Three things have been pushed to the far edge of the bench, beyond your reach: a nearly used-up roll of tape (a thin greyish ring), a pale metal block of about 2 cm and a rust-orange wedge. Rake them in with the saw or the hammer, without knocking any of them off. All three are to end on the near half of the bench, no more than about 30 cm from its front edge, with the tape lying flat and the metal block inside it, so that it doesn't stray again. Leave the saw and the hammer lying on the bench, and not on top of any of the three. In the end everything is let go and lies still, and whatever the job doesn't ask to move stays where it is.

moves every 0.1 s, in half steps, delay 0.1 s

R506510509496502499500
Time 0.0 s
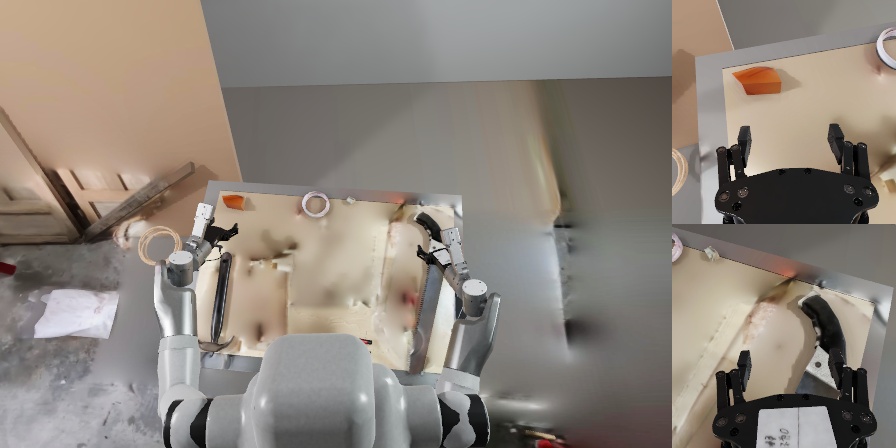C567 R571808372476557578596500529070e563772244 L411812391521560577597501474070e409766262

R511520518490504497500
R520542540480506493500
R528558556473508492500
R534564568469508492500
R538568573467510490500
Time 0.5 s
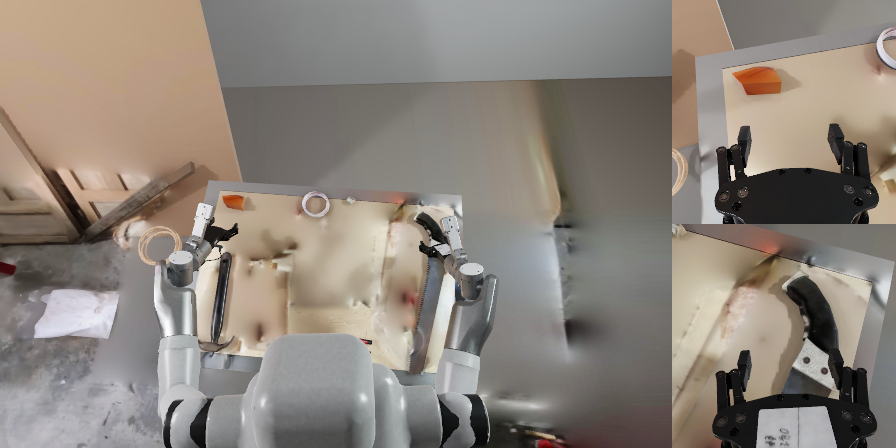C567 R575818378482569570597501525070e566772255 L411812391521560577597501474070e409766262

R532558567472510494500
R525548556475508496500
R520532540482504497500
R511518528490502497500
R508510513494502498500
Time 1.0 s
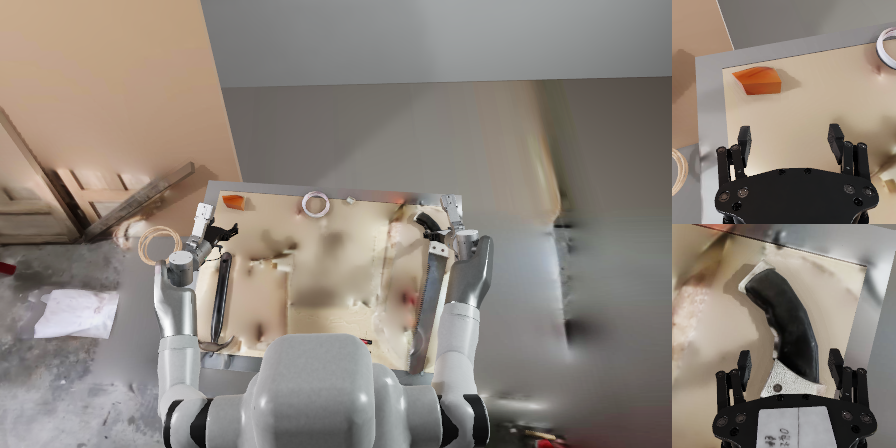C567 R583833392491585552599500517070e569764282 L411812391521560577597501474070e409766262

R502502504
hold
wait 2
R502514501
R503528502
R502544501
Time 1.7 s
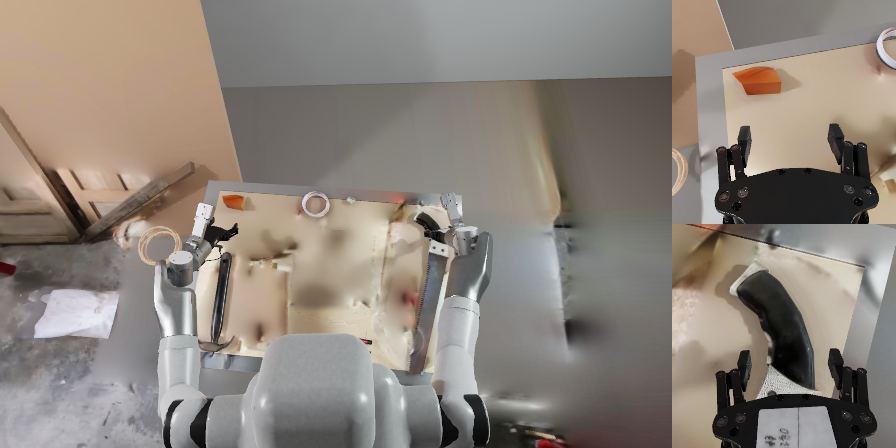C567 R584835393492586551599499517070e569763285 L411812391521560577597501474070e409766262

R499552502
R498546499
R498536499
R499524502
R497516500
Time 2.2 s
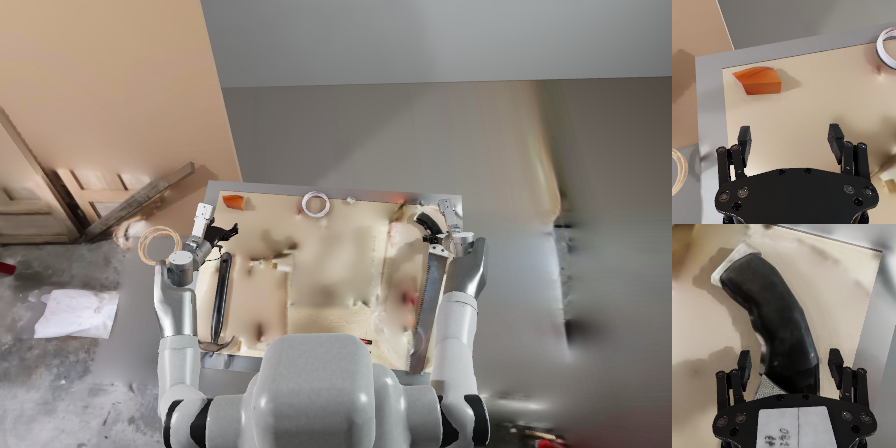C567 R585846393492586550599499517070e568760289 L411812391521560577597501474070e409766262

R498506503502500501460
R499502502502500501460
R499500502500502500460
R499498502500502500460
R497498500500500500460
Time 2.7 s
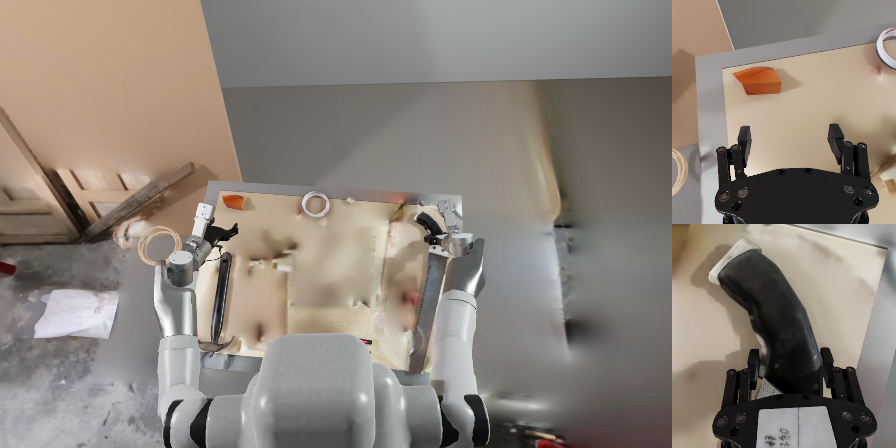C567 R584847394492586550599499517054e568760290 L411812391521560577597501474070e409766262

R499498502502500501460
R499488502
R499480502
R499456504
R501440506
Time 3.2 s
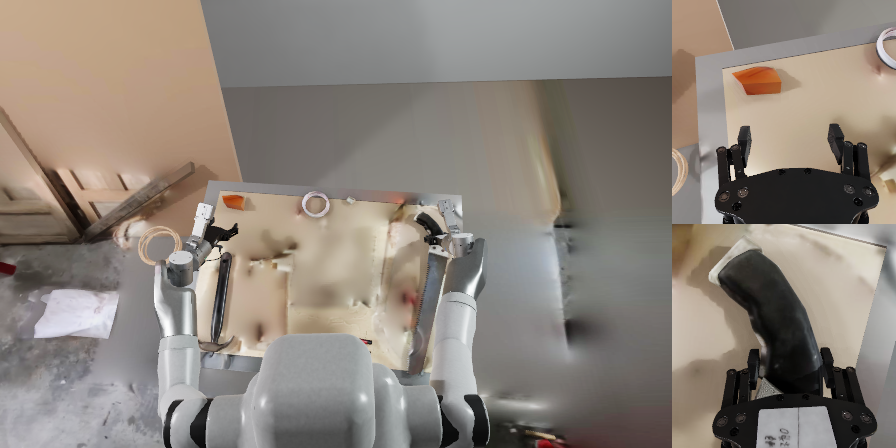C567 R584846393492586550599500516054e567761289 L411812391521560577597501474070e409766262

R502440507
R501450506
R499472504
R501486506
R500496503
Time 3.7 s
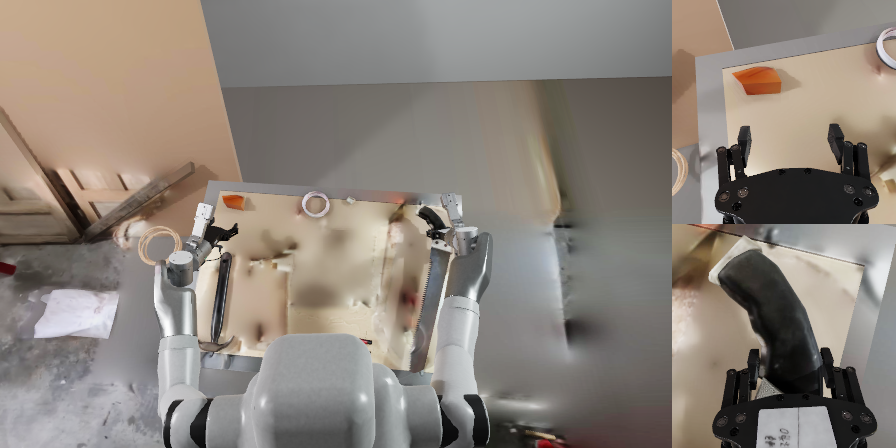C567 R584835393492586551599500516054e569763285 L411812391521560577597501474070e409766262

R500496503
R500496503
R500496503
R500494503
R499494504
R500496503
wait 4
R482498494500492500490
R461498486500482500490
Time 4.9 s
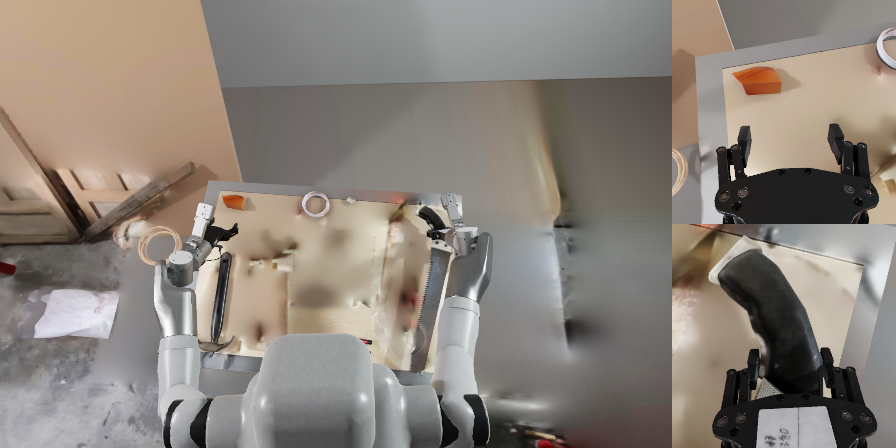C567 R584834393491586551598500517054e569763284 L411812391521560577597501474070e409766262

R427502468500468500490
R405502454500458500490
R391504446498452499490
R389504444500450497490
R386504445501450498490
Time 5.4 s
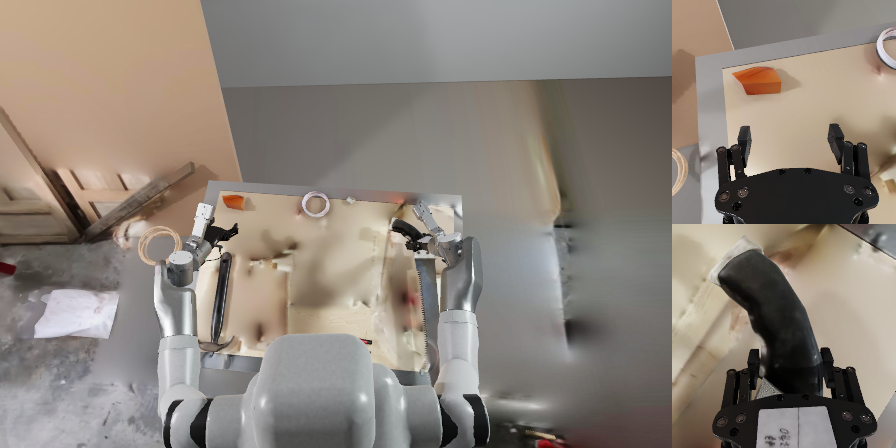C567 R562834384475586545587500549055e571766277 L411812391521560577597501474070e409766262

R386504445500450500490
R386504445498450499490
R388502446498450499490
R386500445500450500490
R387500448500450500490
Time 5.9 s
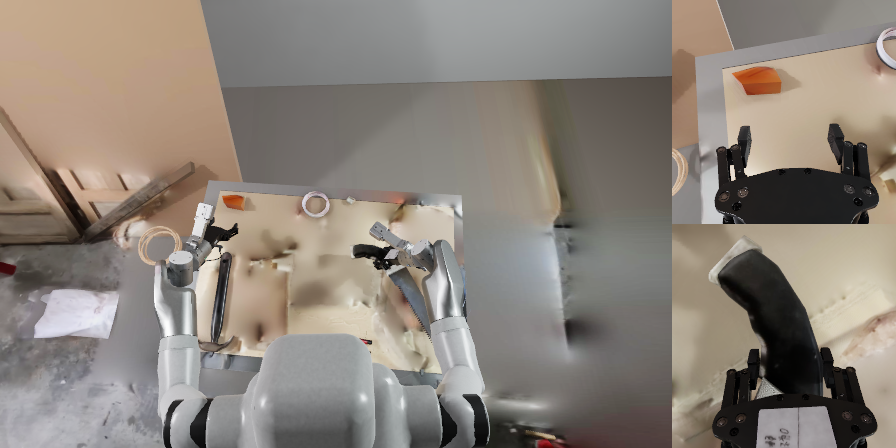C567 R532835369458586528556500583055e572767273 L411812391521560577597501474070e409766262

R386500449500450500490
R383498450502450501490
R384500448500452500490
R385500446500452500490e477488540
R384498448500450500490e473484550
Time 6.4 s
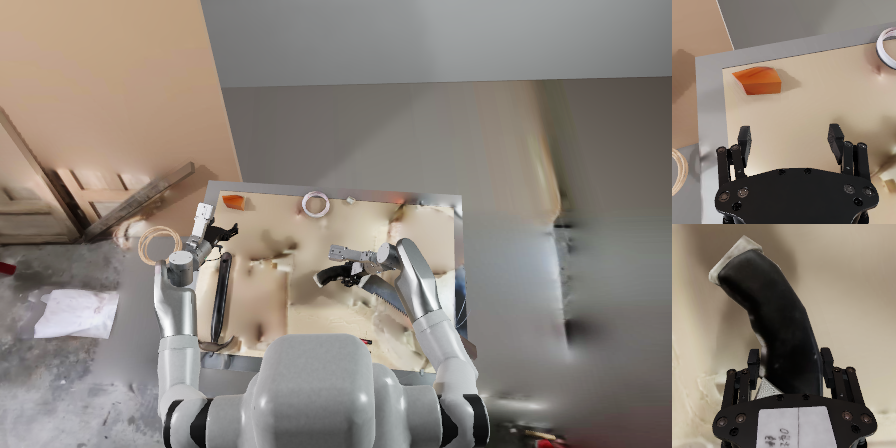C567 R503835355449586507514500599055e567766278 L411812391521560577597501474070e409766262

R390502450500450500490
R412522464500462500490
R441544476500476500490
R474552488498490499490
R491546496e487490518
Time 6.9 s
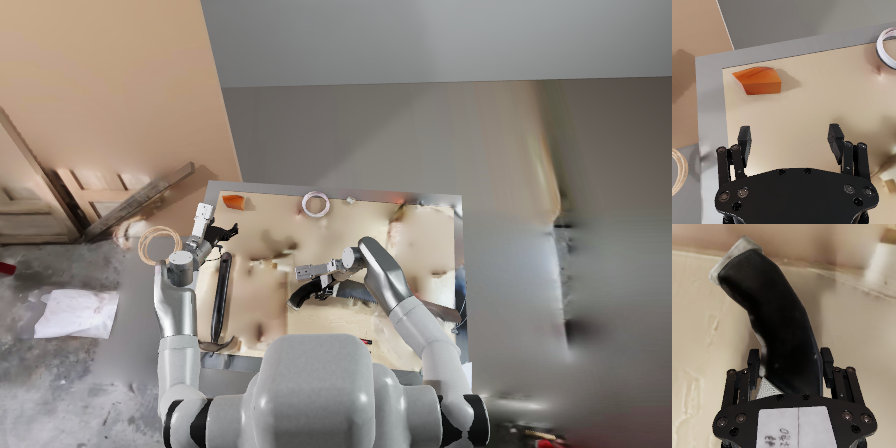C567 R482841346450586490480500598055e558764288 L411812391521560577597501474070e409766262

R499532502e500490517
R504522501
R502512501500500500516
R497506500500500500516
R496500502500500500513
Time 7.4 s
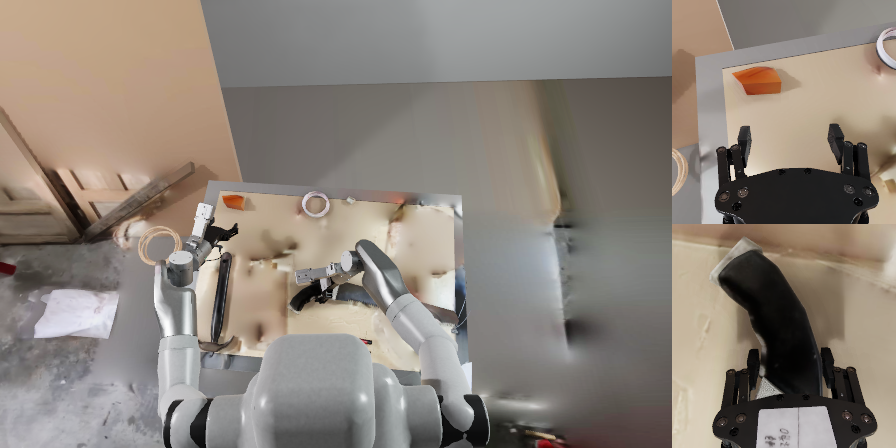C567 R482847345450586489480500598060e556762290 L411812391521560577597501474070e409766262

R498502499
hold
R500504497
hold
hold
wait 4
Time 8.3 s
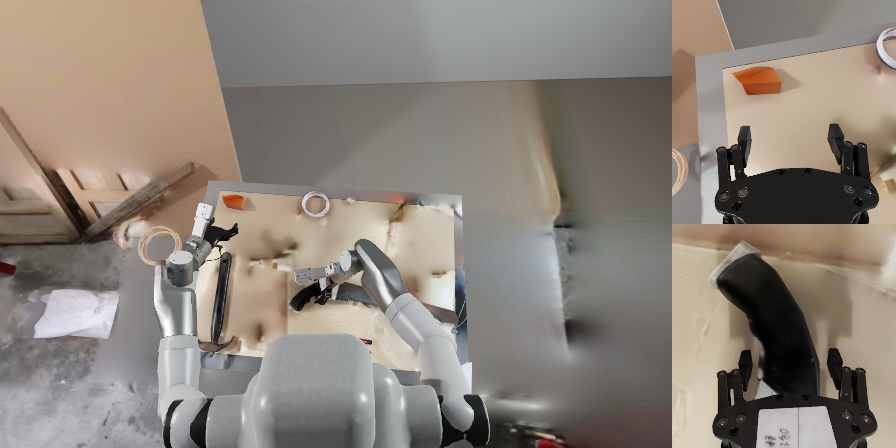C567 R481847346450586490480500598068e556762290 L411812391521560577597501474070e409766262

R500484500 L508502496500504500500
R500468500 L516504489497506500500
R507434500502502501500 L534512478494514501500
R513408500 L548516469493522502500
R558414499503514500500e588488483 L565522456491528506500
R598434496502524497500e614484465 L578524449488534506500
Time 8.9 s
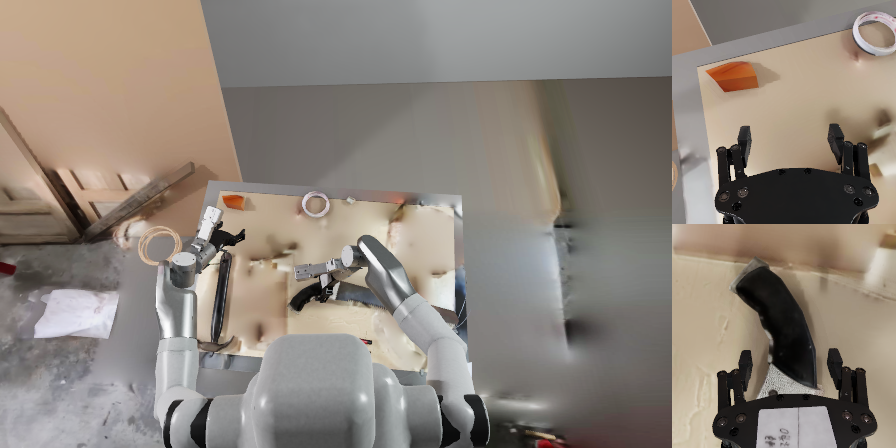C567 R483835345450586490481501598068e562762289 L417813388527562574594500465070e407765260

R636462489502526491500 L597532438487542508500
R634466488502528494500 L602534434486544509500
R637470488501530496500 L610534430486546509500
R635470486501530496500 L609530432487546510500
R637470488500530493500e590450437 L609530432490548513500
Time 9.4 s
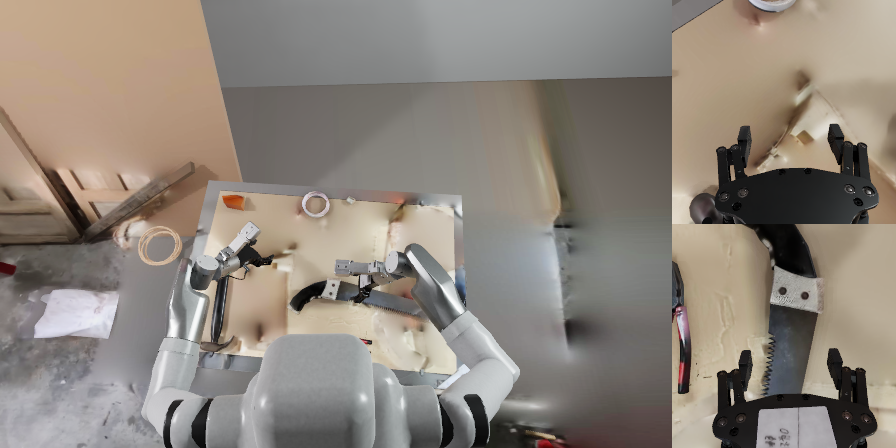C567 R516822342453588504508500600068e590756274 L444822370547573549572500431070e403763260

R638468486500530493500e584442438 L610530433490548513500
R641468488500530493500 L610530433490548513500
R638470486498530493500 L612528434493546512500
R624474488498526493500 L604526438494544511500
R611476488499524494500 L596524442494540511500
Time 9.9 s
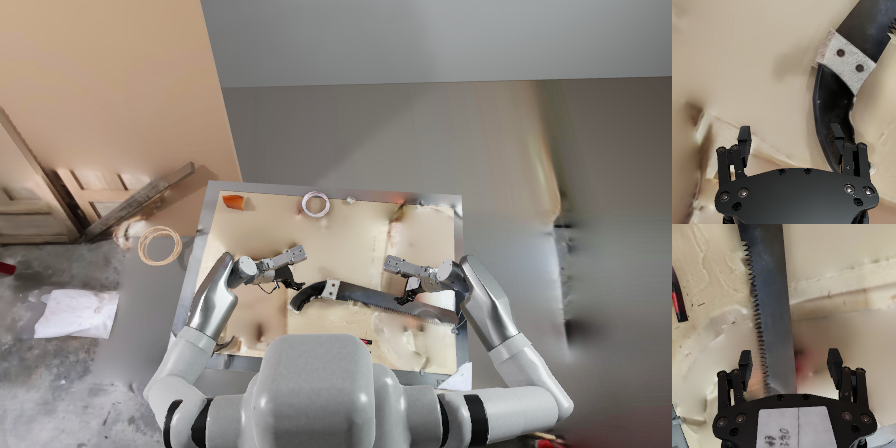C567 R550815339460590515535501594068e608744259 L471830353552582522538500407070e404762267

R577484490499516494500 L566516462497528510500
R552490494498510496500 L546510475498518506500
R521492496 L518504489500508503500
R510496500 L508500496
L501500498
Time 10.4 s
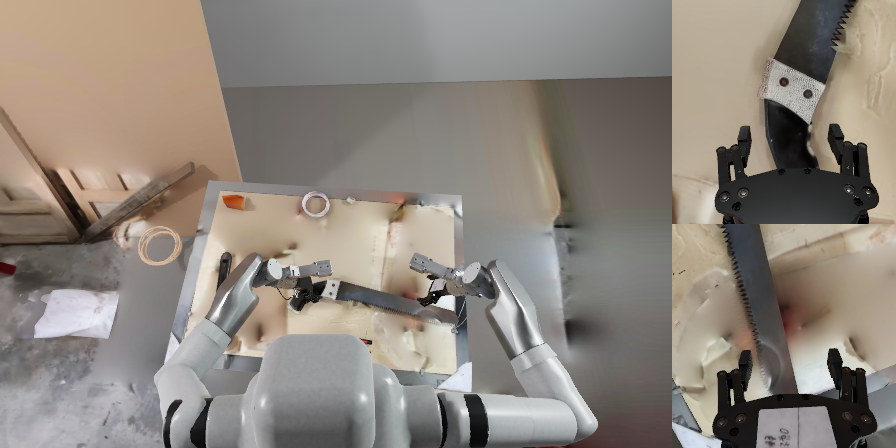C567 R564812338464592518545501589068e613736252 L484833345551586511520500402070e408762273

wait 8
L498514499
L498528499500502500500
L498546496
L500554497
L501548496
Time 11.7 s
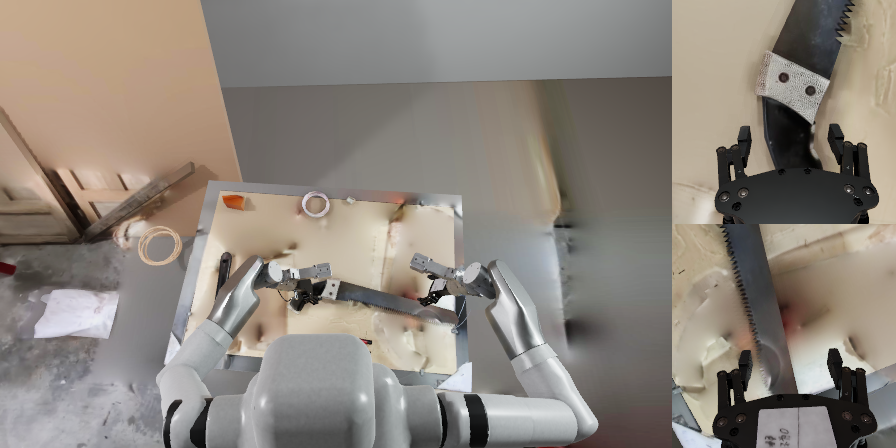C567 R564812338464592518545500589068e613736252 L483838345551586511519501402070e410763272

L502536497
L503522500
L503516500
L504508501498500499460
L504502501498500499460
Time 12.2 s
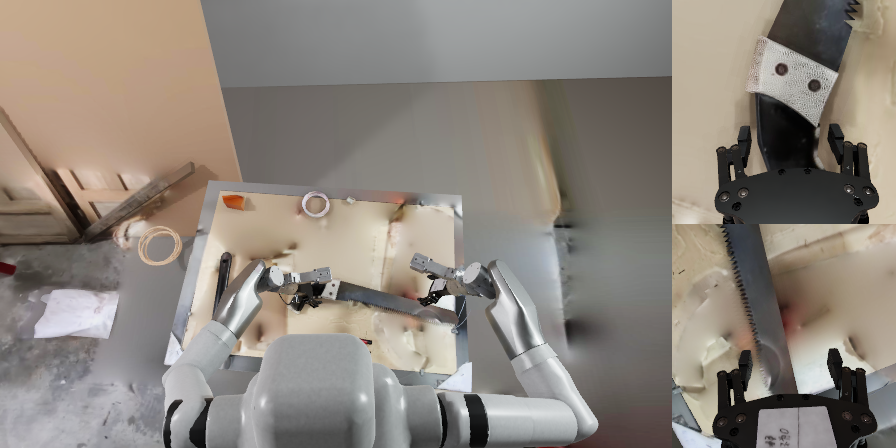C567 R564811338464592518545500589068e613736252 L483847345550586510519500402064e412764273

L503498502500500500460
L503498500500502500460
L503498500500502500460
L503498500500500500460
L503488500
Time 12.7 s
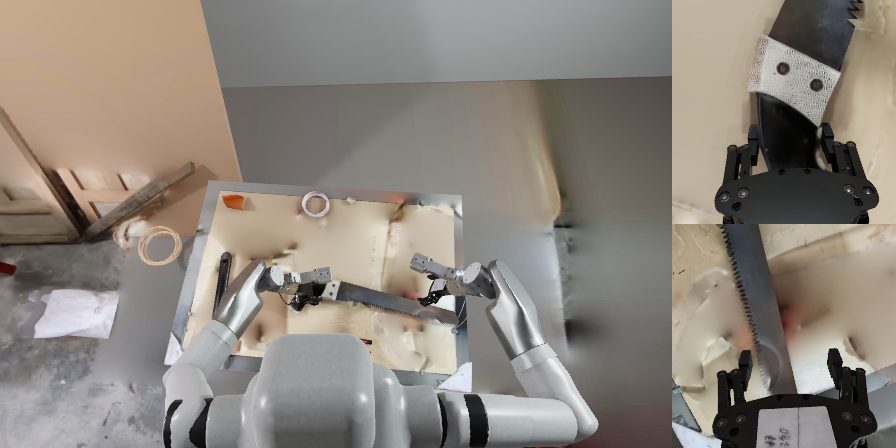C567 R564811338464592518545500589068e613736252 L483847345550586510519500402054e413764273

L503478500
L502456501
L503440502
L504440505
L504448505
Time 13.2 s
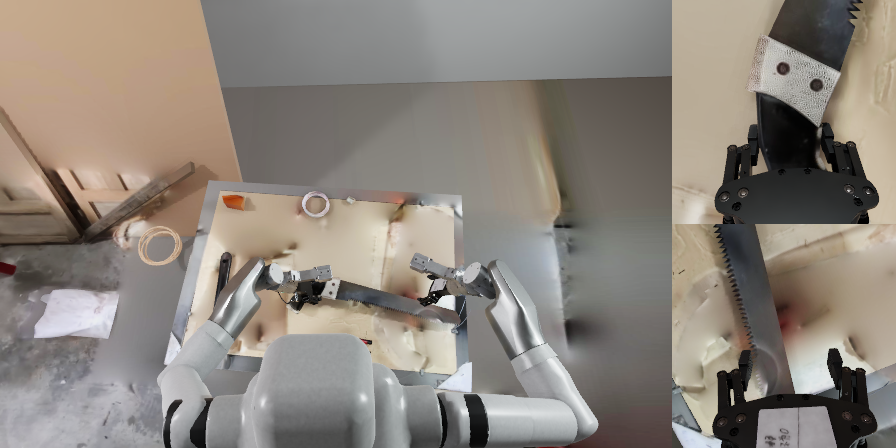C567 R564811338464592518545500589068e613736252 L483840344550586510519500402054e410763272

L502468507
L502484507
L502492504
L502492504
L503492502
L502494504
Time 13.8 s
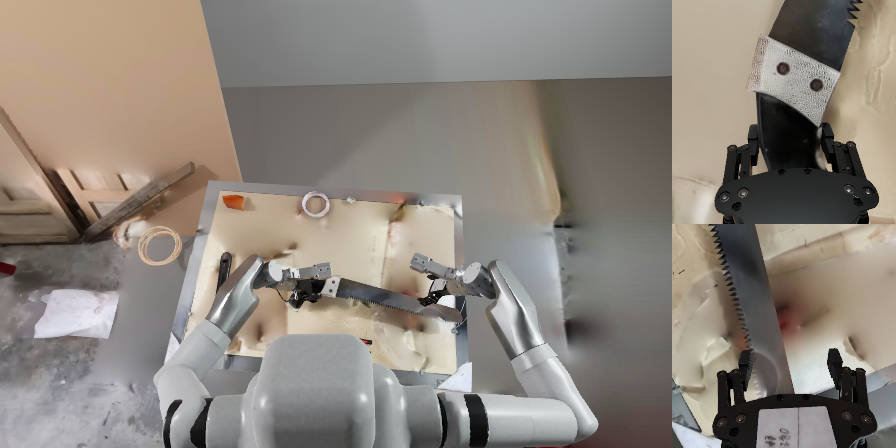C567 R564811338464592518545500589068e613736252 L483835344550586510519500402054e408762272

L502496504
L502496504
L502496504
L502496504
L502496501
L502496501
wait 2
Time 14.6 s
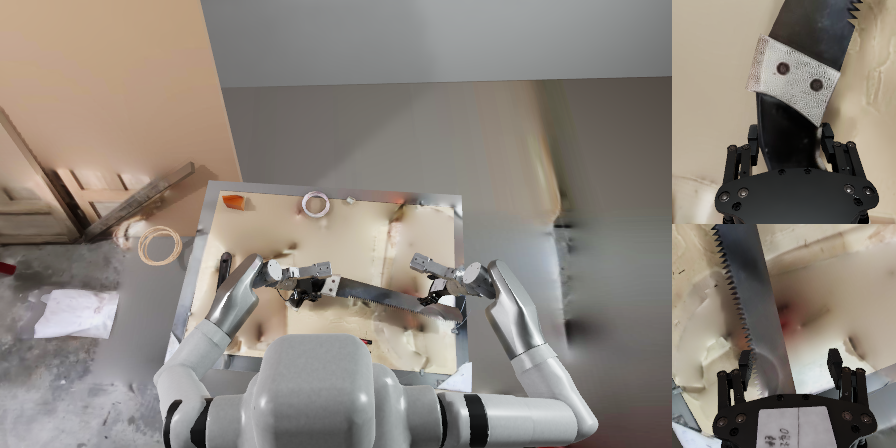C567 R564811338464592518545500589068e613736252 L483835344550586510519500402054e408762272

hold
L483496502500494500490
L465492506500488500490
L423490512500474500490
L395488516500462500490
L377488518500458503490
L376486515502458501490
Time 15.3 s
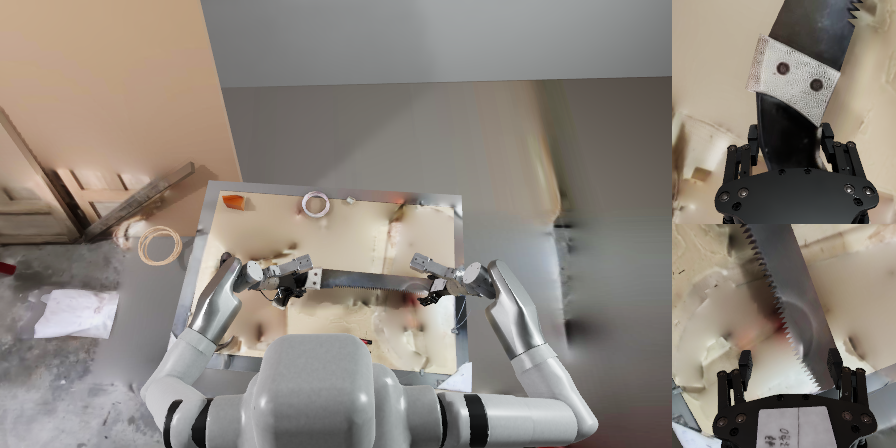C567 R564811338464592518545500589068e613736252 L467831348548586520539500408054e402761265

L375488516502456501490
L374492515499456502490
L374498515499456502490
L371502518500456503490
L371504516499456502490
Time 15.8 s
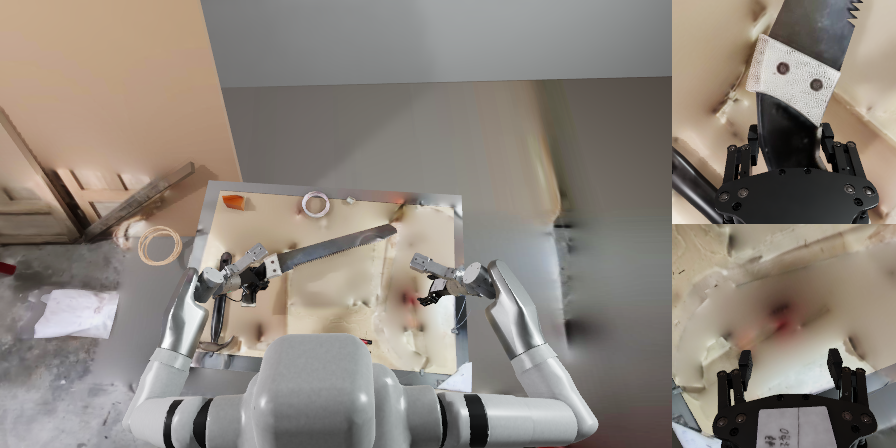C567 R564811338464592518545500589068e613736252 L439828352538585535569500427054e396759253

L371504516500456500490
L371504516500456503490
L374504515499456502490
L378502516500456500490
L374502518500456500490
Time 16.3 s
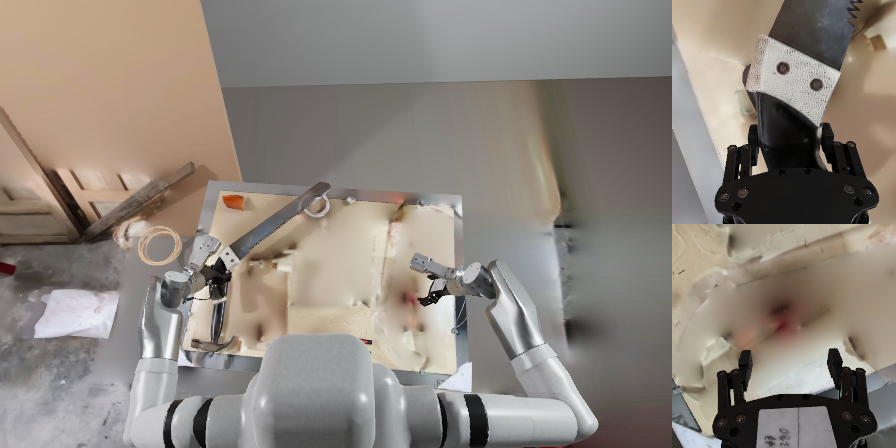C567 R564811338464592518545500589068e613736252 L407829357521586547591500459054e396759248

L374502518500456500490
L373498520502454501490
L388498519500460500490
L402498517500464500490
L429496514502474501490
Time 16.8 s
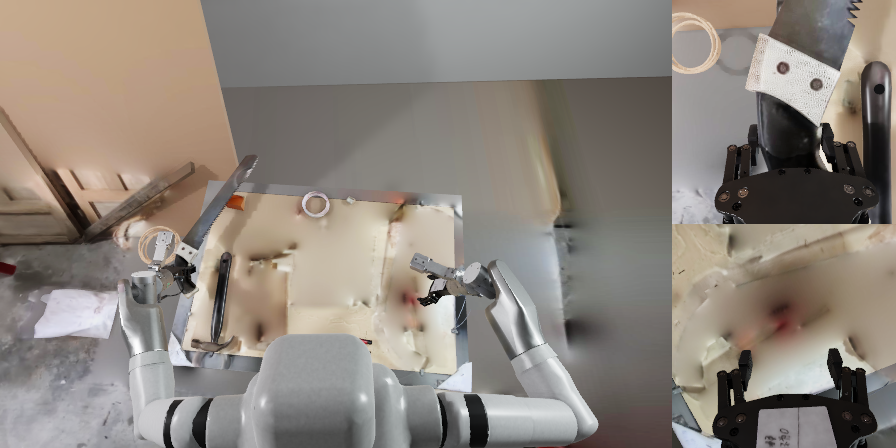C567 R564811338464592518545500589068e613736252 L374829361501586551600500499054e399761253

L454498508500484500490
L478500503500492500490
L489500502
L497500500
hold
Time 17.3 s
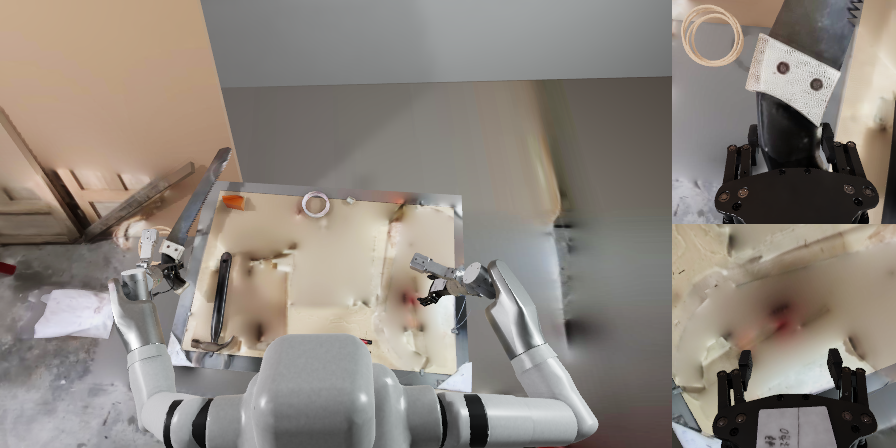C567 R564811338464592518545500589068e613736252 L366829363496586551600499509054e399761257

hold
L496500499
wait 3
L497504500496500502490
L498508499492500501490
L500514500486500499490
L499516502484500498490
L506514499484502498490
L508514493486502499490
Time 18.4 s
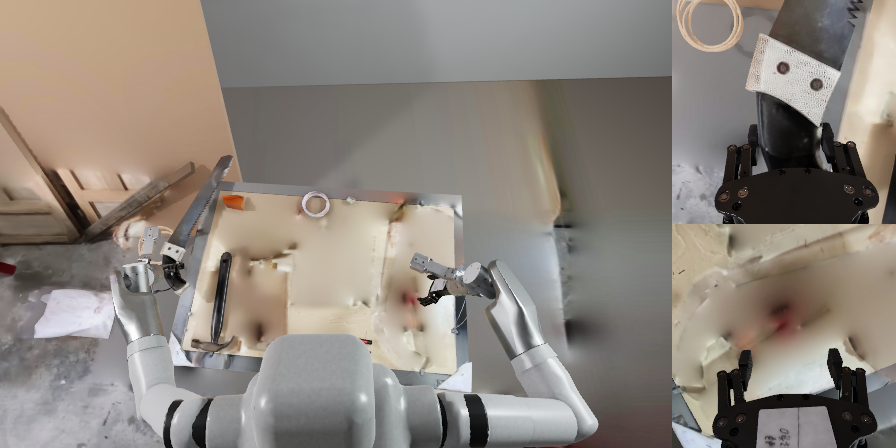C567 R564811338464592518545500589068e613736252 L366832362496590543599500510054e398760261

L522508474493504500490
L537502458498506499490
L544504445498506499490
L542506444497506500490
L542504447499508502490
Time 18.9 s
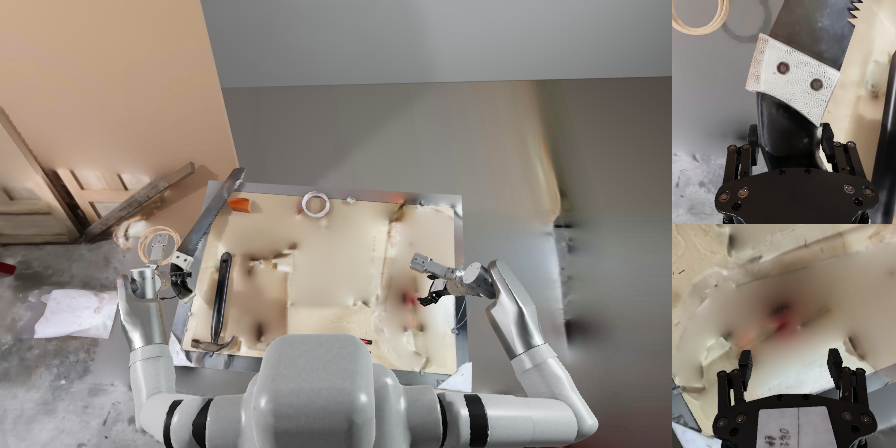C567 R564811338464592518545500589068e613736252 L373833354498592539600500506054e399761255

L544504448500508500490
L548504449498506499490
L550504453497504500490
L557502460500506500490
L559502464
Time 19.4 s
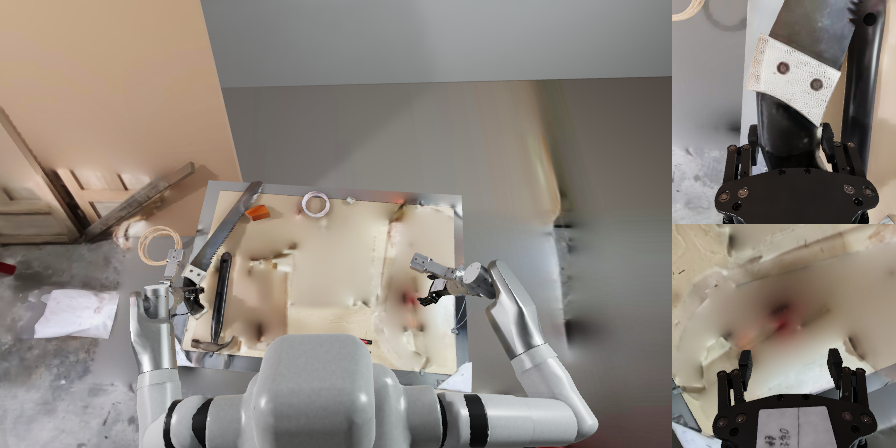C567 R564811338464592518545500589068e613736252 L384833344499592538600500501054e402763242

L561504468498504499490
L565504476498504499490e520506473
L571506488
L576508495500504500490
L577508508
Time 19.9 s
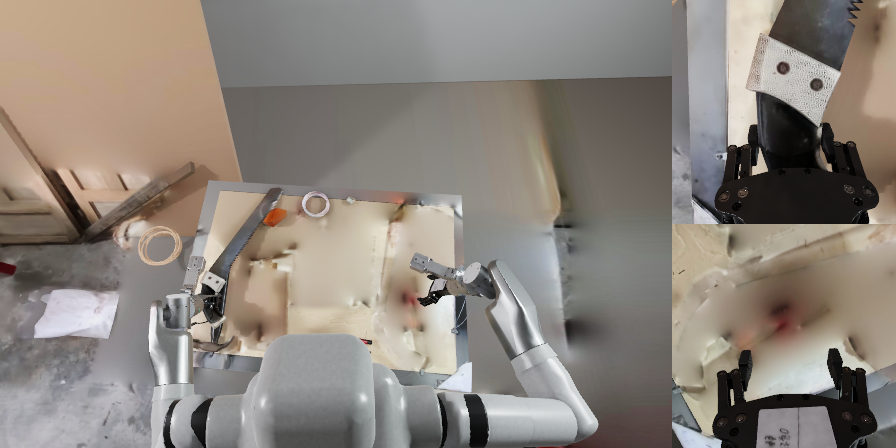C567 R564811338464592518545500589068e613736252 L401834338501592539600500498054e410766235

L574508518
L570508533501500498490
L569508542504498498490
L564514548504496498490
L562520551506496499490
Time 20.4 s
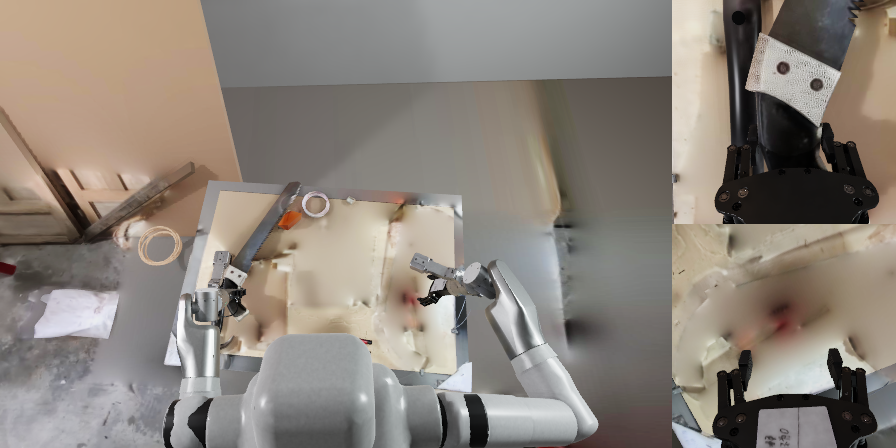C567 R564811338464592518545500589068e613736252 L416836343500592540600500498054e421770239

L557526558508496499490
L554534558508496499490
L542534547508498499490
L532530537508498499490e510502523
L517524518e496500509
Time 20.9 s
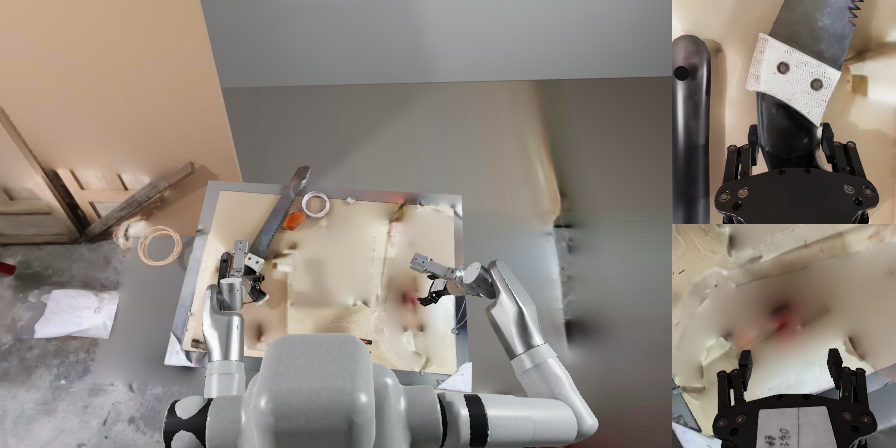C567 R564811338464592518545500589068e613736252 L429843358499588547600500503054e433773248

L506514505503502502490
L499506502
L500504497
L502504497
hold
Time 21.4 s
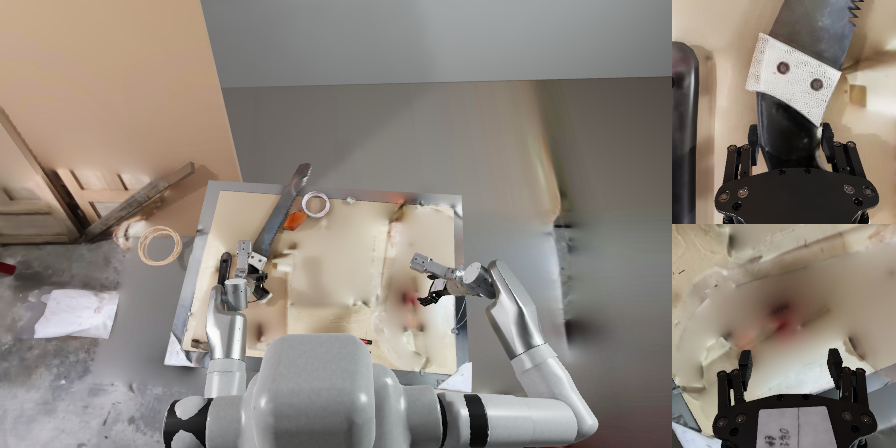C567 R564811338464592518545500589068e613736252 L430846359499587549600500503054e432773249

hold
L503502500496502499490
L503502500490504500490
L506498505494510501490
L510498507498514499490
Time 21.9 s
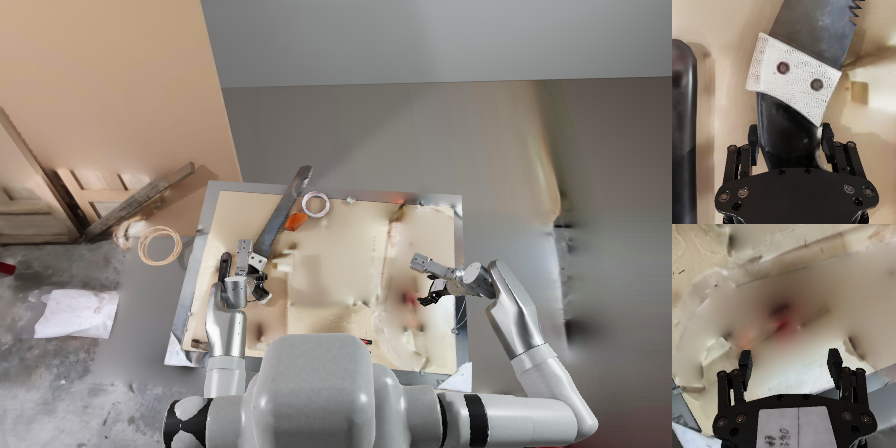C567 R564811338464592518545500589068e613736252 L430846359499589546600500501054e431773251

L512502504498518499490
L512500507499520502490
L516500505499522502490
L518500503497522500490e455488516
L516500502497522500490e455488516
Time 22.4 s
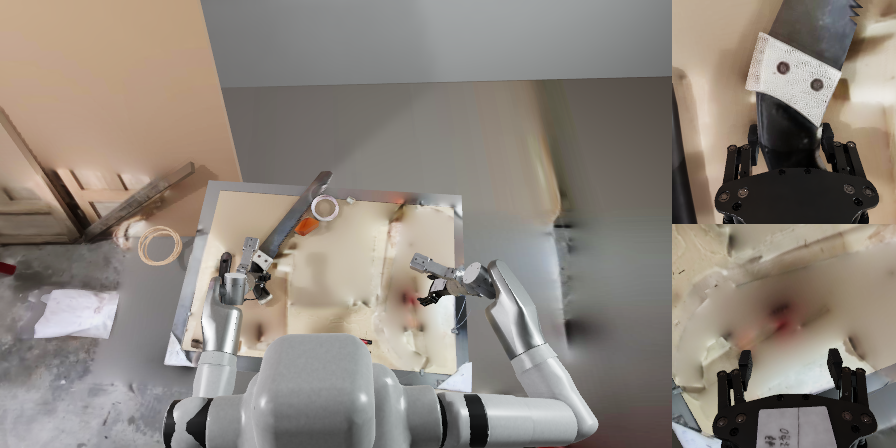C567 R564811338464592518545500589068e613736252 L433846360506589545599500487054e424772253

L513500502499522502490
L517500498499522502490
L518500496499522502490
L519500494500522500490
L519500494500522500490
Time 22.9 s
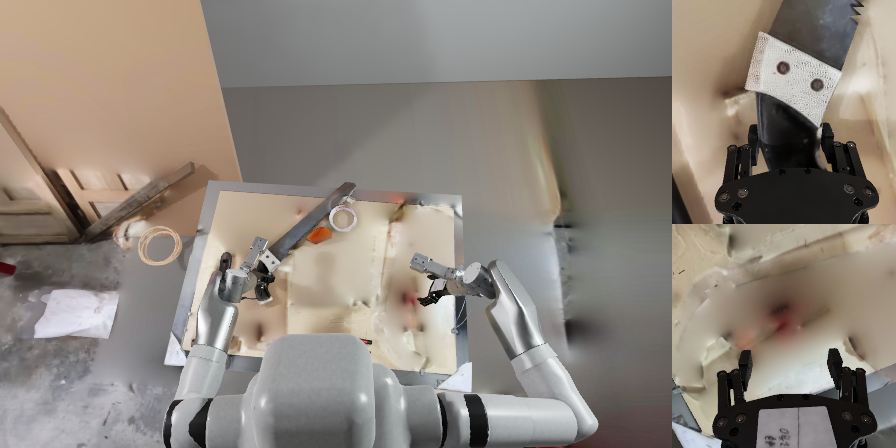C567 R564811338464592518545500589068e613736252 L438846360515590542594500467054e415769257

L519500492497520500490
L522500491497520500490
L521500488499520502490
L524502485499520502490
L525500484499520502490
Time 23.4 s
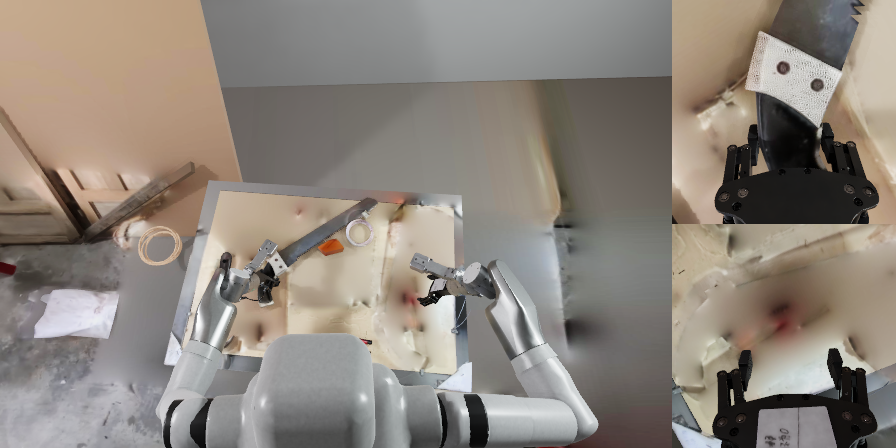C567 R564811338464592518545500589068e613736252 L443846358521590538588500452054e410767259

L526500482499520502490
L526498479497520500490
L527498478497520500490
L526498479500518500490
L530500477500518500490
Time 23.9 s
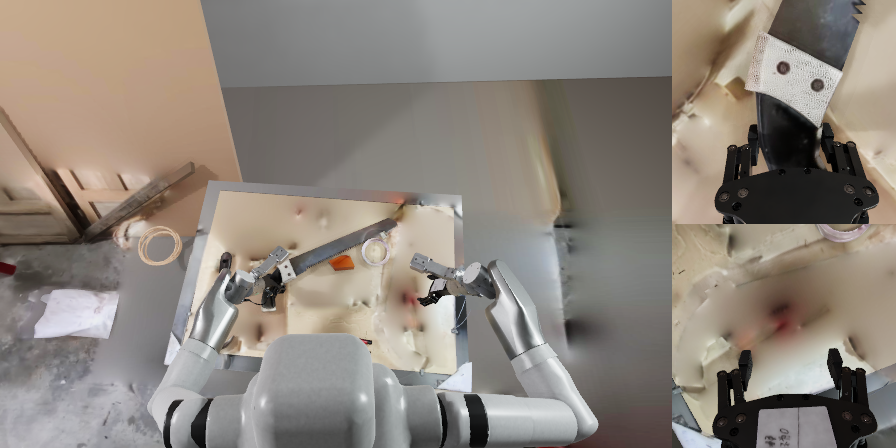C567 R564811338464592518545500589068e613736252 L450846352526591532577500436054e406764260

L530500473497518500490
L532500471497518500490
L530498473499516502490
L532500471499516502490
L534500468497518500490
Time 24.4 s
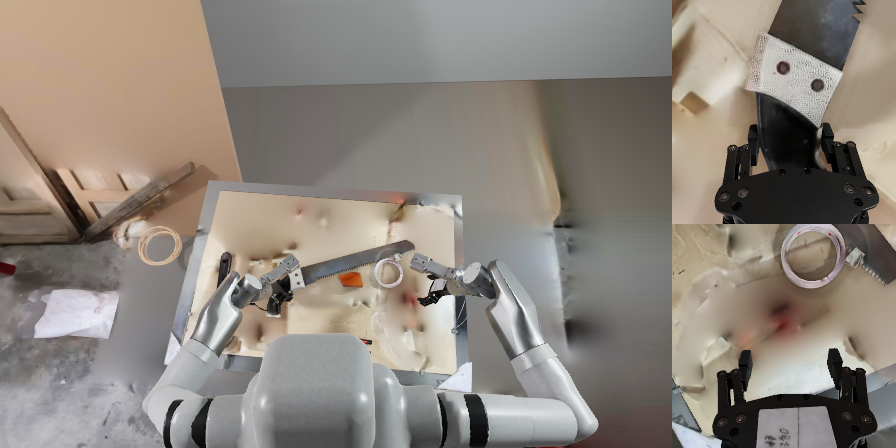C567 R564811338464592518545500589068e613736252 L457846346530591528567501426054e404763260

L532502467497518500490
L532500471500516500490
L533500470500516500490
L532500467497516500490
L531500468497514500490
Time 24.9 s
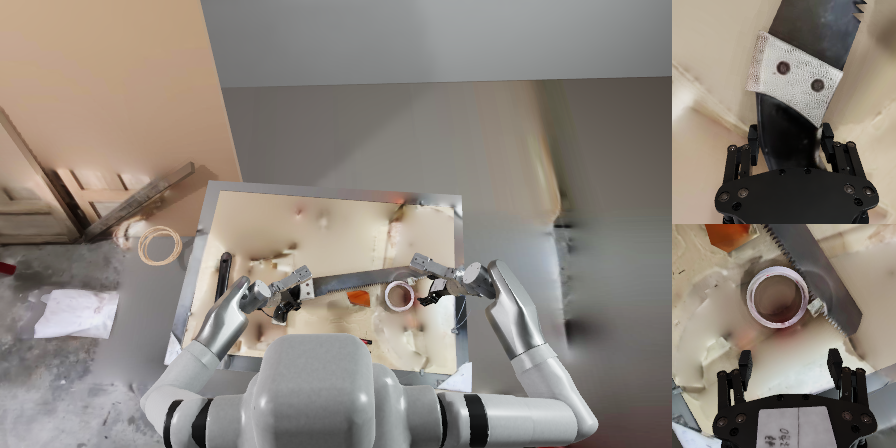C567 R564811338464592518545500589068e613736252 L465847339533592523556501417054e403763260

L520498480499510502490
L514500485499506502490
L506500492
L504500495
hold
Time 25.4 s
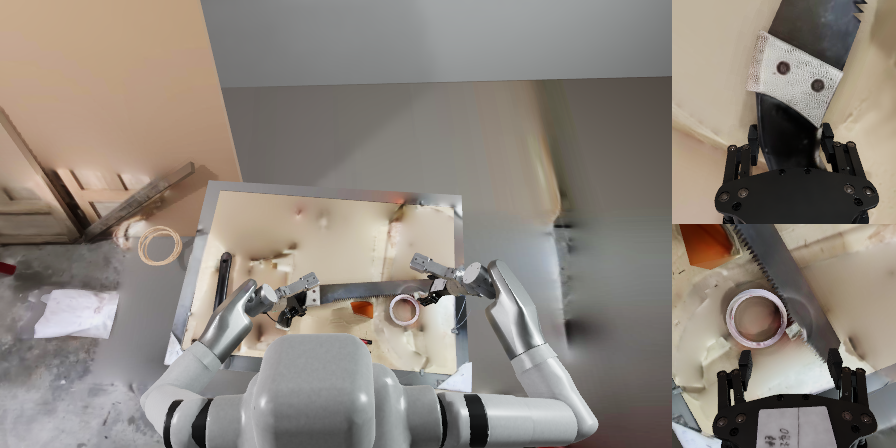C567 R564811338464592518545500589068e613736252 L469846335534592520551501414054e403763261

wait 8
L502502511
L503502520
L506500539
L507500550
L507498548502500497490
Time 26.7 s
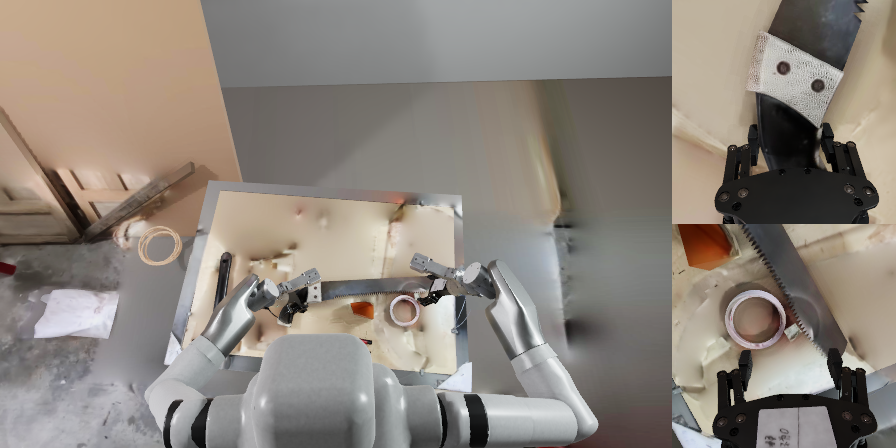C567 R564811338464592518545500589069e613736252 L470847340534592519550500414054e405763264

L505500536
L503502522501500498517
L502502517501500498517
L501502506500500500514
L497504500
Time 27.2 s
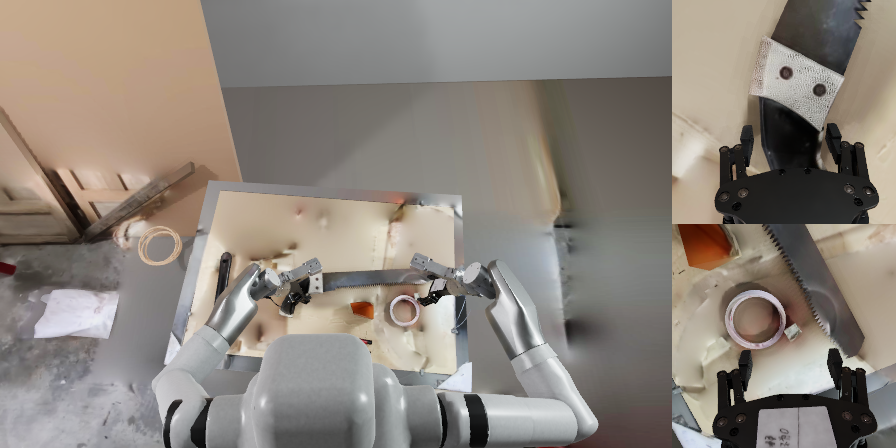C567 R564811338464592518545500589069e613736252 L472847347535591521550500413066e408763269

L498504499
L497502498
L497502498
L496504499
L494504498
L494504498
L497504498
L497504498
L496504499
L496504499
L496504499
R502508501500490497500 L497494498
R503516502499482494500 L497484498
R507530508497468488492 L496460499
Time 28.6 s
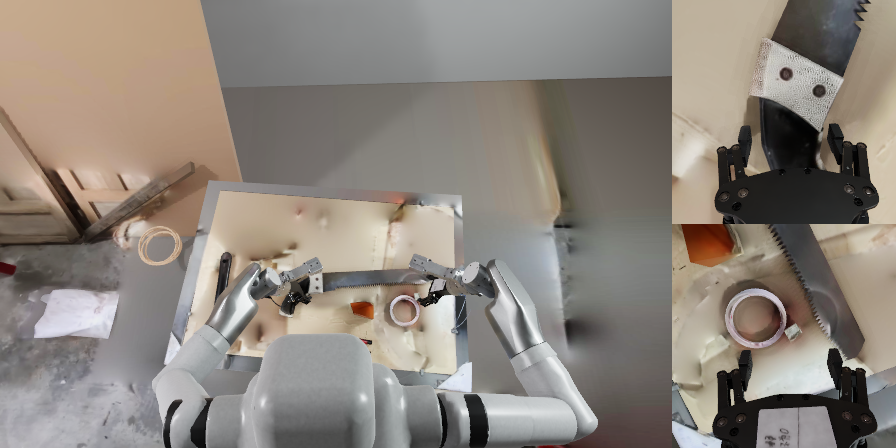C567 R564813338464592516541500591069e613737254 L472846347535591520550500413069e407763270

R508540509495456484492 L494442501
R508544513495450484489 L487422500
R508546516498448483492 L481414496
R508548516500450483489e483502560 L468422489
R506548515502450481492e485498556 L459430484
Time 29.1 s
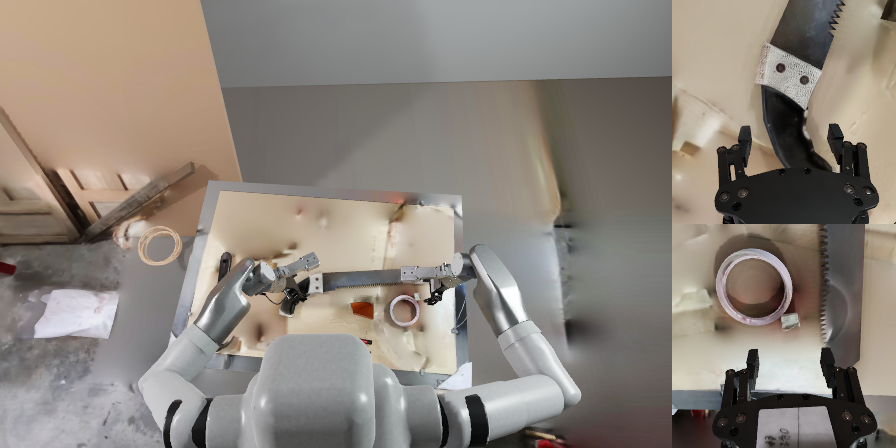C567 R567824339475597500499500600055e609740266 L470829345535592520550499413069e400759269

R510542513503452480491 L460446483
R504538511502456484494 L466456485
R502528507502470491494 L477472488
R502518504502482494500 L480482493
R502508504502492497500e503488512 L489494494
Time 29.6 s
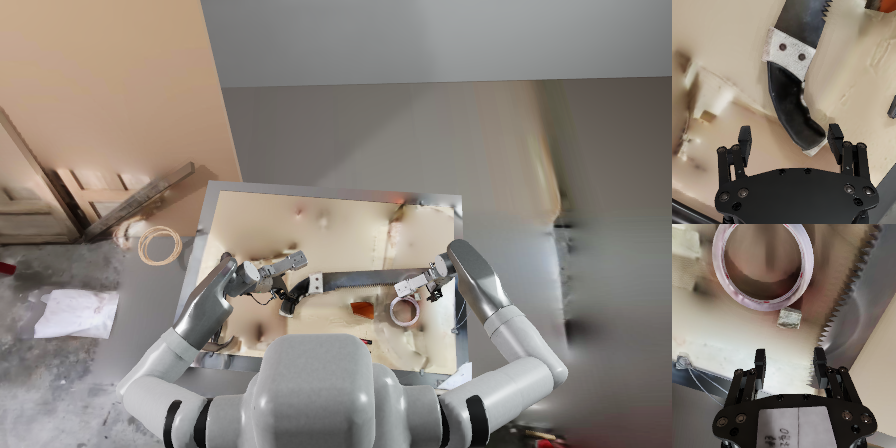C567 R569833342490599496463500593043e606741275 L463817342535591520550500413069e392754266

Re504486511 L494500498
R504500501 L497502498
L497502498
L497502498
hold
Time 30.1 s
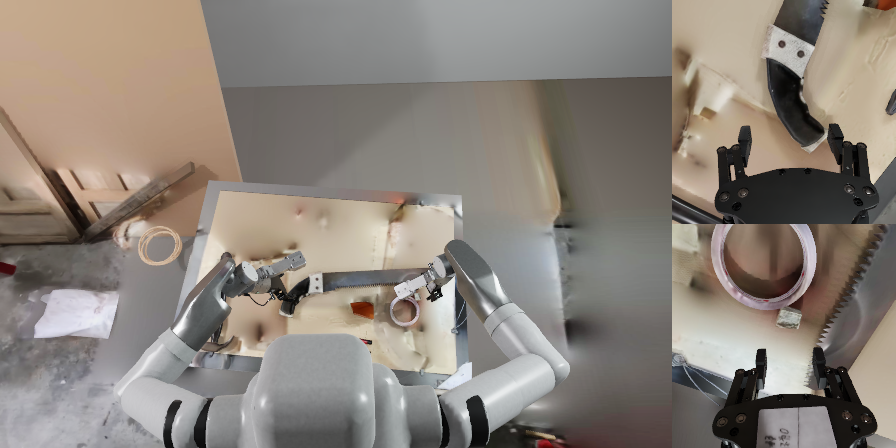C567 R569834342491599496460500592042e606739277 L462816341535591520550500413069e391753265

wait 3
R494512498
R488524496
R482546491
R480562490
R487556490e481514516
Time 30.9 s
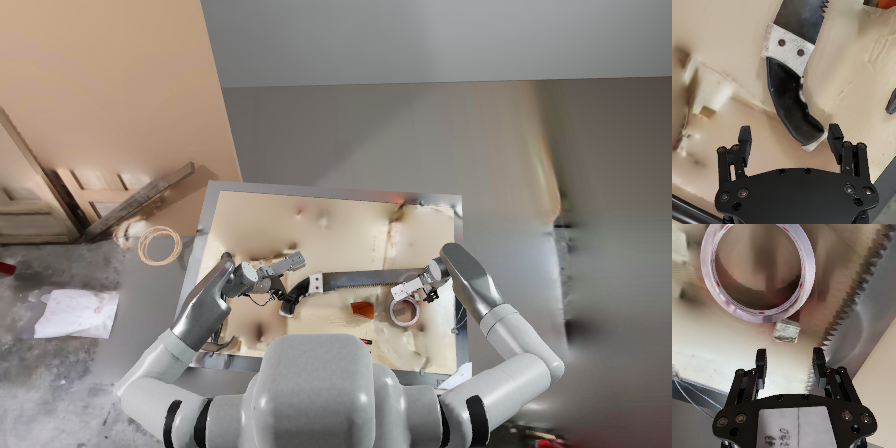C567 R567840342491600497461499592042e604742278 L462816341535591520550500413069e391753265

R495542494e486506515
R502524501
R498516499
R498508499500500500460
R500502500500500500460
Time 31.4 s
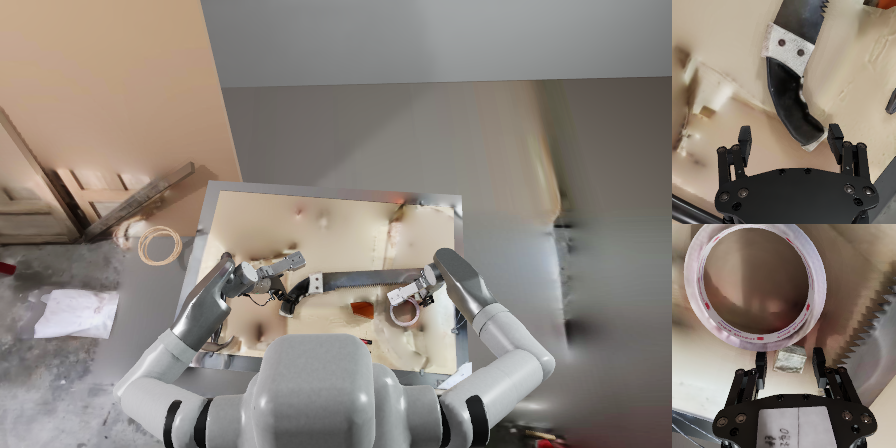C567 R565848341491599497461499592035e601744280 L462816341535591520550500413069e391753265

R500502500498500499471
R500502500498500499477
R498502499500498500477
R500502497500498500477
hold
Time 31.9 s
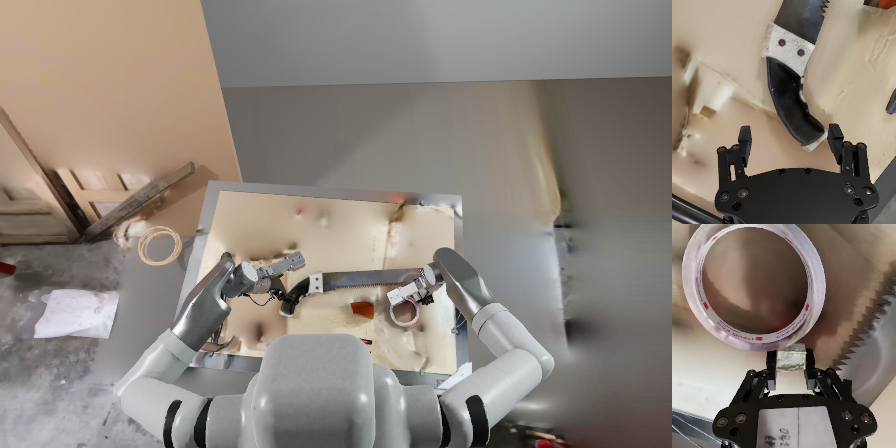C567 R565848341491599496461500592024e601744280 L462816341535591520550500413069e391753265

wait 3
R500492497
R500484497
R498462499
R496446499
R474458485
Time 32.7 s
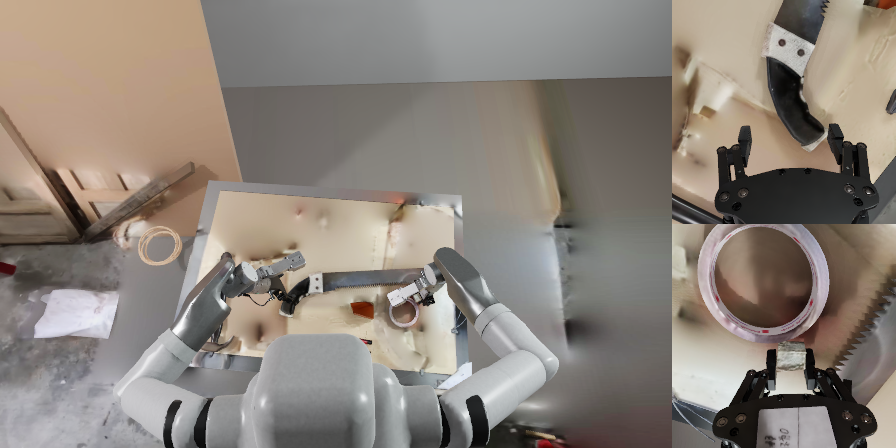C567 R565844339491599495460501592024e603743279 L462816341535591520550500413069e391753265

R452478464
R445496454
R452504457e504496498
R467504470e505492504
R480500483
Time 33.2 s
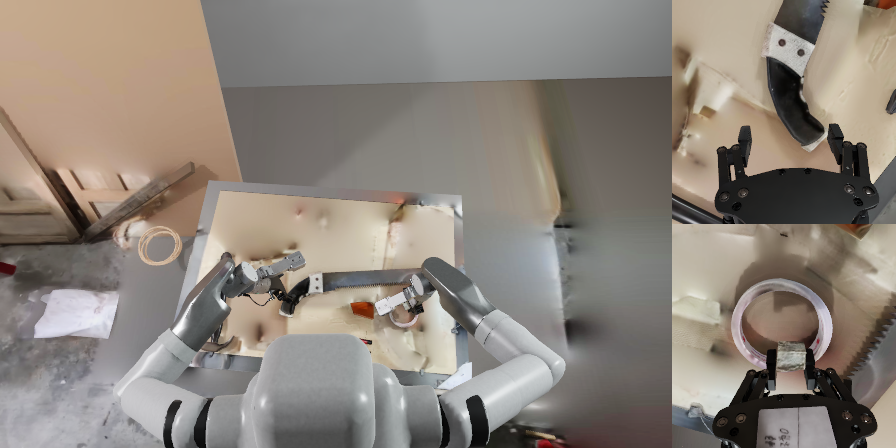C567 R555840331491599496461500592024e605741276 L462816341535591520550500413069e391753265

R492498497
hold
hold
hold
R498506499
R497514498
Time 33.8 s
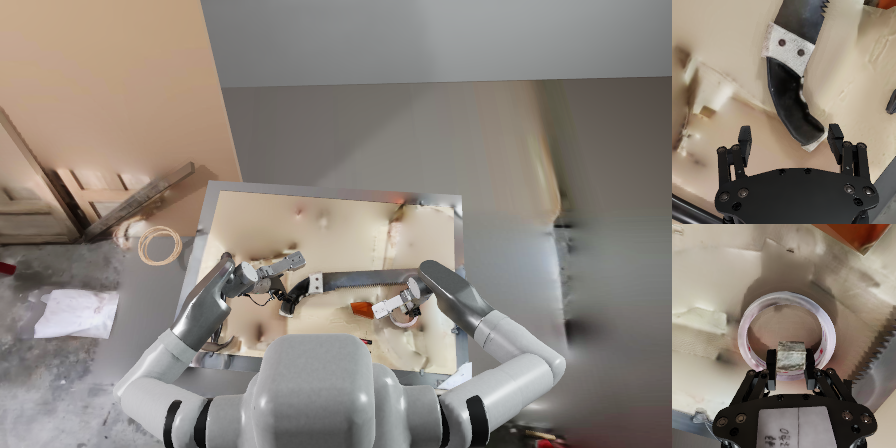C567 R553840330491599496460500592024e605741277 L462816341535591520550500413069e391753265

R498526493
R498534493
R499530494
R500522497
R500514500500500500504
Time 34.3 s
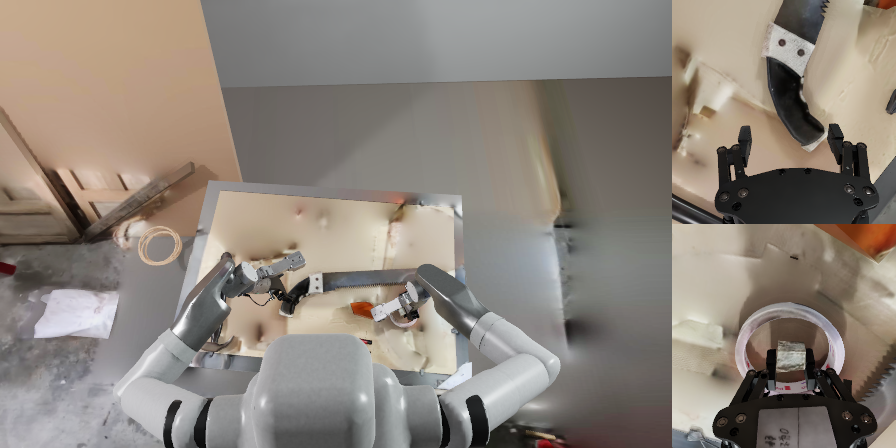C567 R553846329491599496460500592024e603743277 L462816341535591520550500413069e391753265

R500510500
R500506500
hold
hold
hold
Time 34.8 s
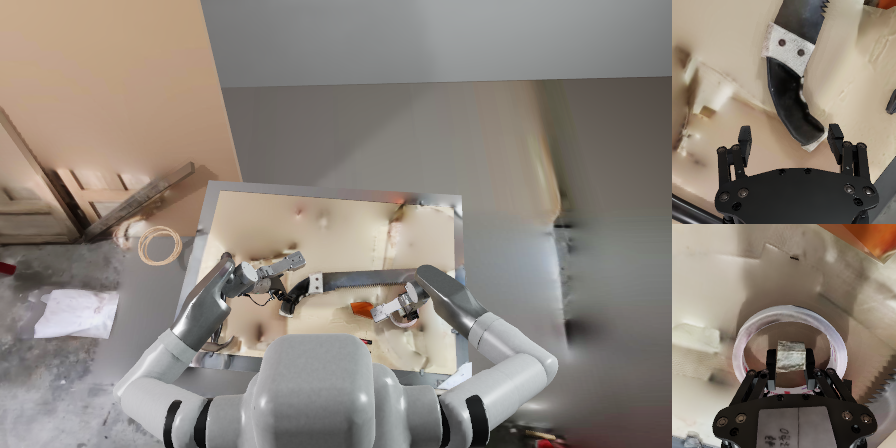C567 R553848329491600496460500592024e603744277 L462816341535591520550500413069e391753265

R500498500500500500514
R500498500500500500514
R500482500500500500510
R498466499
R504432505500502503500
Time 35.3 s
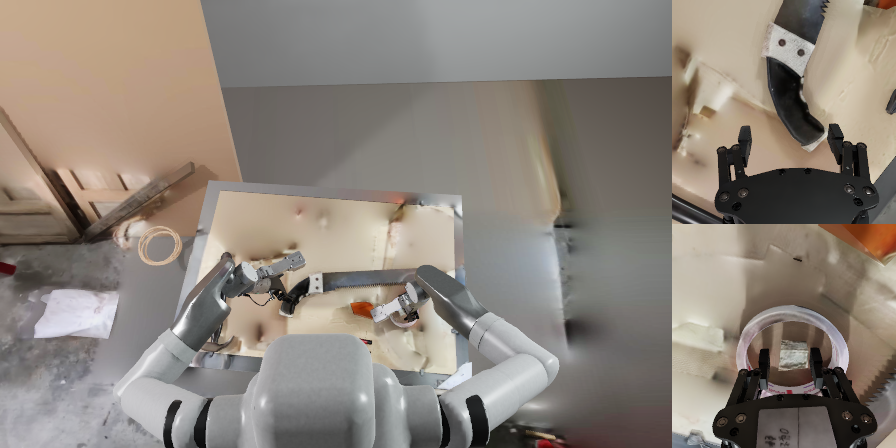C567 R553846328491599496460500592036e604742277 L462816341535591520550500413069e391753265

R508406509498502506500
R526398519496500512515
R535400524496500519515
R538426523498502513513
R527452518500502507506e517462500
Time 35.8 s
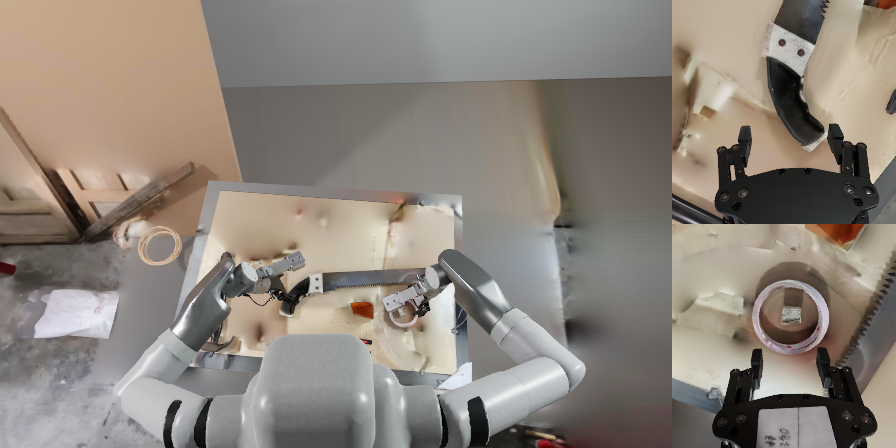C567 R557825330481598491460500592051e611733274 L462816341535591520550500413069e391753265

R510476507e509476504
R510490507
hold
hold
hold
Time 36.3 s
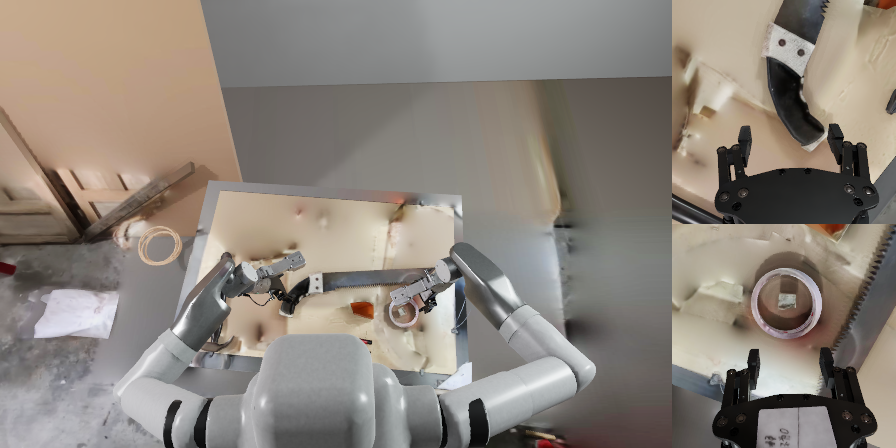C567 R559820331478597491461500592055e613728274 L462816341535591520550500413069e391753265

hold
hold
hold
hold
hold
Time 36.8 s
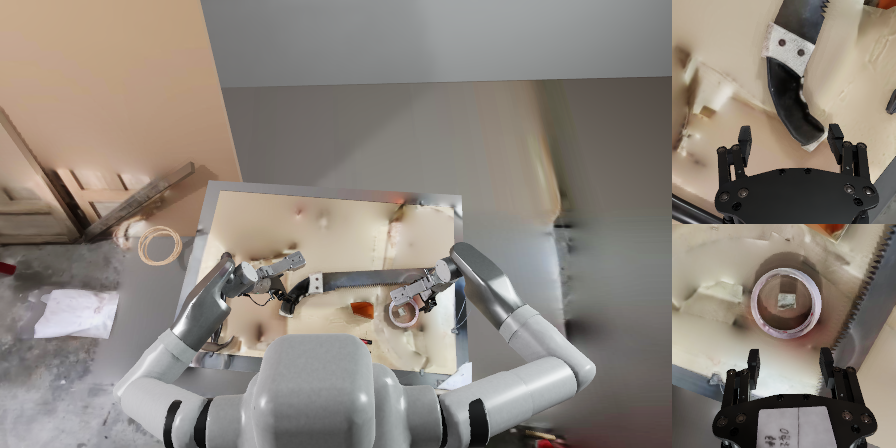C567 R559820332478597491461500592055e613728274 L462816341535591520550500413069e391753265

hold
hold
hold
hold
hold
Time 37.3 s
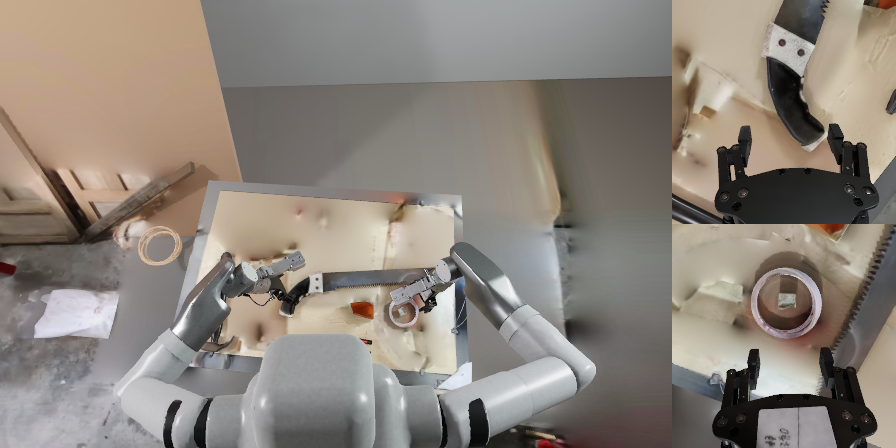C567 R559820332478597491461500592055e613728274 L462816341535591520550500413069e391753265

done
